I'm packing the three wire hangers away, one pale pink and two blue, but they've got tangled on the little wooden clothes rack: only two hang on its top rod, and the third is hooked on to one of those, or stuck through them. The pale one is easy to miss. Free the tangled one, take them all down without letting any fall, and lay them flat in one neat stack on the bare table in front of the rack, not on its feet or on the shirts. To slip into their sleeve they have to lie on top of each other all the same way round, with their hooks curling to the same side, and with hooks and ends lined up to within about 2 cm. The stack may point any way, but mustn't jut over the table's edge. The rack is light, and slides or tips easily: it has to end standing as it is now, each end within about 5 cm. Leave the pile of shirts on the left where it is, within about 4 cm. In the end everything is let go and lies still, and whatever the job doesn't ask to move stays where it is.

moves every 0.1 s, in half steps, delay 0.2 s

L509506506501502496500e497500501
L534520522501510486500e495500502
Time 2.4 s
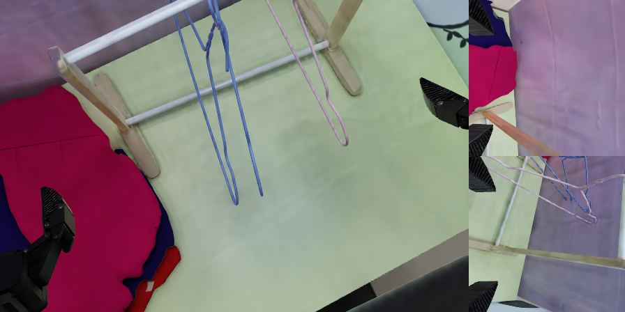C577 R565655321446559561573496568106e620615201 L431655273472558577593497536105e467644157

L573542539503522471500e487500506
L602554553506530457500e480500507
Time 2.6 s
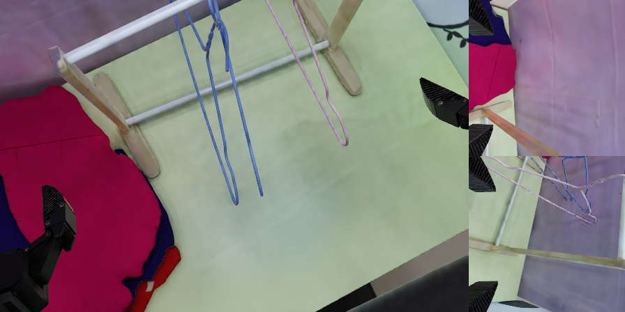C577 R565655321446559561573496568106e620615201 L433656274475558577594495534105e467644157

L630562553504532446500e477500508
L642562548503532437500e472500511
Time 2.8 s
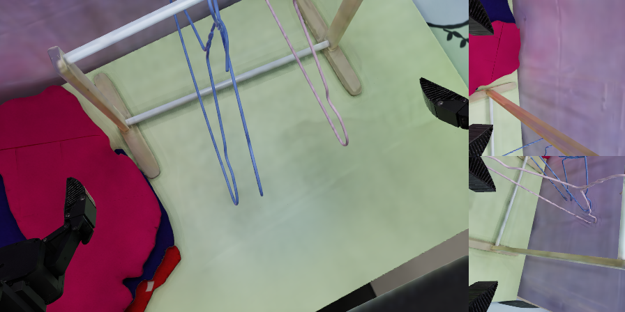C577 R565655321446559561573496568106e620615201 L441660279489559580595483525105e465644158

L642556537504530431500e470498510
L630554523503524428500e470496510
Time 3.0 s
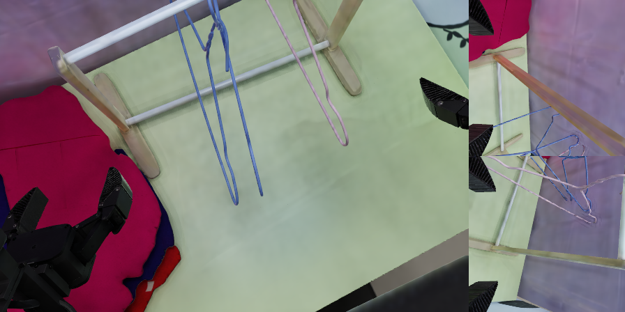C577 R565655321446559561573496568106e620615201 L456666284511557581592462513105e463644159

L609552513499518426500e470496510
L584552505496510429500e468496511
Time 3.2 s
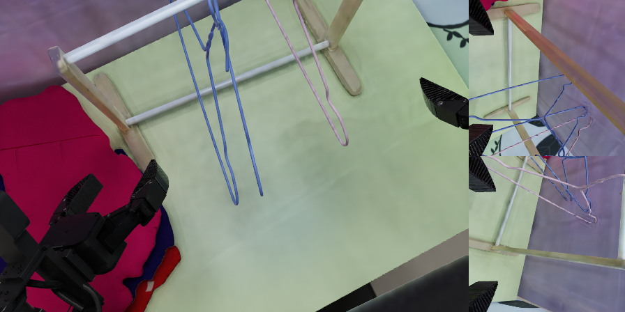C577 R565655321446559561573496568106e620615201 L473671289539546580576434501105e459644160

L551554503493500437500e470494510
L525560497491494447500e474494507
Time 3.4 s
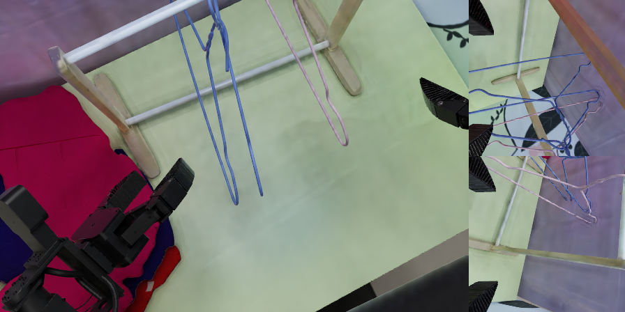C577 R565655321446559561573496568106e620615201 L481674289550537578561421499105e457643161

L505562493489490457500e476494506
L490558492490488466500e481494505
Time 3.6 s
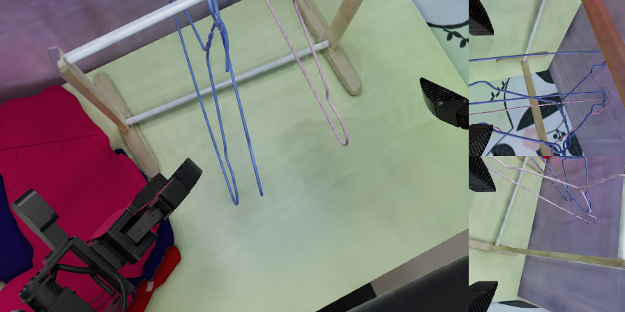C577 R565655321446559561573496568106e620615201 L485679289557527578542409501105e454643162

L486548492492490476500e486496503
L490532494494492487500e490498503
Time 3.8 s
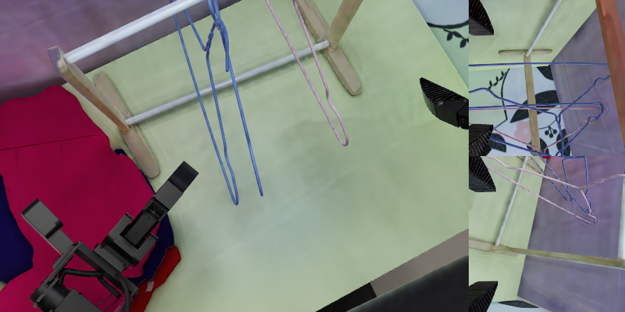C577 R565655321446559561573496568106e620615201 L485684289557521579527404505105e452642162

L494514498497496497500e496498500
hold
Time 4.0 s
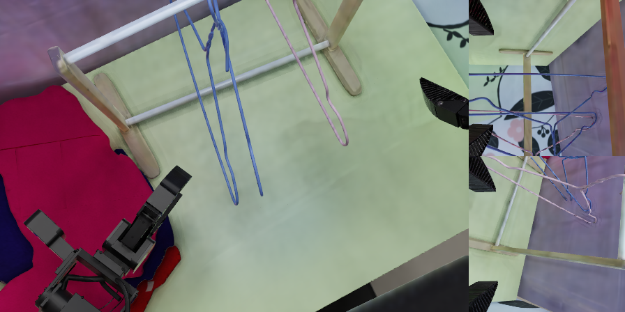C577 R565655321446559561573496568106e620615201 L483689288556518581519402509105e450642162

hold
hold
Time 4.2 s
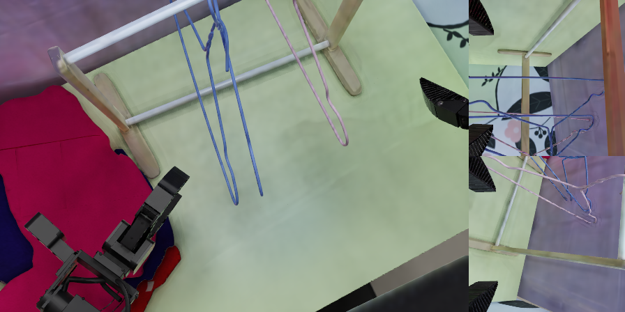C577 R565655321446559561573496568106e620615201 L483689288555518581519402509105e450642162

hold
L507504509500500500474
L514506518500500500474
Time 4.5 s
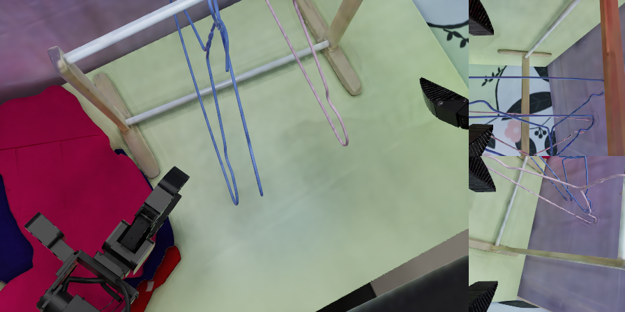C577 R565655321446559561573496568106e620615201 L483689288555518581519402509105e450642162

L518504524501500498460
L516504526500500500463
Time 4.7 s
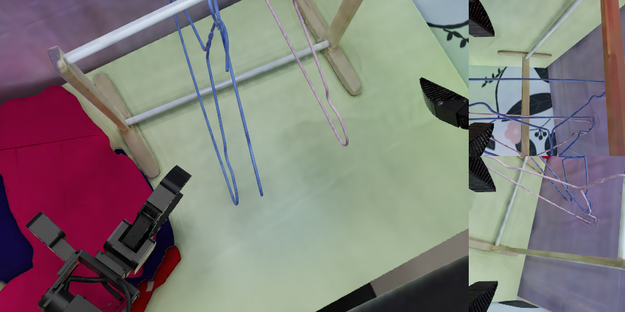C577 R565655321446559561573496568106e620615201 L484690289555519581519402510097e450642163

L516504526502500501460
L515502527502500501464
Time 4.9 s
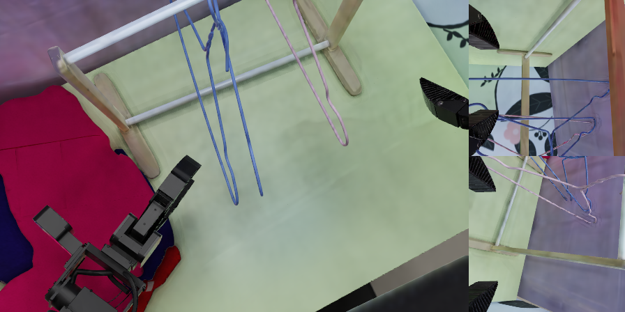C577 R565655321446559561573496568106e620615201 L486691291555519581519402510071e451643165

L523504535500500500473
L528506543500500500485
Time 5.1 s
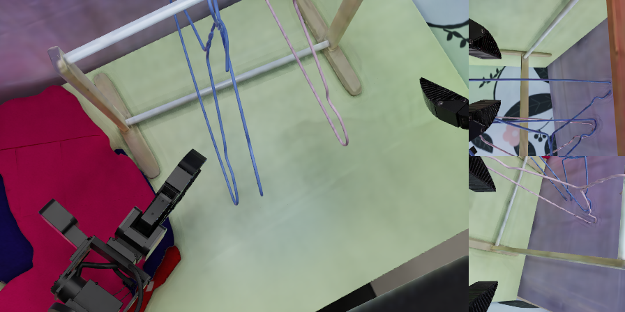C577 R565655321446559561573496568106e620615201 L487691294555519581519402510047e452644167

L526504538503500499489
L518504531503500499493
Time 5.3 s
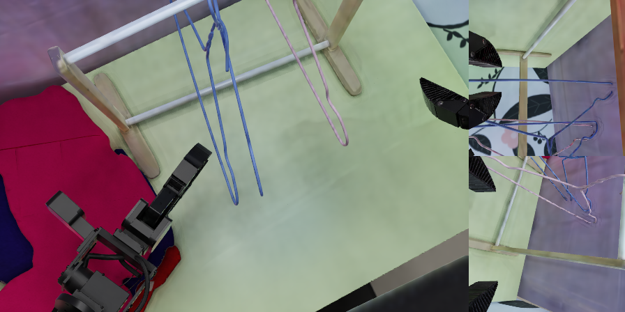C577 R565655321446559561573496568106e620615201 L490692297555519581520402510030e454646170

L510502519500500500474
L506498511500500500477
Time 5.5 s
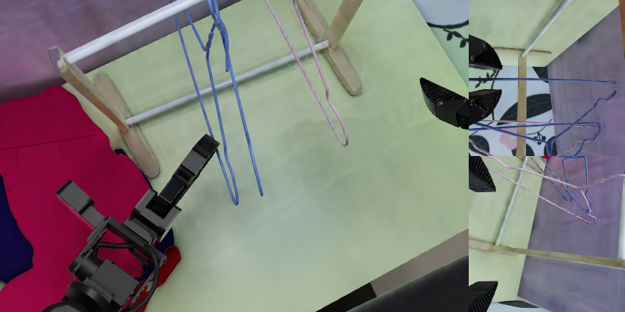C577 R565655321446559561573496568106e620615201 L492693300555519581519402509024e455647173

L502498505500500500485
hold
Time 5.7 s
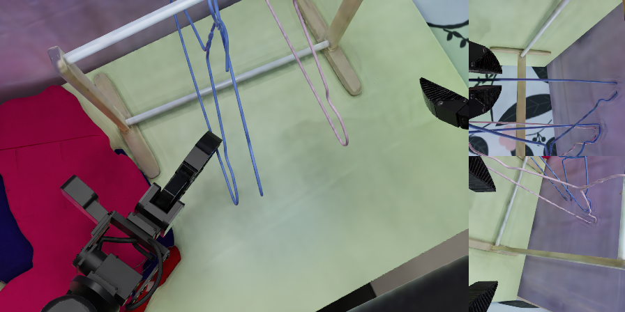C577 R565655321446559561573496568106e620615201 L493693302555519581519402509010e456647175

L501496503
L501496503
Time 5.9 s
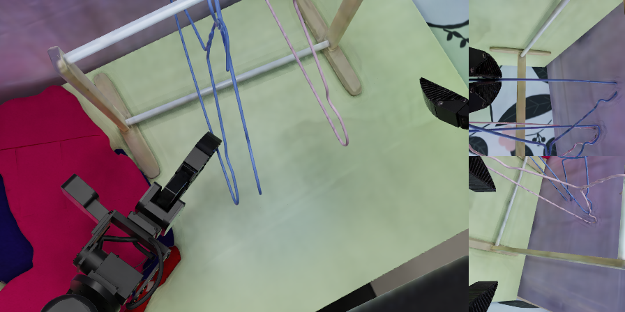C577 R565655321446559561573496568106e620615201 L493693302555519581519402510004e456647175

hold
hold
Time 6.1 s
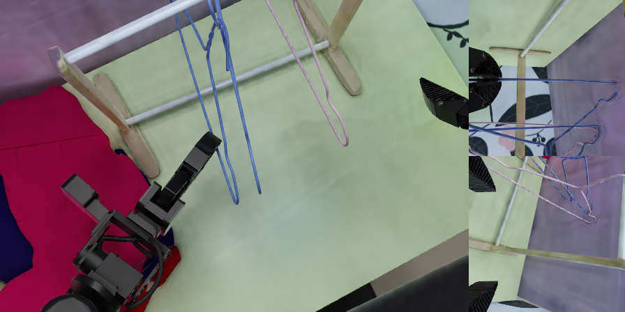C577 R565655321446559561573496568106e620615201 L493693302555519581519402510004e456647175

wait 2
L494484489495496507496
L487470478490492515496
L483458472486488518496
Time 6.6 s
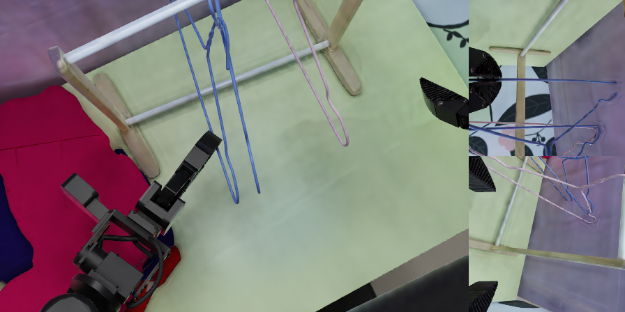C577 R565655321446559561573496568106e620615201 L493693302555520581520403511004e456647174

L482452474486486520496
L482446480485486522496
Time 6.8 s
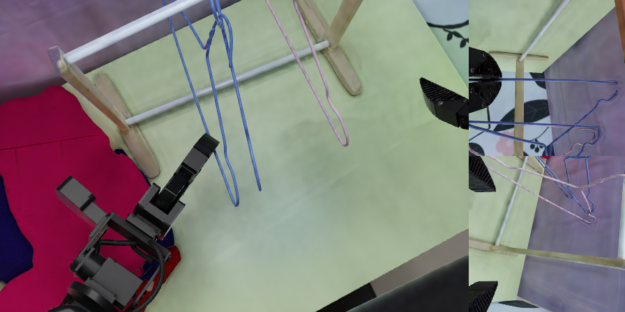C577 R565655321446559561573496568106e620615201 L492690300551528582526405516004e457646169

L482444486482486523496
L487446495482488519496
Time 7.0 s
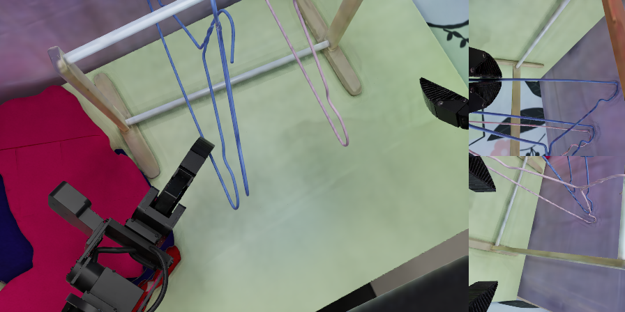C577 R565655321446559561573496568106e620615201 L490685298544537582533408523004e458645165

L493450502482492514496
L494458504481494510496
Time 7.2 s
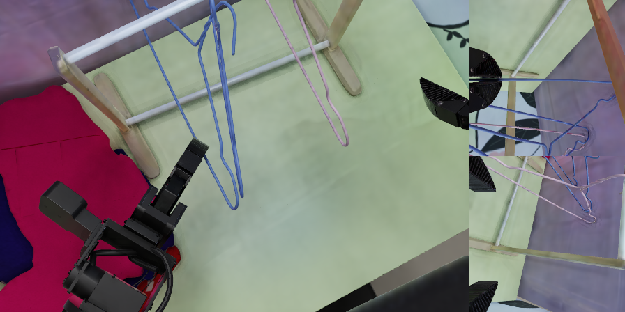C577 R565655321446559561573496568106e620615201 L488680296537546581539414532004e460645162

L494460509481496505496
L495468507480496501496
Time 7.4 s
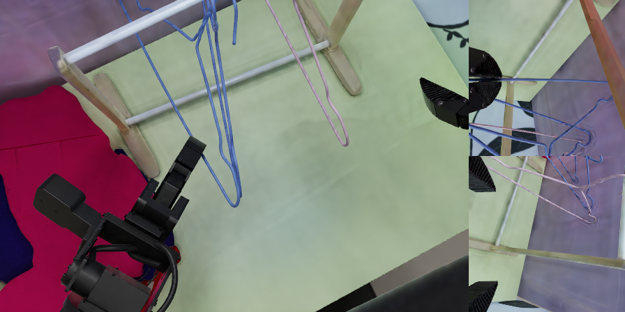C577 R565655321446559561573496568106e620615201 L487677296532554578542418540004e461645164

L490472509482494497496
L486482503483494493496
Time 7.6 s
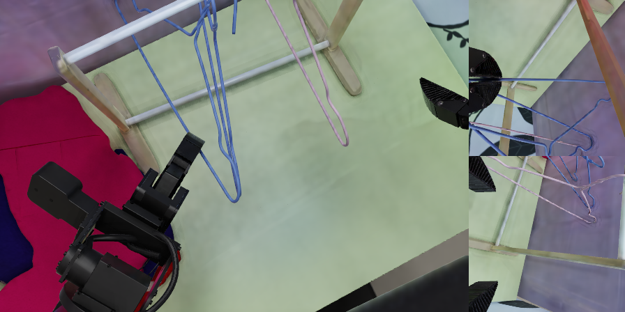C577 R565655321446559561573496568106e620615201 L487674296530561573542422547004e461647168

L481488499486494492496e477500519
L472496493488492491496e473494504
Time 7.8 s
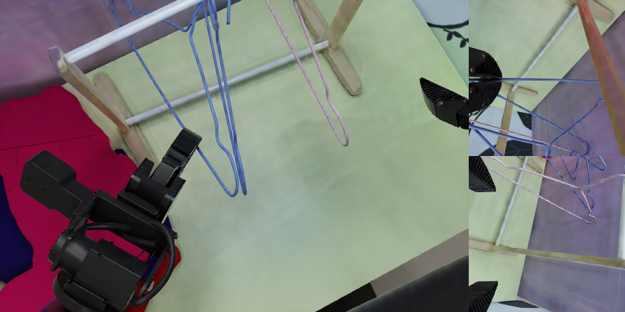C577 R565655321446559561573496568106e620615201 L486671297530565569540425553004e461648171

L472502489492494493496
L474506490494494493496
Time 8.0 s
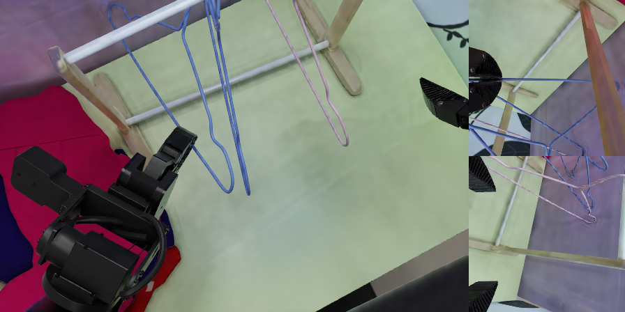C577 R565655321446559561573496568106e620615201 L484670296531568567536427558004e459648173

L474508490494494493496
L484508492496496494496
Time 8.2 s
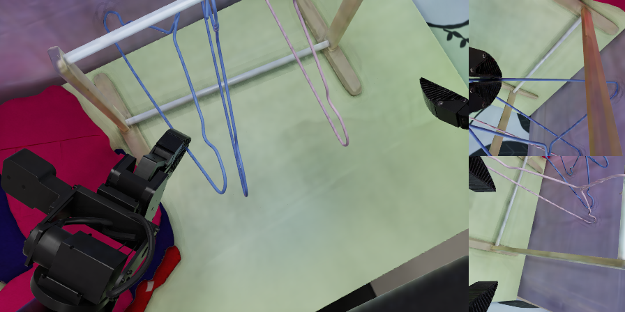C577 R565655321446559561573496568106e620615201 L482670295532568566533427560004e457647172

L489506496
L497504497
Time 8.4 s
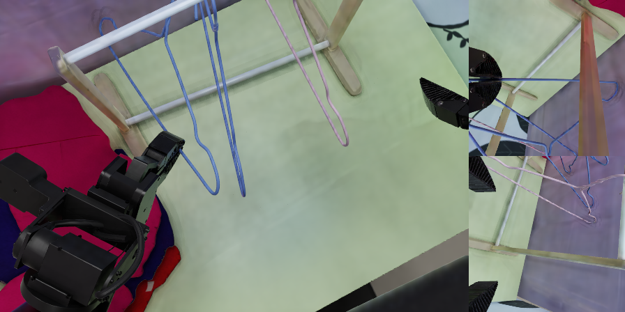C577 R565655321446559561573496568106e620615201 L480670295532568565530427561004e457647172

L496504499
L498502499
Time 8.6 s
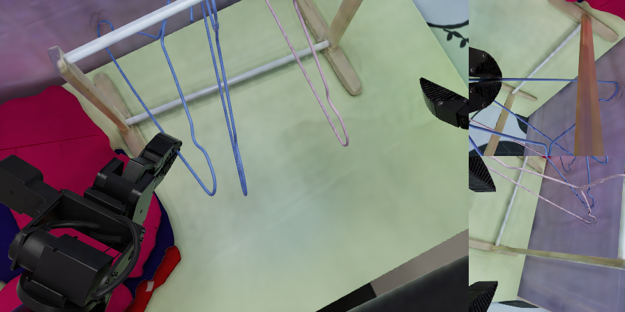C577 R565655321446559561573496568106e620615201 L480671294532569565530427562004e457647171

hold
hold
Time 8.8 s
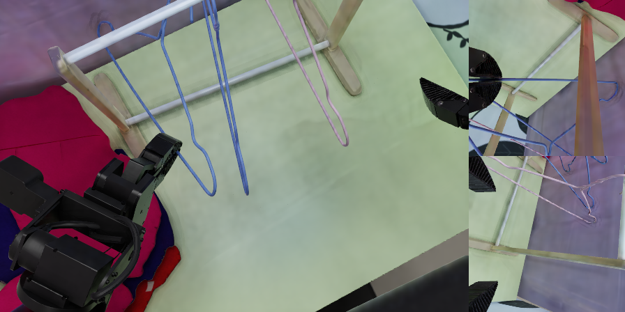C577 R565655321446559561573496568106e620615201 L480671294532569565530427562004e457647171

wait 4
L505510487508500501496
L510520476515498500496
L519536458520498499496
L522540450525498501496
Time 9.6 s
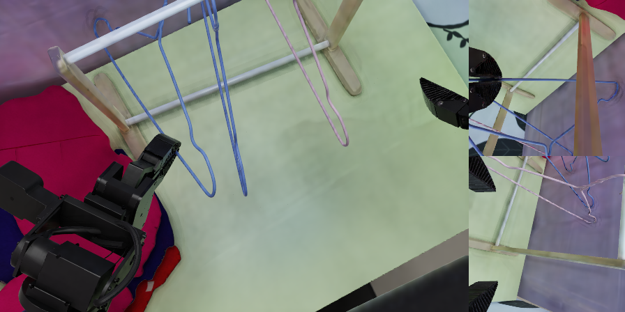C577 R565655321446559561573496568106e620615201 L480672293532565569529424559004e458646168

L530546441526500504496
L532548440526502506496
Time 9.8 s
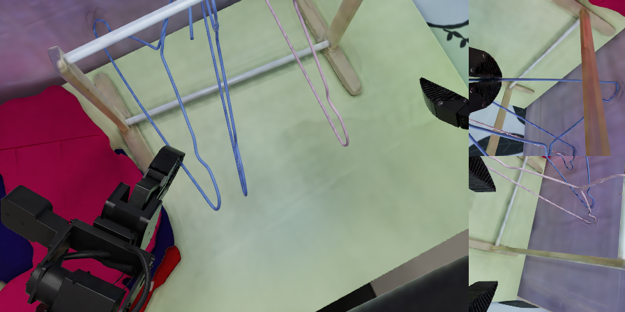C577 R565655321446559561573496568106e620615201 L481674290530559575529419551004e460643159

L536552435525502508496
L535554432525502512496
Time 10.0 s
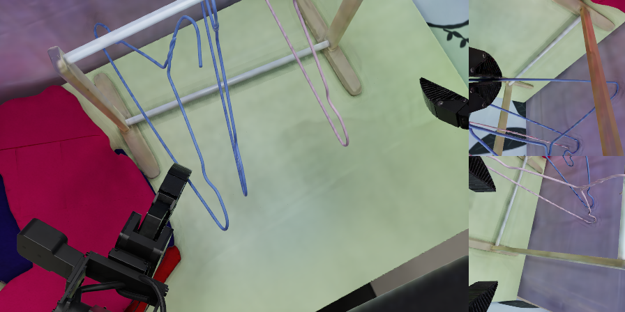C577 R565655321446559561573496568106e620615201 L483678285529551581531415542004e464639150

L539560418526506515496
L534562413527510519496
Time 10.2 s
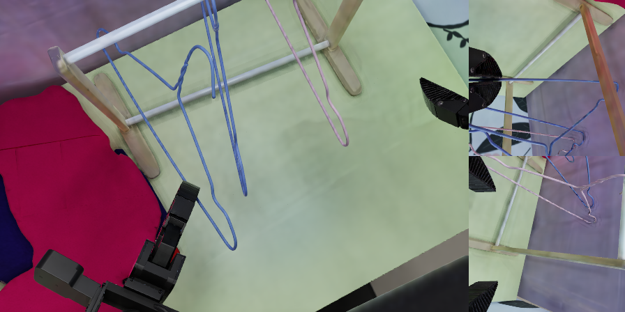C577 R565655321446559561573496568106e620615201 L487684278527541587537412530004e468634141

L520570405521512523496
L510568405518512524496
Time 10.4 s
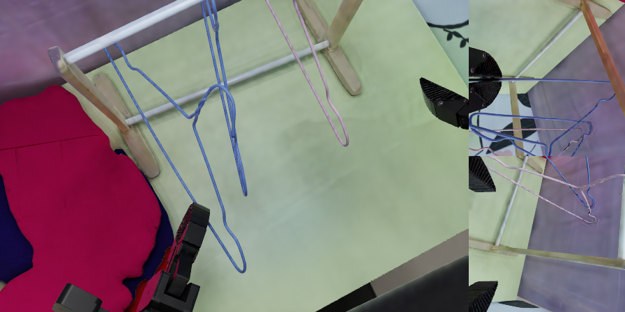C577 R565655321446559561573496568106e620615201 L489688272527534590542412521004e470631137

L501566421514512525496
L502566436508514523496
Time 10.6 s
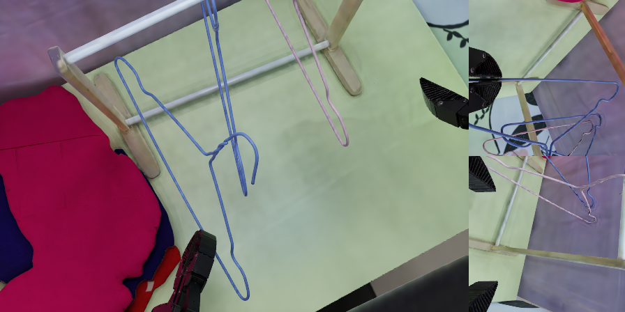C577 R565655321446559561573496568106e620615201 L490694263528529592551415511004e472627134

L503562460503514525496
L502562477500514528496
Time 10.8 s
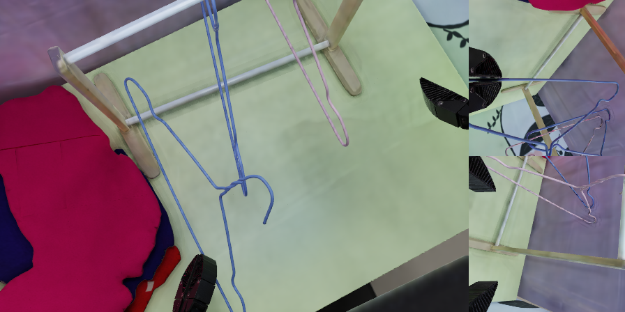C577 R565655321446559561573496568106e620615201 L490700255530527592559419505004e472626133

L512556503498518532496
L518558516495520535496
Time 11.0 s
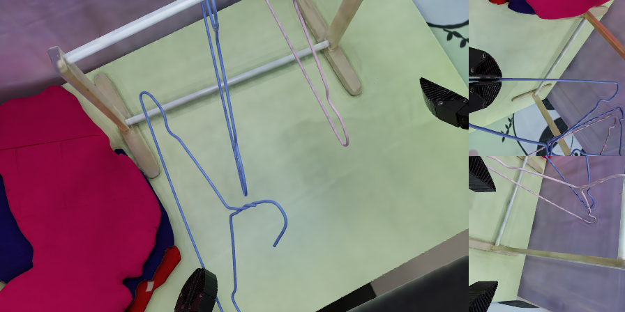C577 R565655321446559561573496568106e620615201 L490709251532531590569428500004e471628134

L520548531494522538496
L523546535492524538496
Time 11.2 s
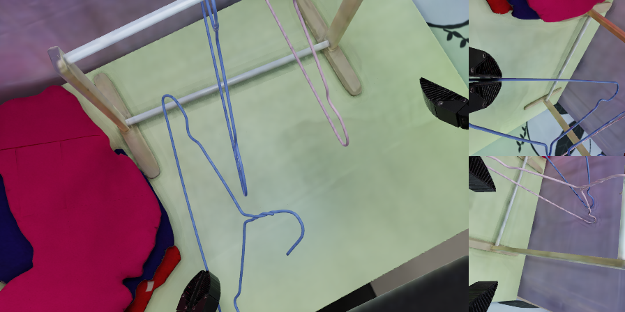C577 R565655321446559561573496568106e620615201 L491713251534535587576435497004e471629136

L523534539492524538496
L521530540492524538496
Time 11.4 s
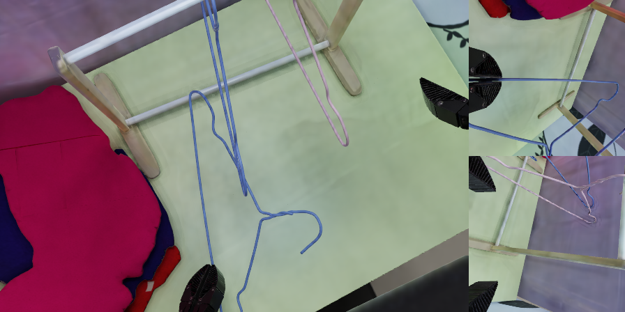C577 R565655321446559561573496568106e620615201 L493719253535543583584446493004e469632139

L519520540490526537496
L516516536488526536496
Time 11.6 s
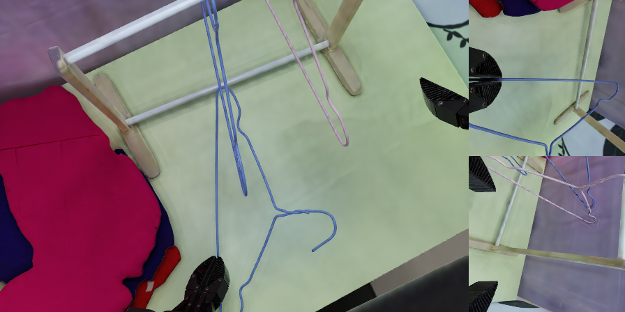C577 R565655321446559561573496568106e620615201 L495724257535553577591461486004e466635143

L512506535491528535496
L509504532491530535496
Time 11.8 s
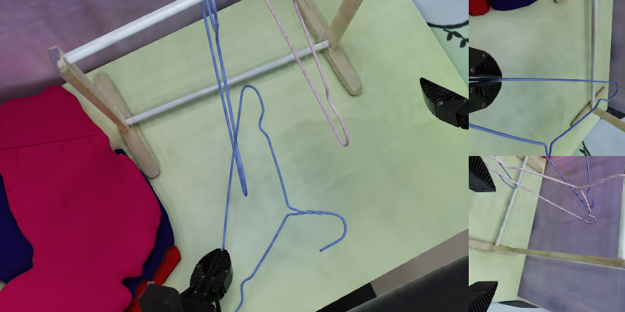C577 R565655321446559561573496568106e620615201 L496727259534560572593470481004e464637146

L504500527491530535496
L503494525491530533496e478520550
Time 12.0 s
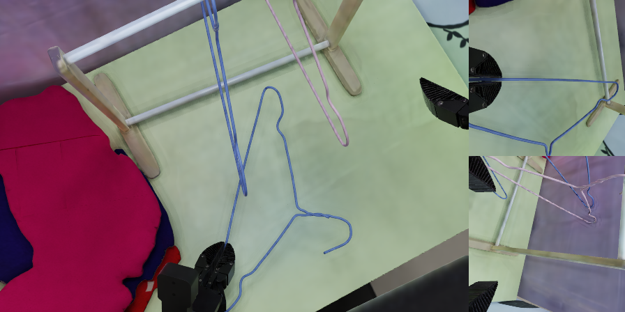C577 R565655321446559561573496568106e620615201 L497728262533567566594481472004e461639150

L501492520491526529496e482518547
L502490518492522525496
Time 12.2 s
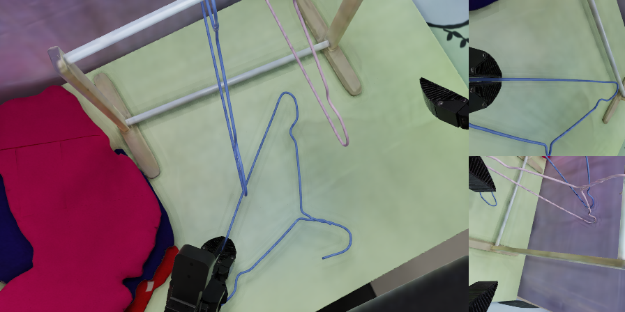C577 R565655321446559561573496568106e620615201 L497729264531574560592492463004e458640154

L505492515497514514496
L507494509501506503496
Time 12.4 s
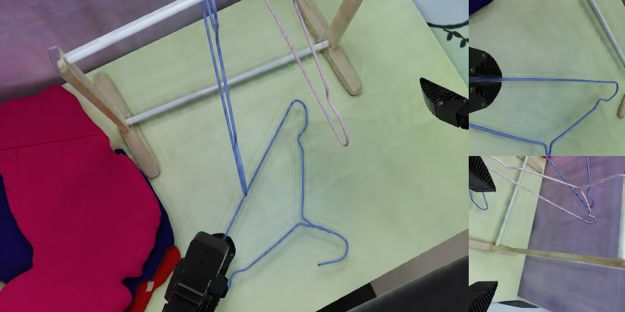C577 R565655321446559561573496568106e620615201 L496729265527579554589500455004e456642158

L504498501
hold
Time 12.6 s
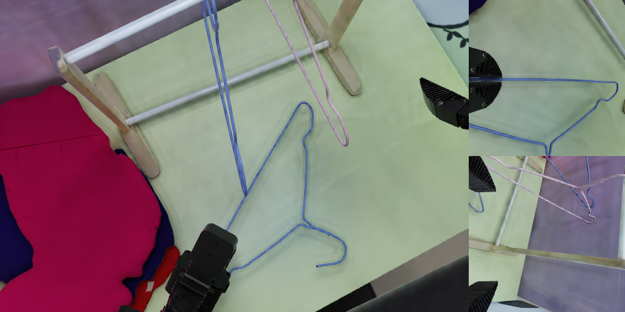C577 R565655321446559561573496568106e620615201 L496728266526581553588503452004e455643161

hold
hold
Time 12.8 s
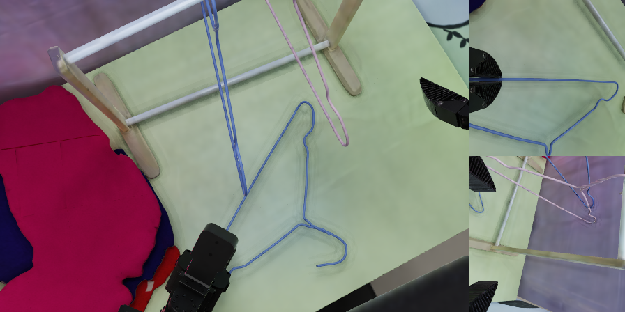C577 R565655321446559561573496568106e620615201 L496728266527581553587503452004e455643161

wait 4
L501516498
L501530498
L499534497
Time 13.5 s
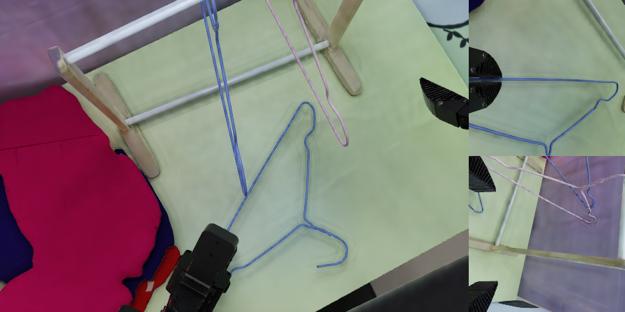C577 R565655321446559561573496568106e620615201 L497728266527580553587503451004e455643161

L498528499
L497518501
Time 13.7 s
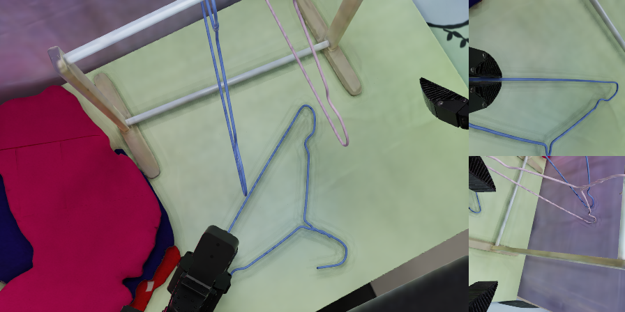C577 R565655321446559561573496568106e620615201 L497731266527581553587502451004e455643162

L500512500
L501506503503498499514
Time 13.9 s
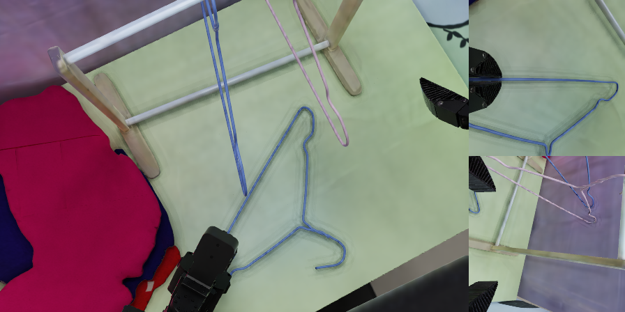C577 R565655321446559561573496568106e620615201 L497734266527581553587502451004e456643162

L499506502500498500513
L499506497500500500511
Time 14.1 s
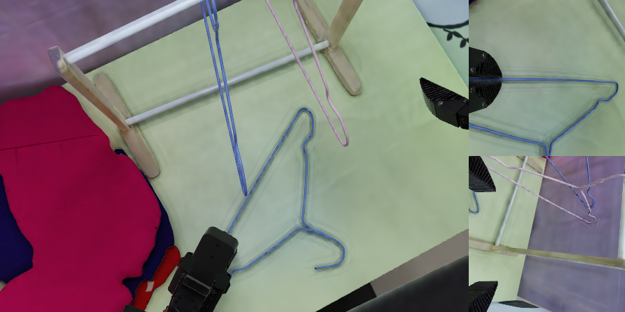C577 R565655321446559561573496568106e620615201 L497735266527580553587503451005e456644162

hold
hold
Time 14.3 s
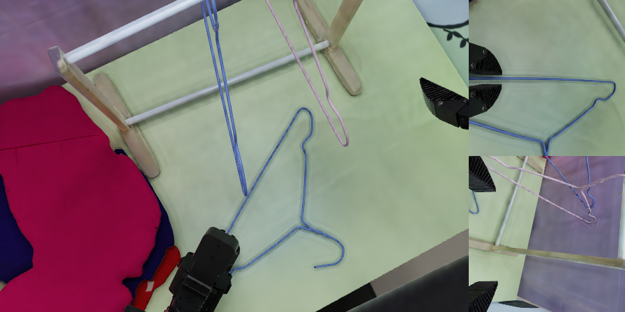C577 R565655321446559561573496568106e620615201 L497735266527580553587502452014e456644162

hold
hold
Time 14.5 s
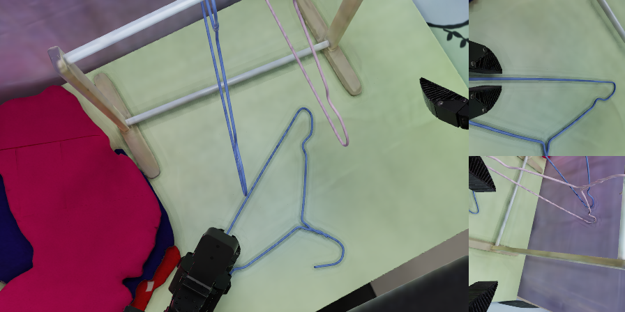C577 R565655321446559561573496568106e620615201 L497735266527580553587503451016e456644162

R481506510496490505487 L496492494
R463512522493480508487 L494482487
R441514529492474516477e550520593 L490474481
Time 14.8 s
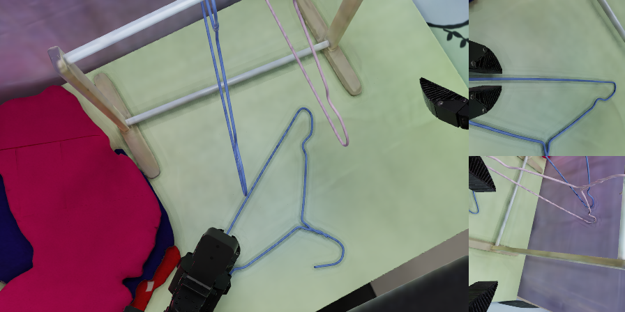C577 R564655321444559558571498570104e622616205 L496735266527580553587503451016e456643162

R426514525491470522482e542520596 L489470479
R424512509490474531476 L486472497499484502500
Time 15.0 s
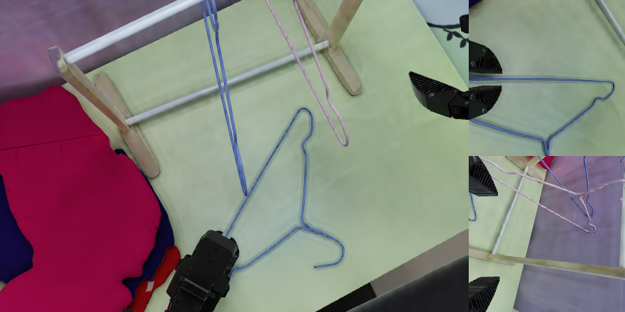C577 R560656323438558553566502575095e625618210 L496733264527580553587503451016e455643160

R418506496489478539483 L486474514501470503500
R425500490486482540477 L476464516509462499505
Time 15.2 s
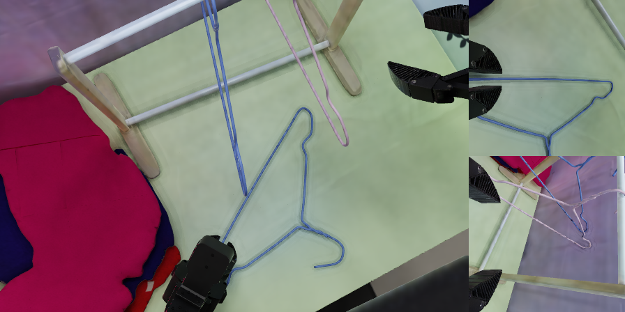C577 R550657325425552542555513582079e628621219 L493730263524581554589504455016e456642158

R432492488486484542484 L458458509512460498505
R442484490482488540477 L441452498514460497506
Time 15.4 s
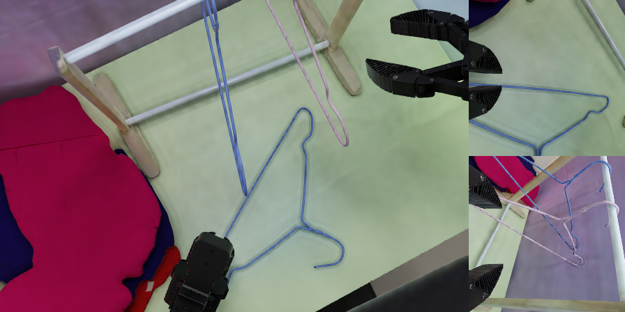C577 R544657324418544536549522584069e627624222 L493727265519579558593505464016e459642156

R450482491478490541483 L433444495519460497500
R462486498478492541476 L422442484519460497505
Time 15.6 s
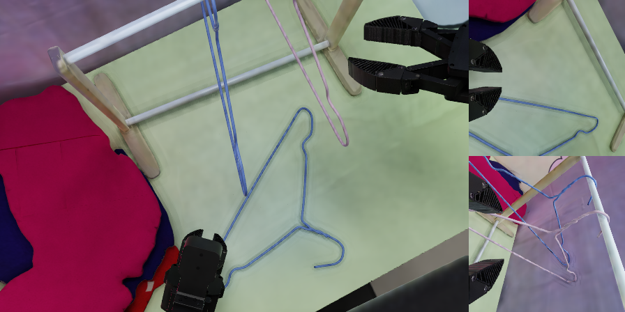C577 R538656322410533529540533585057e625627225 L488722266510577564597505477020e463640151

R473492504474496539483 L419440481517460494500
R483498510473498537489e483522528 L413434481517462494505
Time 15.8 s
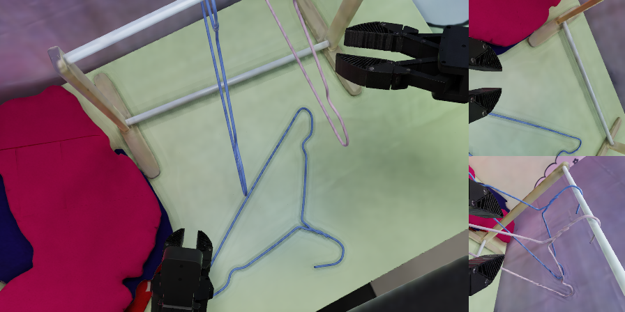C577 R533654321405522523531545584044e622631227 L481716266502572570600505492022e466637146

R489502513471498536500e485518528 L412430478517464494500
R497508514468498532500 L412426478517468496500e511458457
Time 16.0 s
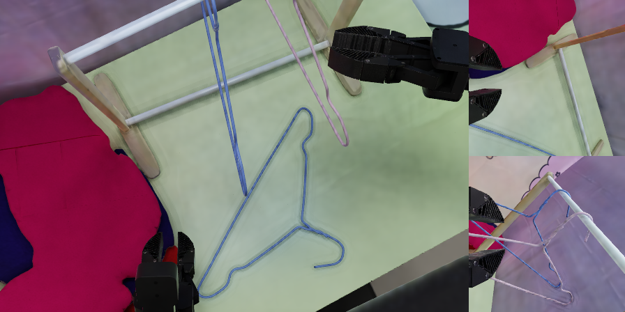C577 R530653322403510521523557579033e619633230 L473710264494567574600503506025e469633140

R502506516466498532500 L414424477514470497500e510462463
R508502518469500529500 L430426486509472499500
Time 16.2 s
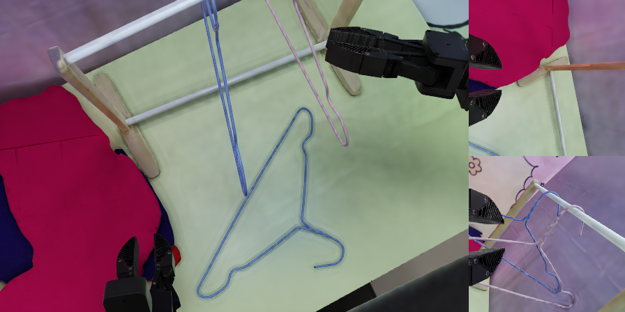C577 R530653323402500519514567573031e618635232 L464703263486562577598500518027e472629136

R510502517473500524500 L445430491504474500500
R507502509486500514500 L474460496503486499500
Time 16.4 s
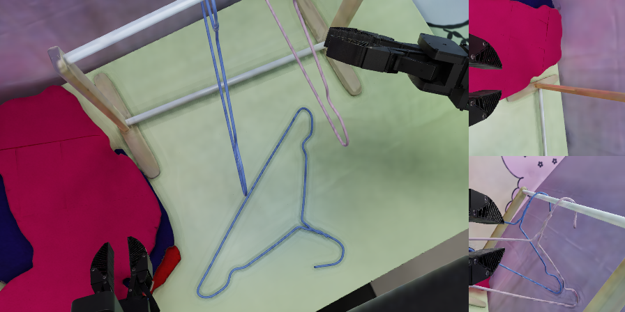C577 R530653324402491519506576564031e616637235 L456695261479559578596498528027e473626132

R502502505e505498509 L490486498
Re507496505
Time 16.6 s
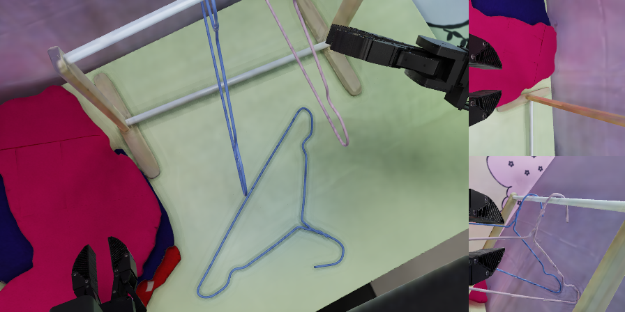C577 R531653326403486520500582558031e615638237 L452689261473558577594497535027e475625131

hold
hold
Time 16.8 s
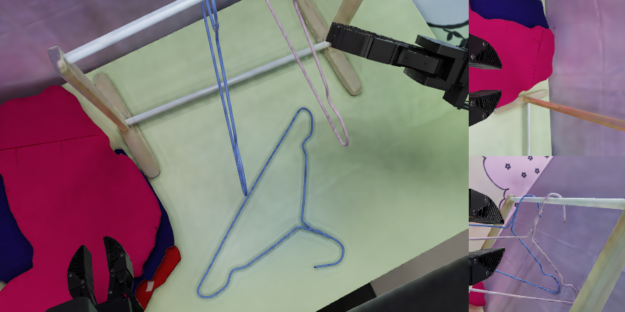C577 R531652326403484520499582557031e615638237 L452688260473558577593497536027e476624131

hold
R497502501
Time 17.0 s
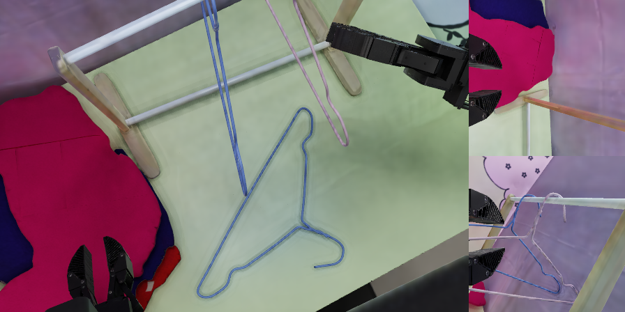C577 R531652326403484520499582557031e615638237 L452688260473558577593497536027e476624131

R495500502
R474496507
R455492510
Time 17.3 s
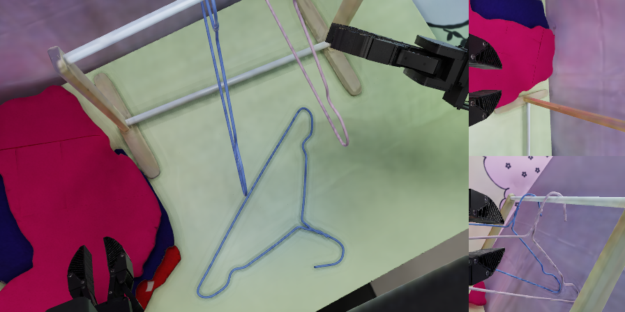C577 R531653326403485520499582557031e615638238 L452688260473558577593497536027e476624131

R454486508499498502490
R464488505499498502490
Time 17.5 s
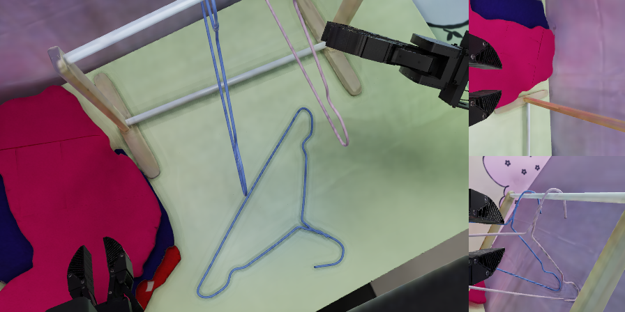C577 R527653327403486520500582557031e614639239 L451688260472558577593497536027e476624131

R477490504502500501472
R487494501502500501476e507496505
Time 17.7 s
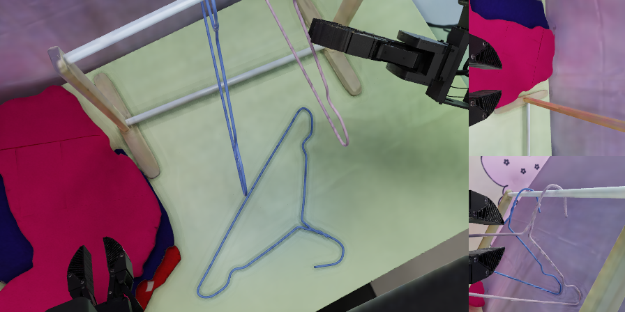C577 R524652328403486520499583556026e612640240 L451688260472558577593497536027e476624131

R494496500502500501486e509494504
hold
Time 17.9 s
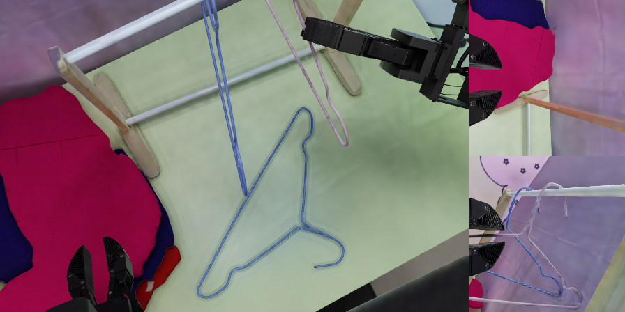C577 R522652328403485520499582557009e612640240 L451688260472558577593497536027e476624131

hold
hold
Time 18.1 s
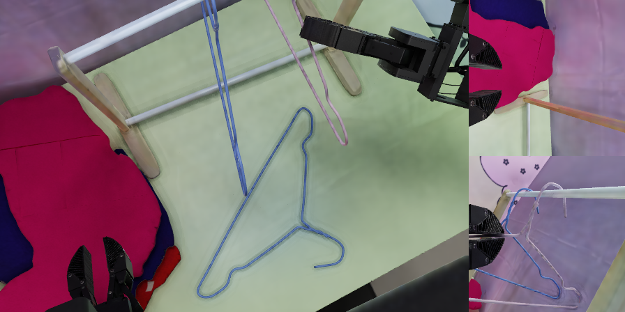C577 R522651328403485520499582557004e613640241 L451688260472558577593497536027e476624131

hold
R502488494
R503478488503500499497
R506466479505498498497
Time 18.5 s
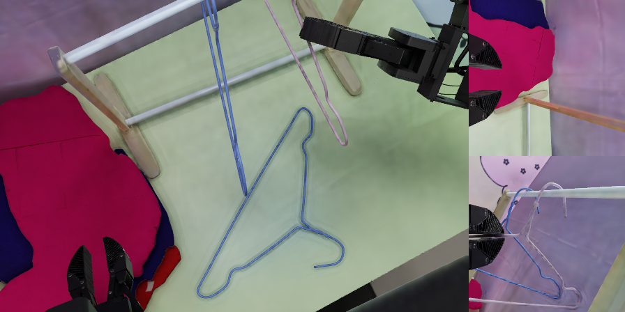C577 R522651328403485520499582557004e613639240 L451688260472558577593497536027e476624131

R507460472505498498497
R508462469506498496497
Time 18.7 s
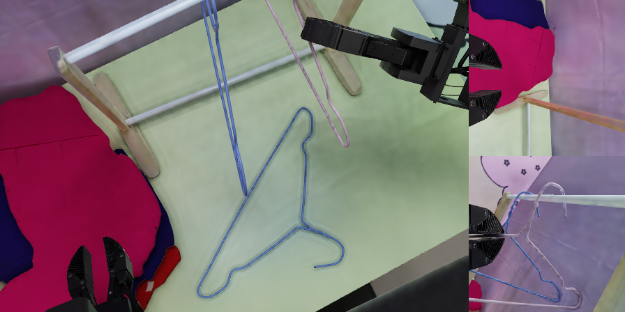C577 R522649326403486519500581558004e614639239 L451688260472558577593497536027e476624131

R507466466509498495497
R511482461511496494497
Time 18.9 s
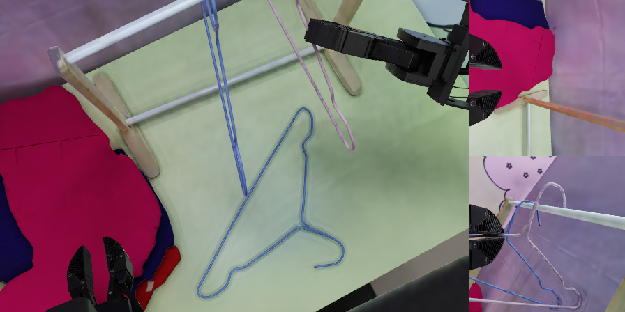C577 R523645324403486519500580560004e616638237 L451688260472558577593497536028e476624131

R512496458514496493497e527474470
R518530455517494490497
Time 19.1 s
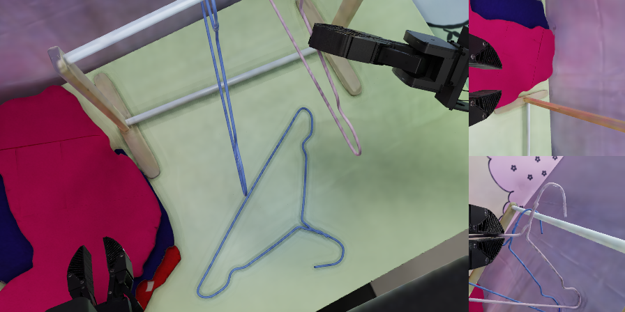C577 R524642319402488516501578563004e618635233 L451688260472558577593497536028e476624131

R519556452520492487497
R524588456521490485497
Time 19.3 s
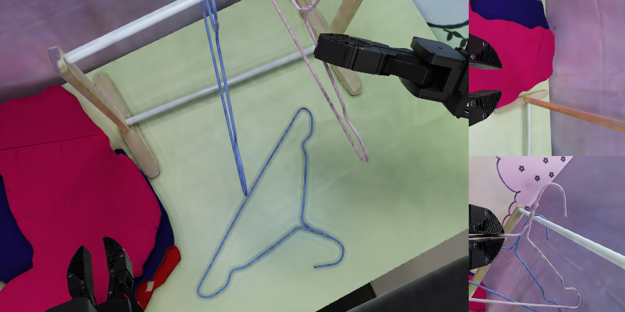C577 R525643316402490515502574567004e620633231 L451688260472558577593497536028e476624131

R527606459522486483497
R527618463521484480497
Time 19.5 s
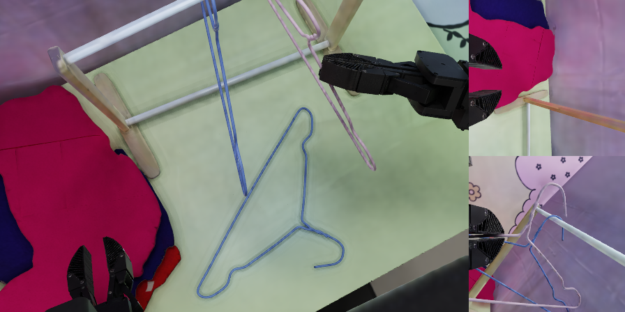C577 R527650311401494511504568573004e621632229 L451688260472558577593497536028e476624131

R525616469522484483497
R517608472521482485497
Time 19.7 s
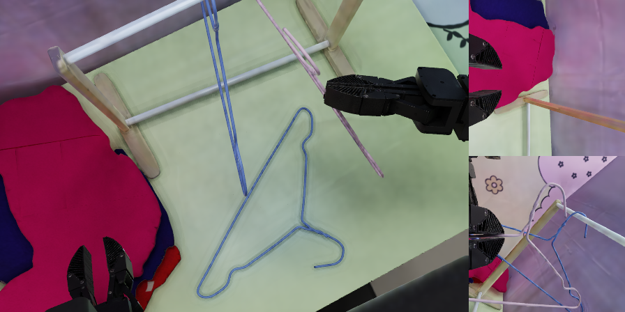C577 R530661307400500505504561579004e622631229 L451688260472558577593497536028e476624131

R513602473521480485497
R506586474524476488497
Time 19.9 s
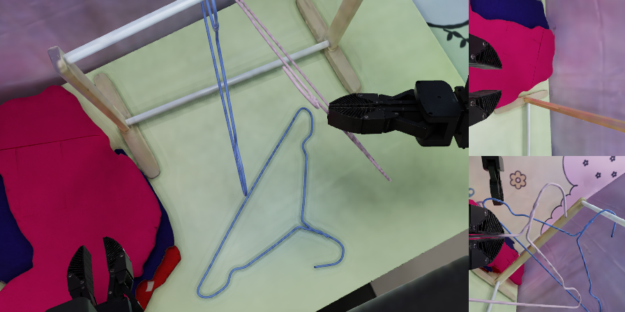C577 R533676303400508498502552585004e621633232 L451688260472558577593497536028e476624131

R501576475526472489497
R496562477527468491497
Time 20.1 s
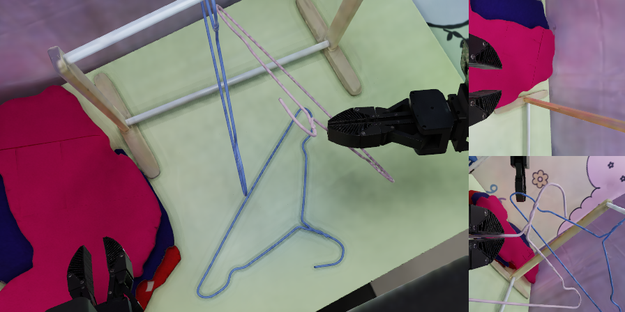C577 R534683301401512492499547588004e620634234 L451688260472558577593497536028e476624131

R494554478529466492497
R492546482530466495497
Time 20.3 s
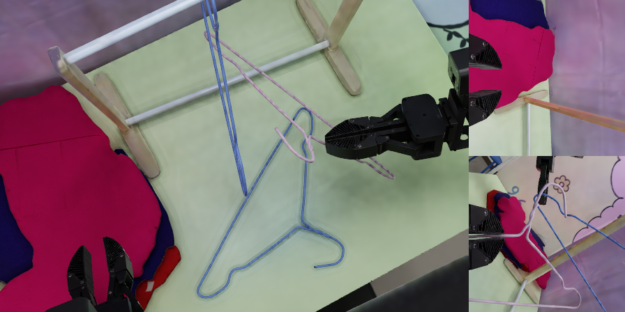C577 R534692297404519480488536593004e618636239 L451688260472558577593497536028e476624131

R494540483528464494497
R497538486528464494497
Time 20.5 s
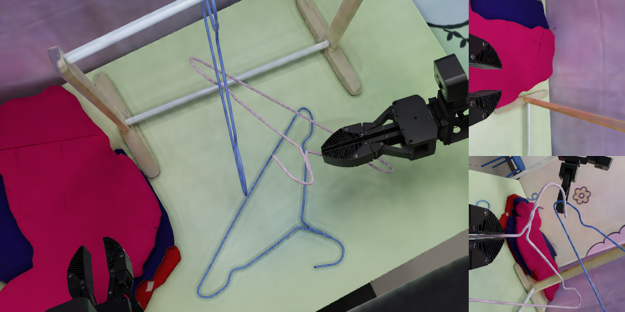C577 R534696295406523473480528594004e616638243 L451688260472558577593497536028e476624131

R496534488530464495497
R496532488529464497497
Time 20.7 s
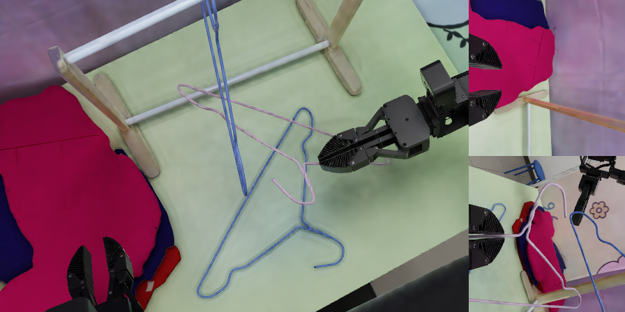C577 R534700292411528463468519593004e614639248 L451688260472558577593497536028e476624131

R497530490527462496497
R497532490527462496497
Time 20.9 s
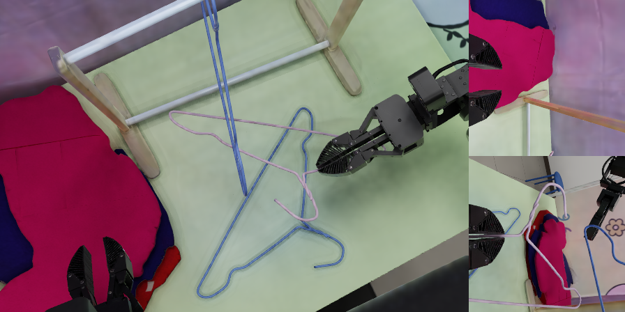C577 R534704290417534455456510589004e612640253 L451688260472558577593497536028e476624131

R497530492529464497497e485496554
R497530490527464496497e488494551
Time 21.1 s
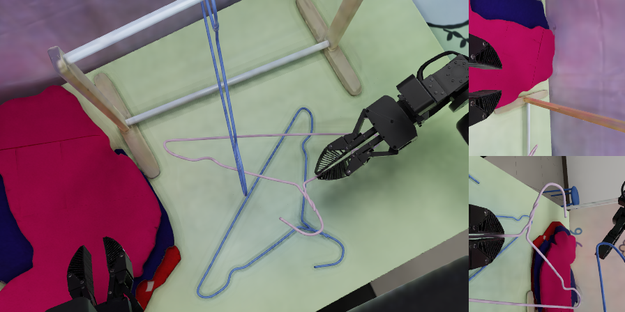C577 R534707289425540448444502583004e610641258 L451688260472558577593497536028e476624131

R502530490528462494497
R495530490527462496497
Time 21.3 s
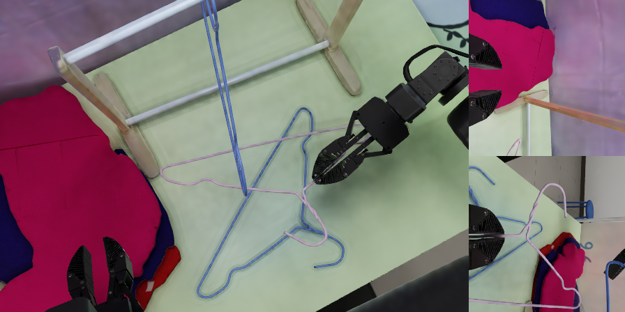C577 R534711288432547443434495575004e608641262 L451688260472558577593497536028e476624131

R494528493529462497497
R492528493529462498497
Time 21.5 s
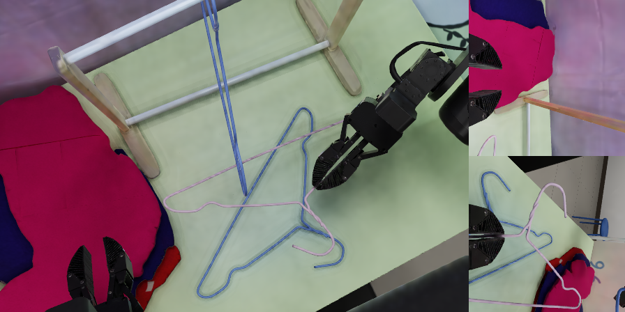C577 R534714286442555440424489564004e606640266 L451688260472558577593497536028e476624131

R490526492526462499497e479496532
R490526492527462498497e479496531
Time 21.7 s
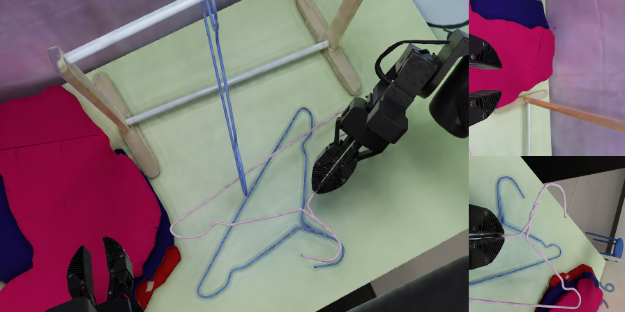C577 R535718285452562438415485551004e604640269 L451688260472558577593497536028e476624131

R496528494527462496497
R490522494524466499497
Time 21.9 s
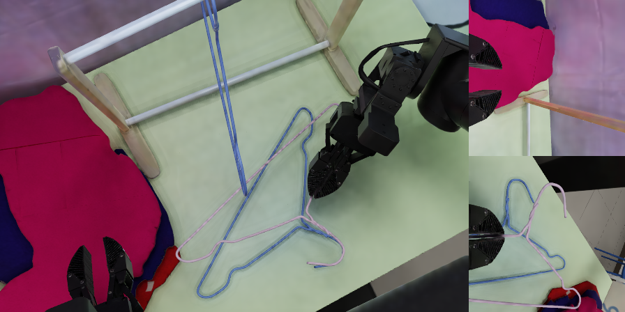C577 R534721284460568439409481538004e602640272 L451688260472558577593497536028e476624131

R486518492520470499497
R489508496510484502497
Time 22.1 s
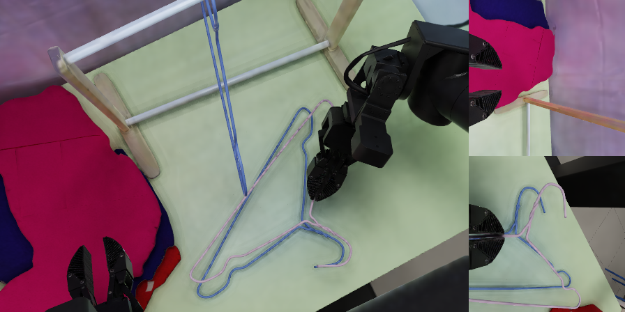C577 R535724283470575441405480523004e600640274 L451688260472558577593497536028e476624131

R489498500503496503497
R495498502
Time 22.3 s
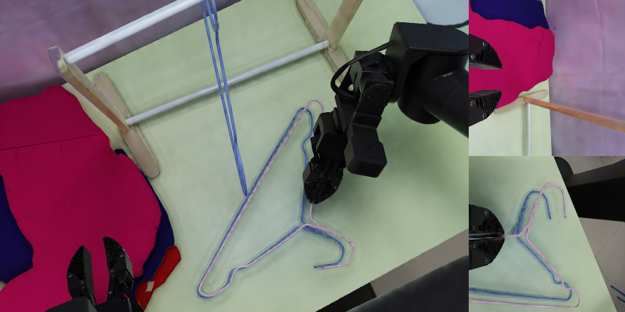C577 R534726282476578443403480513004e598641275 L451688260472558577593497536028e476624131

R497498503
R497498503
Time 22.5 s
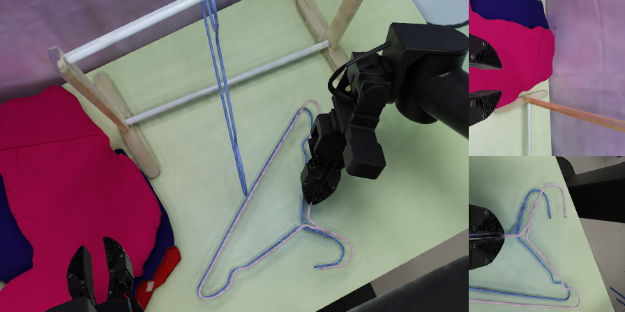C577 R533726282476579443403479512004e598641275 L451688260472558577593497536028e476624131

R497498503
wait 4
R497514501
R496530500
R500532496
R500526496
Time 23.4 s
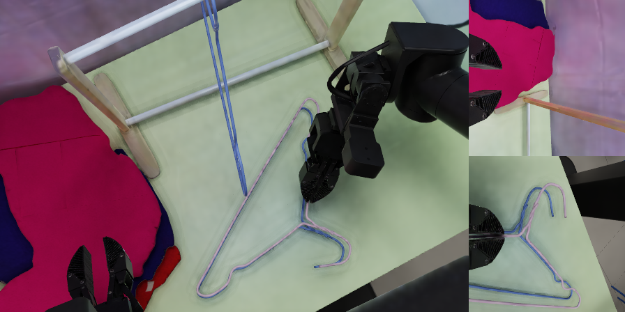C577 R533728283475579444403478513004e597641276 L451688260472558577593497536028e476624131

R501518498
R501512498
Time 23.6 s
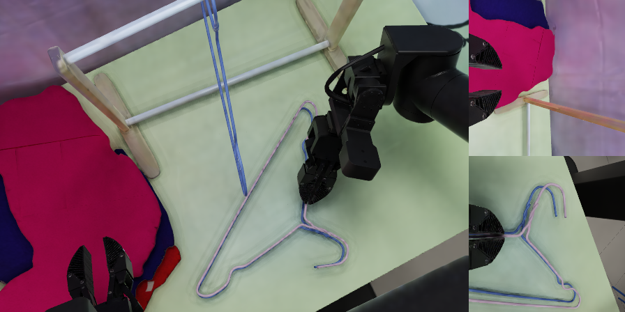C577 R533731283475579444403478513004e595641277 L451688260472558577593497536028e476624131

R501508496500498500514
R501506496500498500514
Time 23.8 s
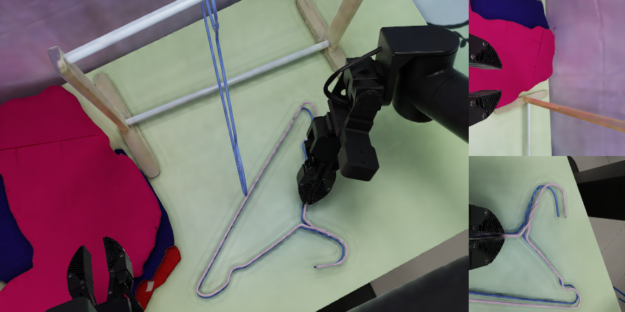C577 R532732283475579444403478513004e593641277 L451688260472558577593497536028e476624131

R501504496498498499512
R501502496498500499505
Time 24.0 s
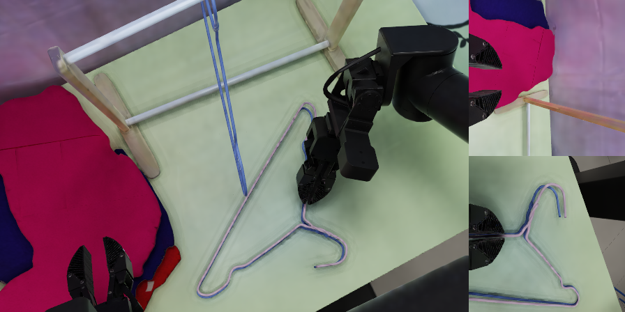C577 R532733283475579444403478512008e593641278 L451688260472558577593497536028e476624131

R501502496
R502502494
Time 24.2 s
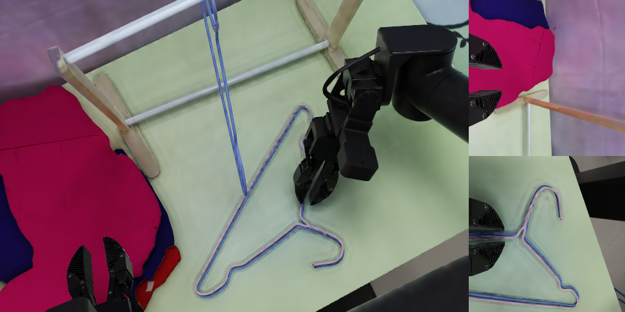C577 R532733283475578443403478512016e592641278 L451688260472558577593497536028e476624131

R501502496
hold
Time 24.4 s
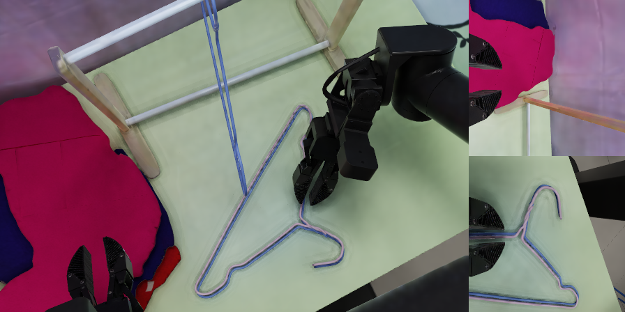C577 R532733283475578443403478513016e592641278 L451688260472558577593497536028e476624131

hold
hold
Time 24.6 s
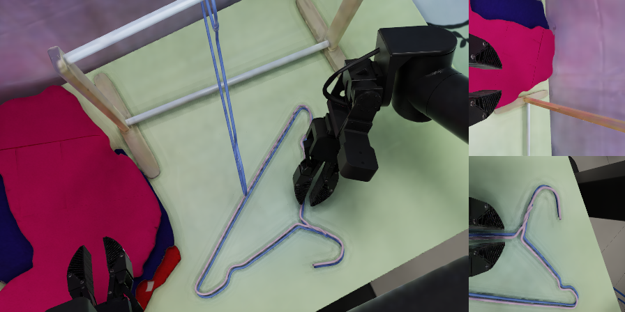C577 R532733283475578443403478513016e592641278 L451688260472558577593497536028e476624131

R505488509
R509476516
R508466524498504499500
R508462524496508500500
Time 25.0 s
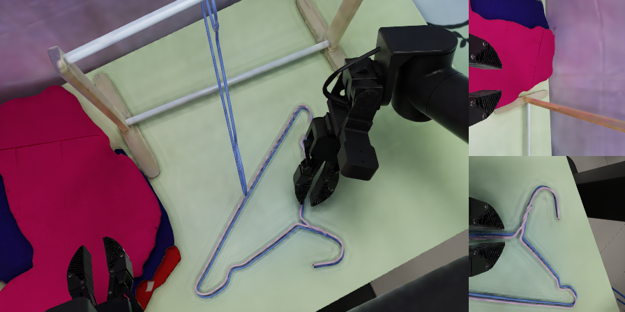C577 R533732283475578443403479512016e593641278 L451688260472558577593497536028e476624131

R496456516482520502500
R488452508471530502500
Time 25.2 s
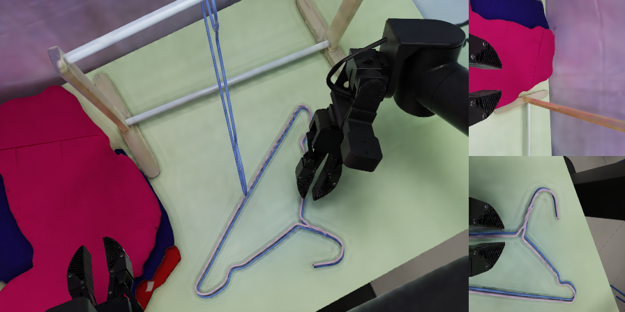C577 R533728285474577442403479515016e594640278 L451688260472558577593497536028e476624131

R485454505468534500505
R488454504468536500505
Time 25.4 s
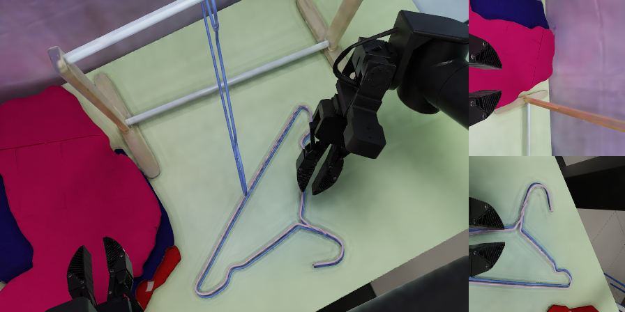C577 R531723287468572438405479524016e596640278 L451688260472558577593497536028e476624131

R486452503467536502506
R486452503467534502500e536490491
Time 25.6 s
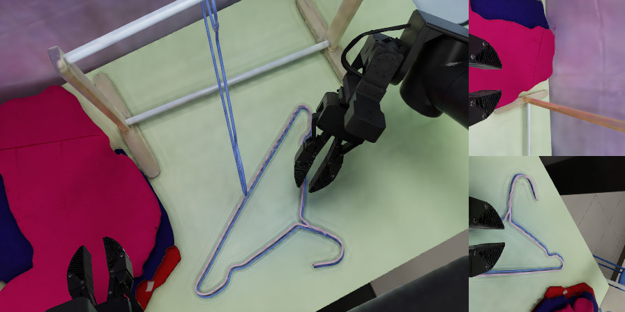C577 R529718287460564435409483539018e597640277 L451688260472558577593497536028e476624131

R485452505467532502505e536486495
R490454505465530501500
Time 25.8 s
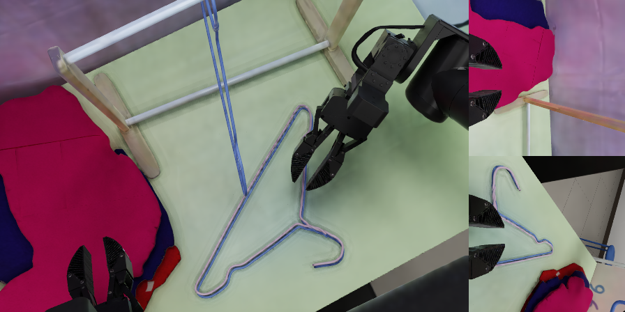C577 R527712288450555433416487553021e600640275 L451688260472558577593497536028e476624131

R486454503463532501505
R486452507463530501500
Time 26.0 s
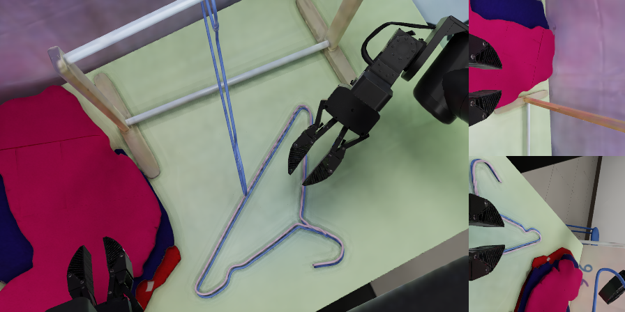C577 R525706289439544434425496566024e604639274 L451688260472558577593497536028e476624131

R487450510464530503500
R487450512464530505500
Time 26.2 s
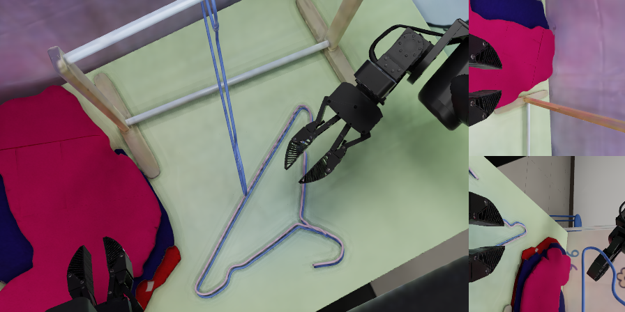C577 R523702289434537435431503572026e606639272 L451688260472558577593497536028e476624131

R489452513462528504500e532488485
R487450512462528504500e532486485
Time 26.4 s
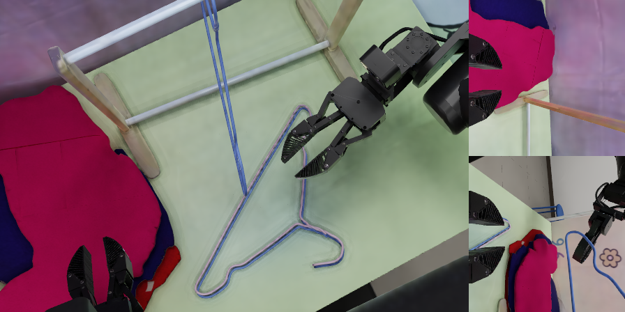C577 R521697290426527438439512578027e608638270 L451688260472558577593497536028e476624131

R489454511463526502500
R488452508460526504500
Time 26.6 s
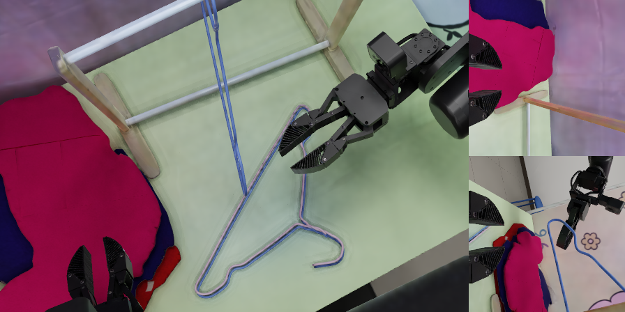C577 R519691292419517444448522582027e611637268 L451688260472558577593497536028e476624131

R489452513462528504500
R487452512462528504500
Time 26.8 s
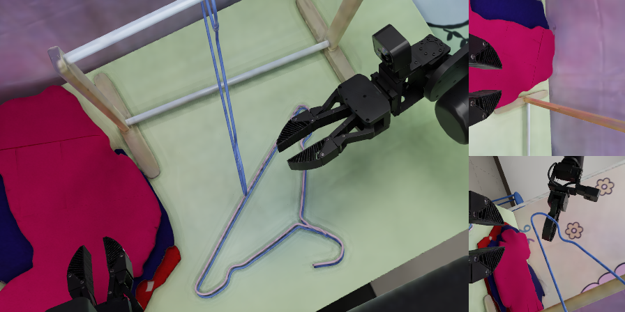C577 R518686294414508450455534583027e614636266 L451688260472558577593497536028e476624131

R487452512462528504500
R489450513462526504500
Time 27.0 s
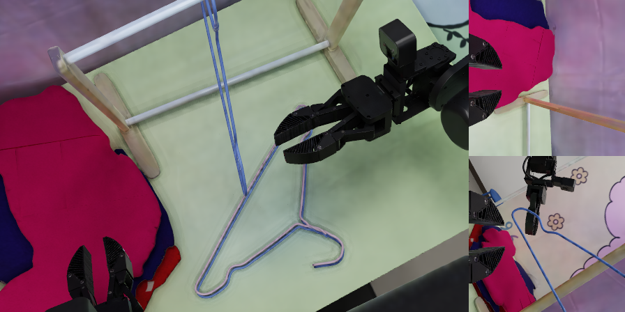C577 R516681295409500459464545582027e616636262 L451688260472558577593497536028e476624131

R489452513462526504500
R489452513462526504500
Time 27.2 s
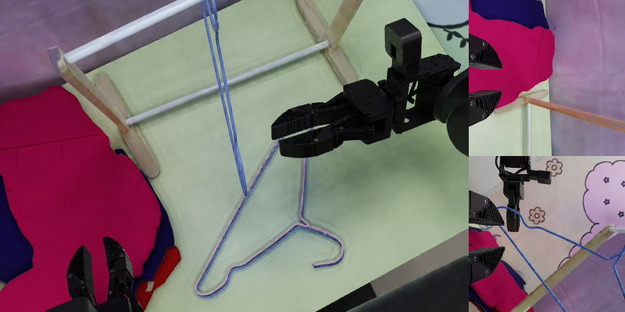C577 R514676297405493470471556578027e619635259 L451688260472558577593497536028e476624131

R487452512462526504500
R485450511459526505500e511496440
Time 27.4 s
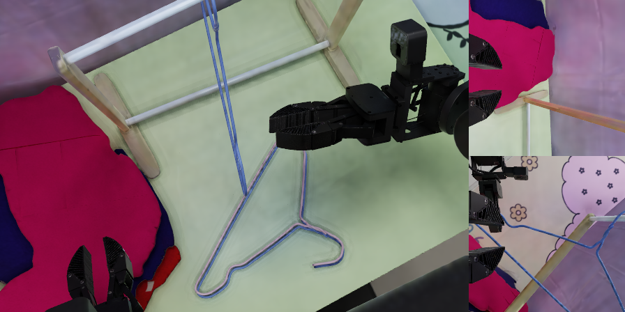C577 R513671299403488481478566572027e621633255 L451688260472558577593497536028e476624131

R488456508465524506500e506498440
R492460510470522505500
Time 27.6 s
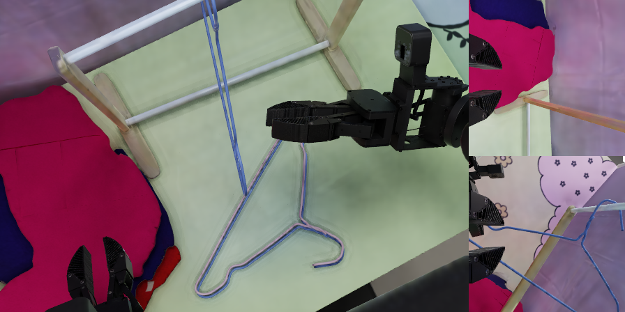C577 R511667301401485492483576563027e623633250 L451688260472558577593497536028e476624131

R497478503484512502500
R499490497
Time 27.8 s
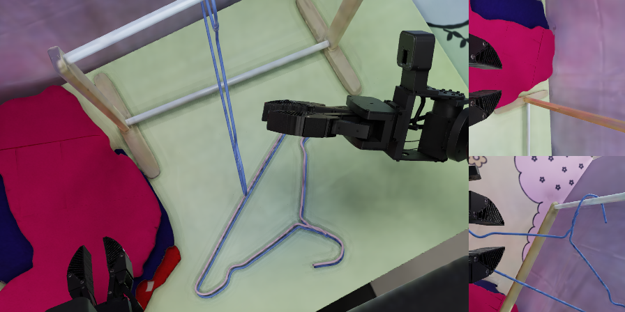C577 R510662302402482503487583554027e623632245 L451688260472558577593497536028e476624131

hold
hold
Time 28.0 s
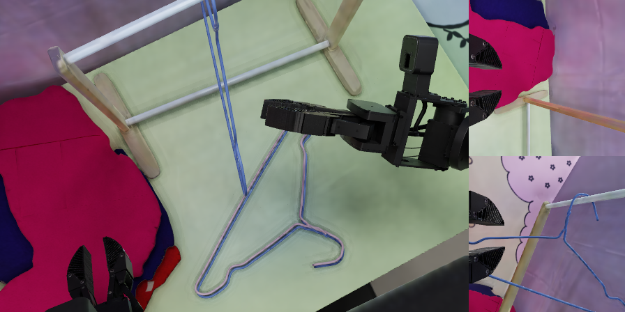C577 R510661302402482507488585551027e624632243 L451688260472558577593497536028e476624131

hold
hold
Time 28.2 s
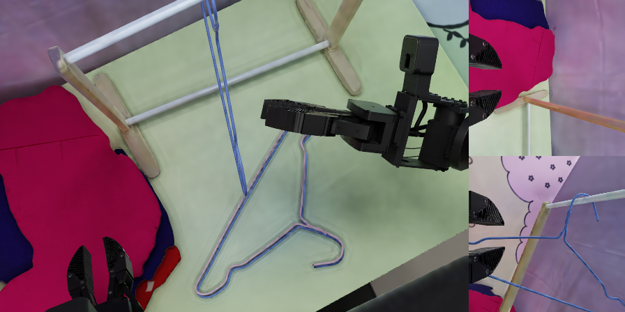C577 R510660302402482507488585551027e623632243 L451688260472558577593497536028e476624131

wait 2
R481500503502498501500
R462498509504498500500
R450494508
R447490503
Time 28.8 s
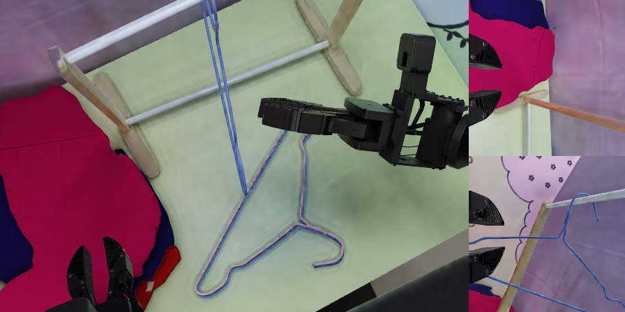C577 R508660303402482506488584552027e623633243 L451688260472558577593497536028e476624131

R455490499499498502493
R462490498499498502493
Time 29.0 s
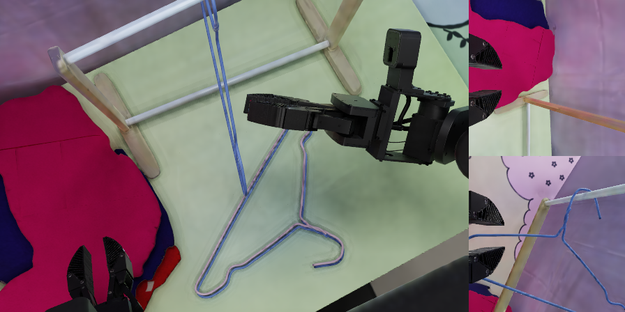C577 R502660304402483506489584553027e619636245 L451688260472558577593497536028e476624131

R477496499500500500474
R488498497500500500477
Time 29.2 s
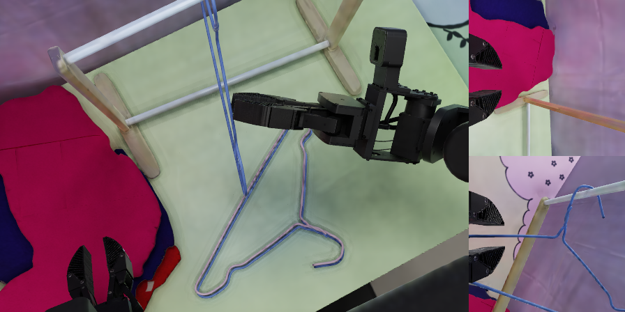C577 R499659304402482506488584553025e618637245 L451688260472558577593497536028e476624131

R496500499500500500486
hold
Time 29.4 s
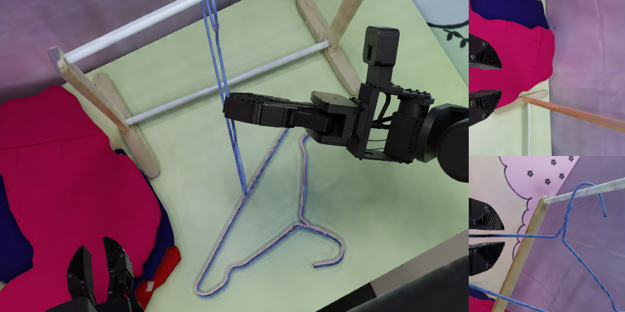C577 R497659304402482506488584553004e617637246 L451688260472558577593497536028e476624131

hold
hold
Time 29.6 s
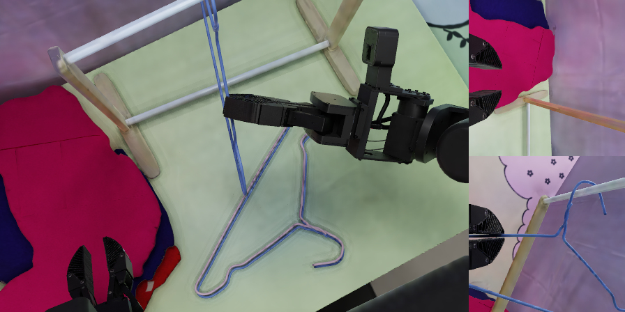C577 R497659304402482506488584553004e617638245 L451688260472558577593497536028e476624131

R500490496502500501497
R502480494
R506472491506498500497
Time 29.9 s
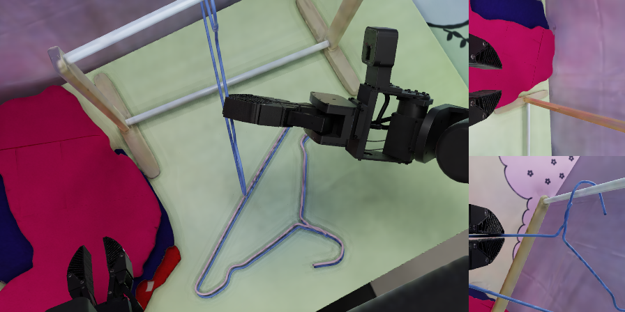C577 R497658304402482506488584553004e617637245 L451688260472558577593497536028e476624131

R509468488511498500497
R510470487514496501497
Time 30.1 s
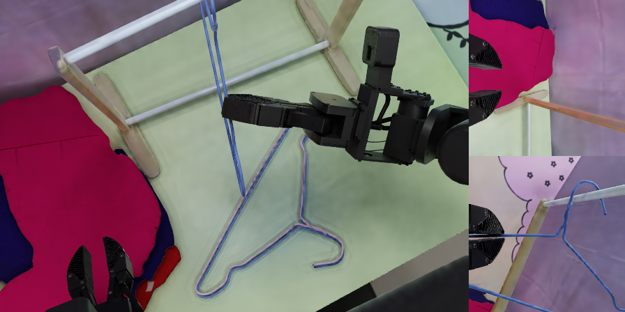C577 R496656303402481506487583554004e617637245 L451688260472558577593497536028e476624131

R509474482514496501497
R512486481519494501497
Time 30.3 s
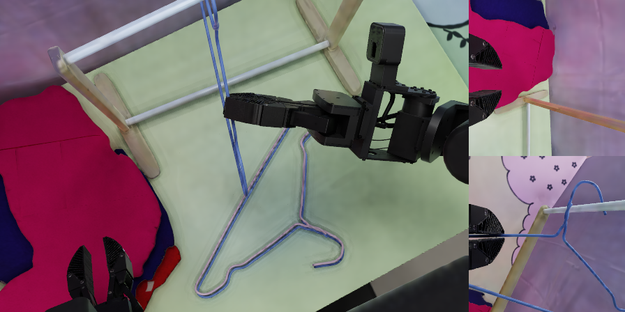C577 R497653302402481504487581557004e619636245 L451688260472558577593497536028e476624131

R513498477525490501497
R517528479532486502497
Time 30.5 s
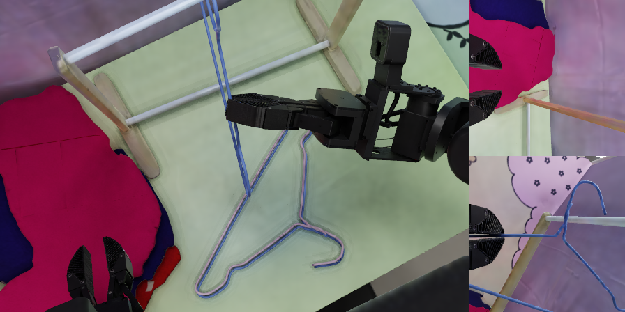C577 R498650299402480500484576563004e620635245 L451688260472558577593497536028e476624131

R519554479536480501497
R523574485537478498497
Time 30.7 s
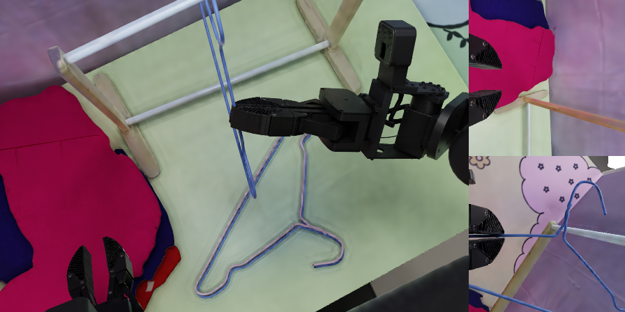C577 R500651297403479493480568571004e620635246 L451688260472558577593497536028e476624131

R524578492540476496497
R527580498539474494497
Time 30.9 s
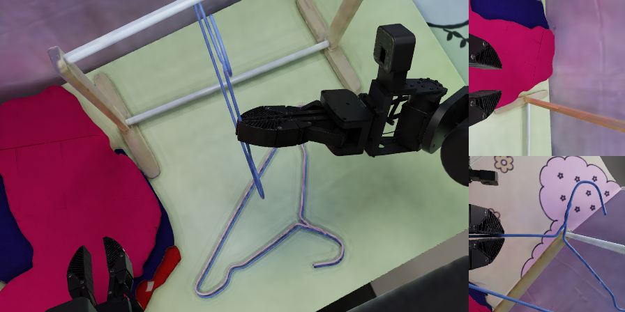C577 R502657295403480484475560576004e619636248 L451688260472558577593497536028e476624131

R527578502538474491497
R531574504537474489497
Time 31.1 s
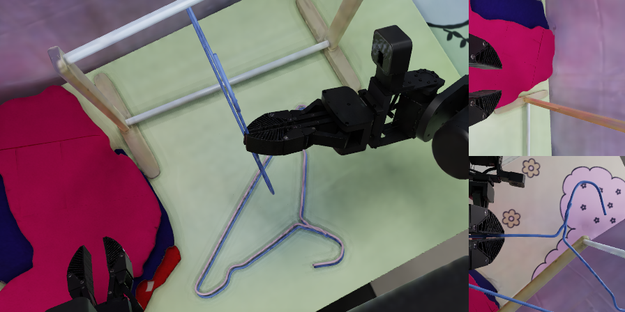C577 R504665293405484473469549581004e616637252 L451688260472558577593497536028e476624131

R531570504537472489497
R532566506537472489497e471508542
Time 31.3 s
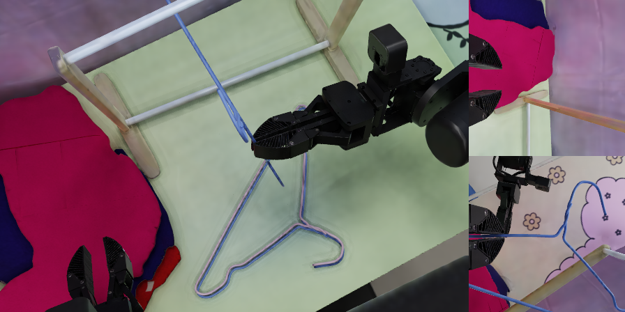C577 R507672292408492462462538584004e613639257 L451688260472558577593497536028e476624131

R531564508537472489497e471504540
R531560510535474488497
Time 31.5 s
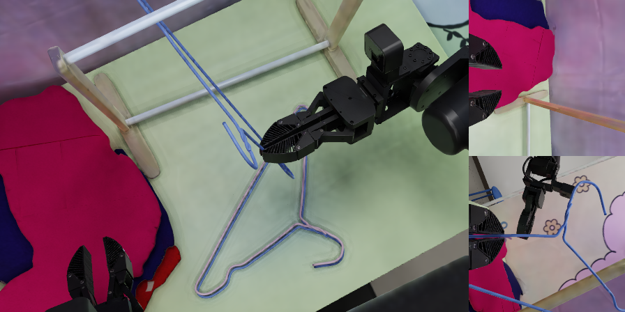C577 R510680292413502452454529584004e611639262 L451688260472558577593497536028e476624131

R531558508536474486497
R531556508536472486497
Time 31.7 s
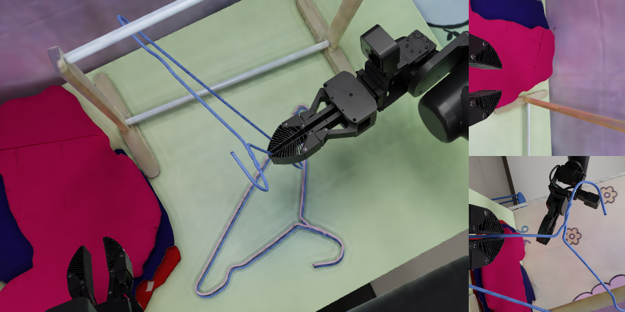C577 R514686292418512444447520582004e608640266 L451688260472558577593497536028e476624131

R531554508536472486497
R529552509536472486497
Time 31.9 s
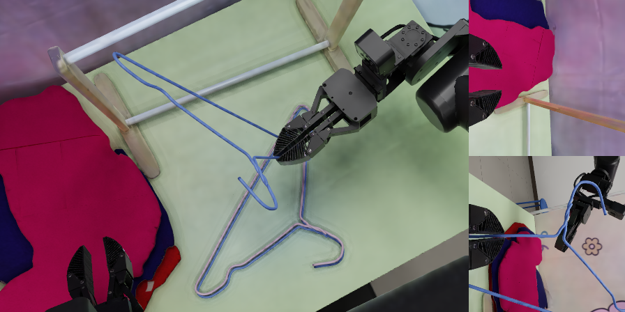C577 R517692292425524438439512579004e606639270 L451688260472558577593497536028e476624131

R529552509536472486497
R527550508536470486497e495482541
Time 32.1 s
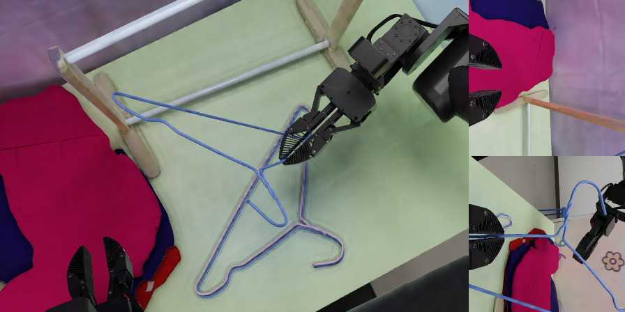C577 R520698293433536435432505573004e604639273 L451688260472558577593497536028e476624131

R524548510534472485497e499480540
R527546508534470485497
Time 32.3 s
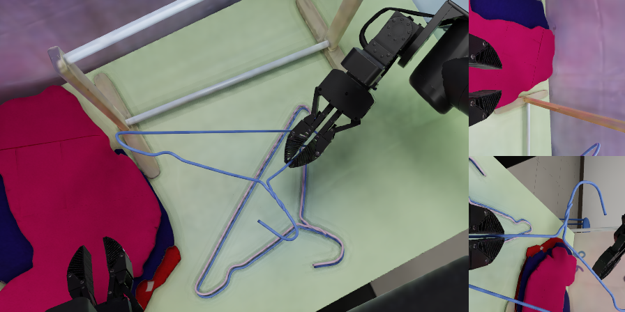C577 R522703293442547434425499566004e603638277 L451688260472558577593497536028e476624131

R523544507534470485497
R516538508536470486497
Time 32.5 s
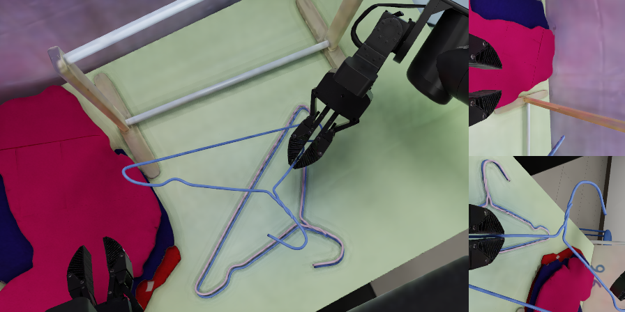C577 R525709294452558435418496557004e603636280 L451688260472558577593497536028e476624131

R514534508536470486497
R513532505534470485497
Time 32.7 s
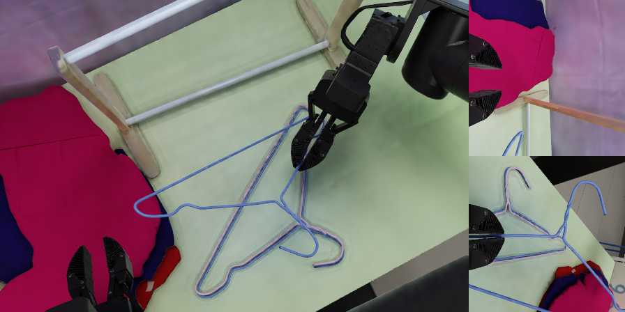C577 R527714294462569438412494547004e602635282 L451688260472558577593497536028e476624131

R511534504534470485497
R510530502533470487497
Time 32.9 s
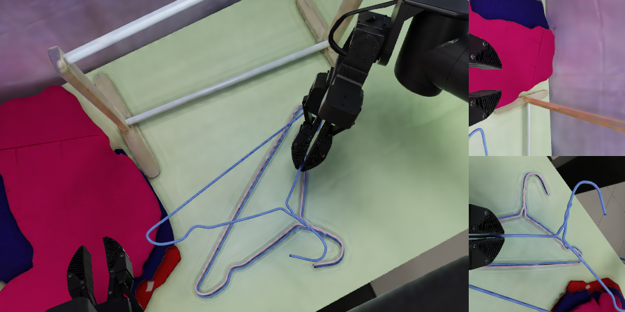C577 R529718295473578444407494536004e602635283 L451688260472558577593497536028e476624131

R509528499533472487497
R510524497530476488497
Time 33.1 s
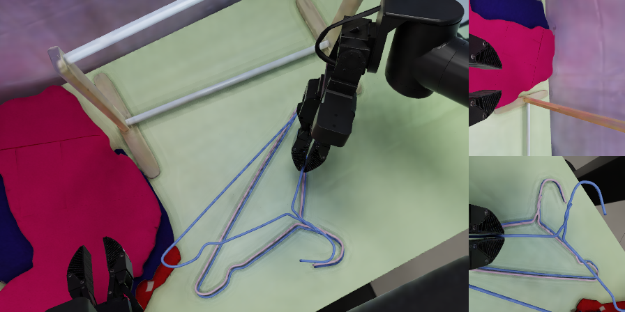C577 R530721296483586452403495525004e602635283 L451688260472558577593497536028e476624131

R507522492528478489497
R507512494516488493497
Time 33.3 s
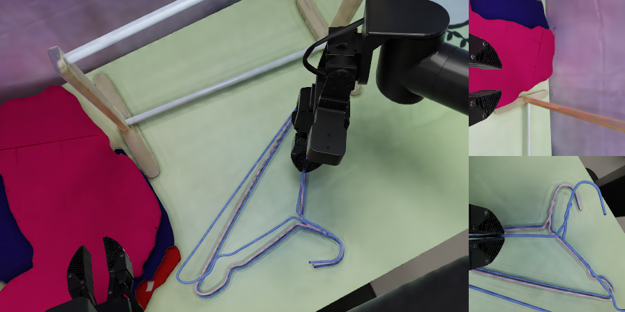C577 R531724296491592462401497515004e602635283 L451688260472558577593497536028e476624131

R500502494
hold
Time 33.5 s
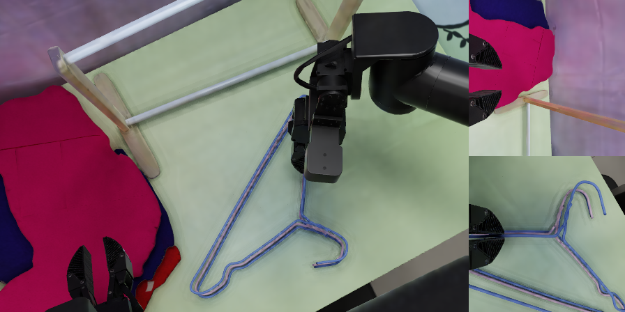C577 R532726296497595470400499508004e602635282 L451688260472558577593497536028e476624131

hold
R504502501
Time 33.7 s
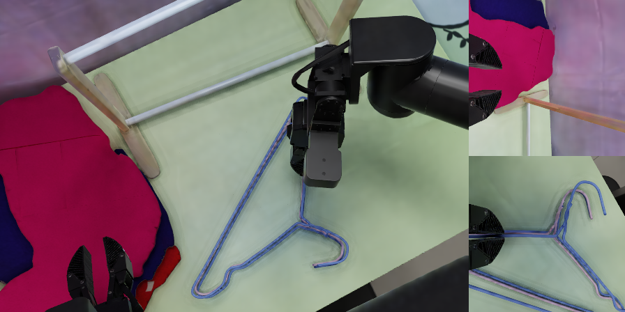C577 R532726295497595470400500508004e603635282 L451688260472558577593497536028e476624131

R504502501
hold
R504516500
R506532500502502501497
R503534497
R502530494
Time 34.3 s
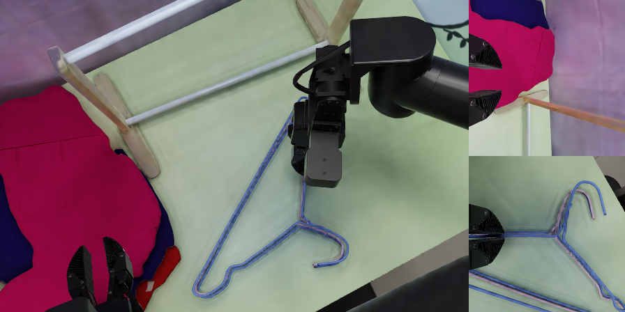C577 R532729296497596471400500508004e602635282 L451688260472558577593497536028e476624131

R500522496
R498512499
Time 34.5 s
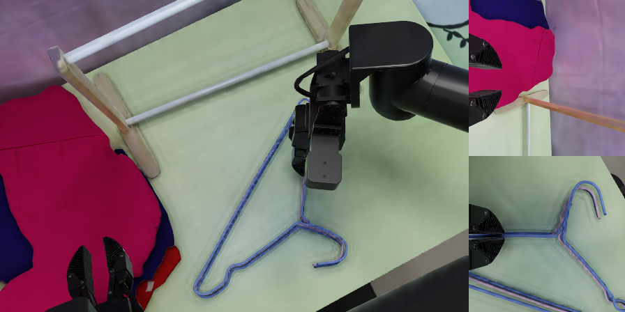C577 R533732296497596471400499509004e602636281 L451688260472558577593497536028e476624131

R496506499499498502514
R496506499499498502514
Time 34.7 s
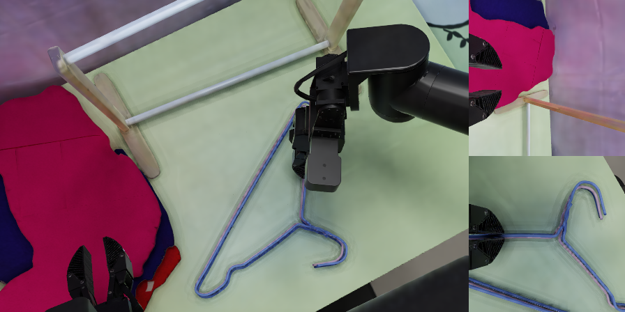C577 R533734296497596471400500509004e601636281 L451688260472558577593497536028e476624131

R498504499500500500511
R498502499500500500505
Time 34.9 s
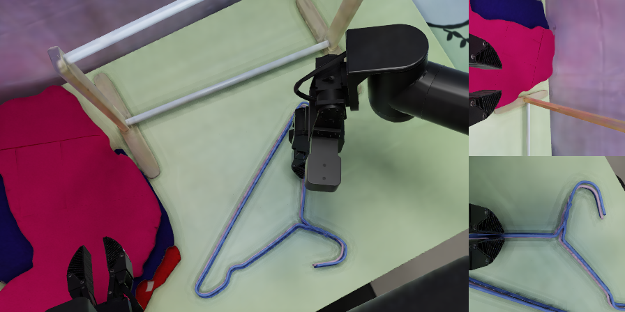C577 R533734296497596471400499508008e601636282 L451688260472558577593497536028e476624131

hold
hold
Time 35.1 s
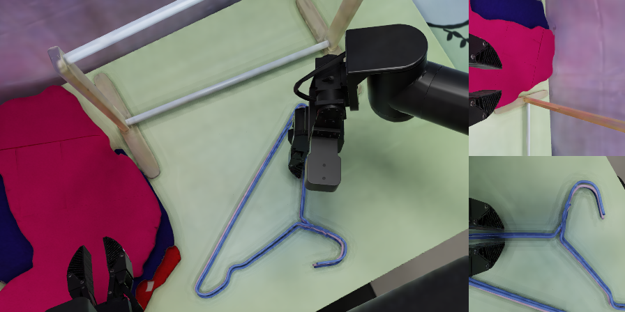C577 R533735296497596471400499509015e600636282 L451688260472558577593497536028e476624131

hold
hold
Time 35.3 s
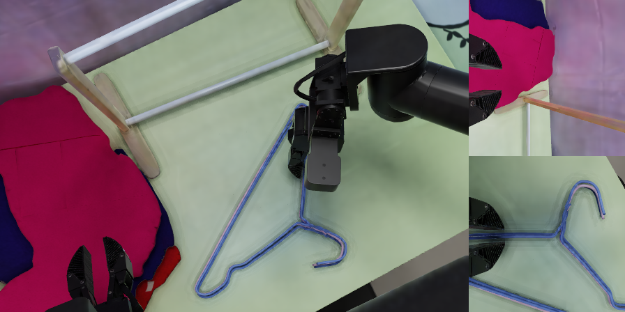C577 R533735296497596471400499508016e600636282 L451688260472558577593497536028e476624131

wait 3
R499486504
R499474508
R498460516
R498456523
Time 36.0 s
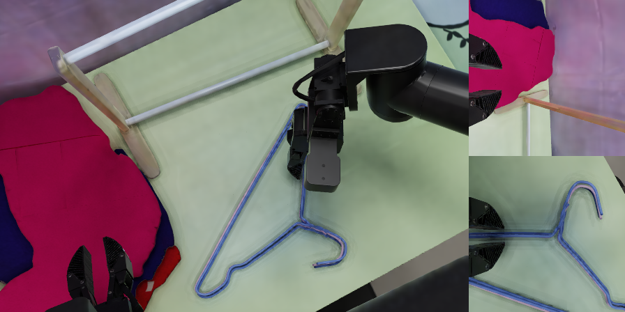C577 R532733295497595470400499508016e600636282 L451688260472558577593497536028e476624131

R483438538499500497523
R471422553500500496523
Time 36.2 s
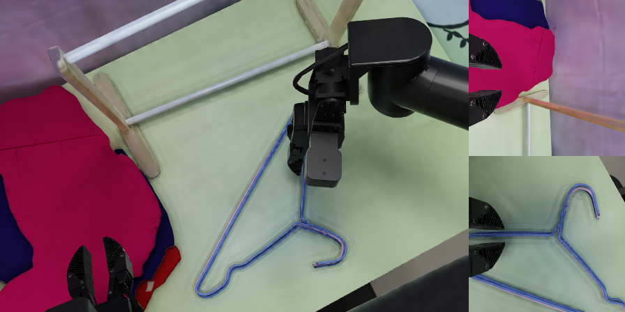C577 R532729297497595470400499508016e601635283 L451688260472558577593497536028e476624131

R473424552504502501540
R488436536504502506530
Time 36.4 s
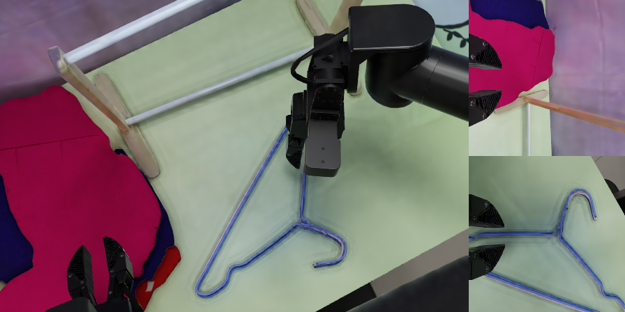C577 R531723300499595469400502508027e601634284 L451688260472558577593497536028e476624131

R505466519503500503520
R505488510502500501508
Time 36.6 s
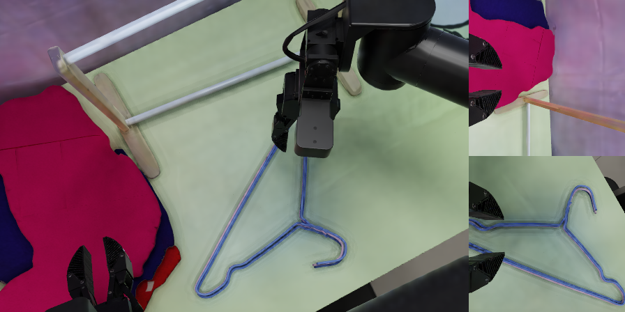C577 R528716304498595470400500508049e600633287 L451688260472558577593497536028e476624131

hold
hold
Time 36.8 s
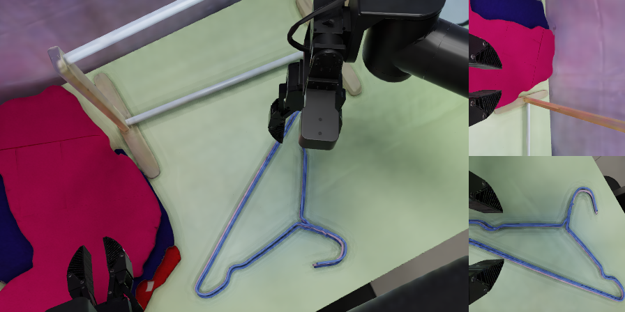C577 R528713306497596471400499508061e601632287 L451688260472558577593497536028e476624131

hold
hold
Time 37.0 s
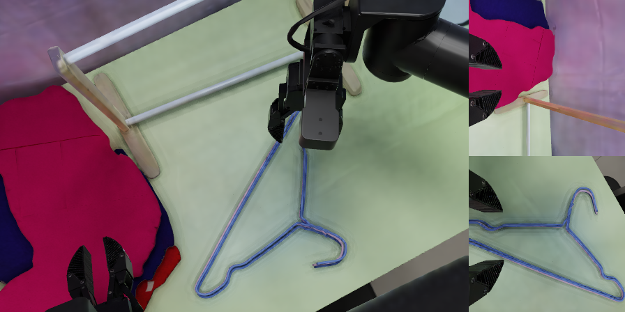C577 R528713306497596471400499508062e601632287 L451688260472558577593497536028e476624131

hold
hold
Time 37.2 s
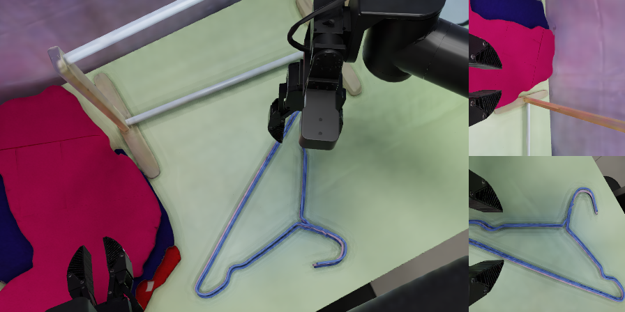C577 R528713306497596471400499508062e601632287 L451688260472558577593497536028e476624131

hold
hold
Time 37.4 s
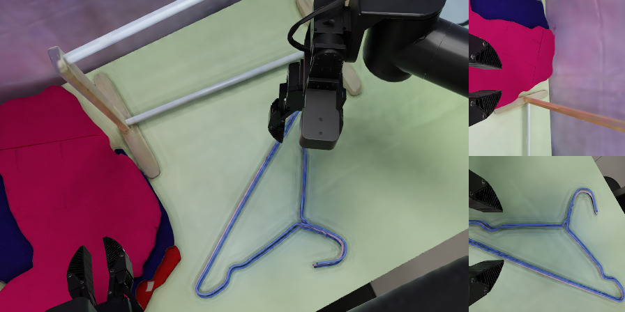C577 R529713306497596471400499508062e601632287 L451688260472558577593497536028e476624131

hold
hold
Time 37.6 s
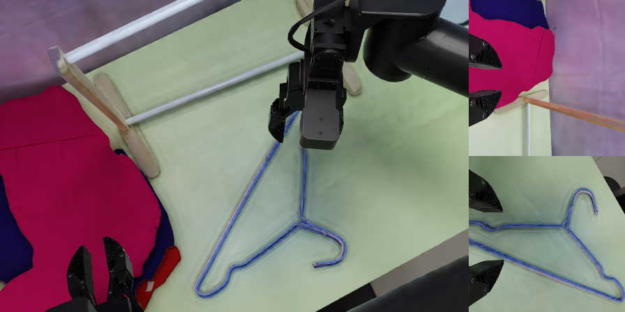C577 R529713306497596471400499508062e601632287 L451688260472558577593497536028e476624131

hold
hold
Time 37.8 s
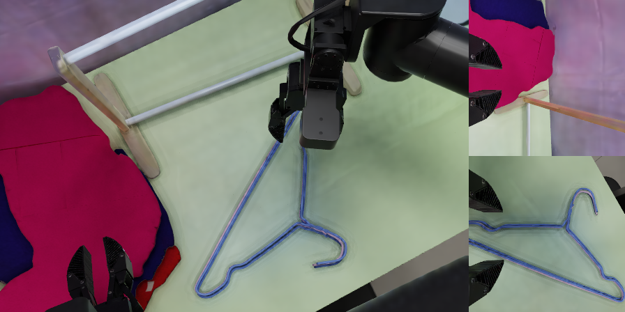C577 R529713306497596471400499508062e601632287 L451688260472558577593497536028e476624131

hold
hold
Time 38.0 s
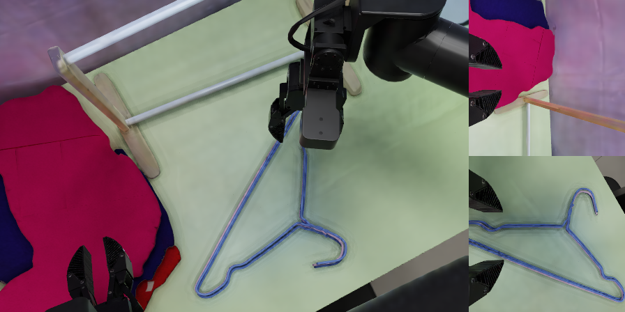C577 R529713306497596471400499508062e601632287 L451688260472558577593497536028e476624131

done
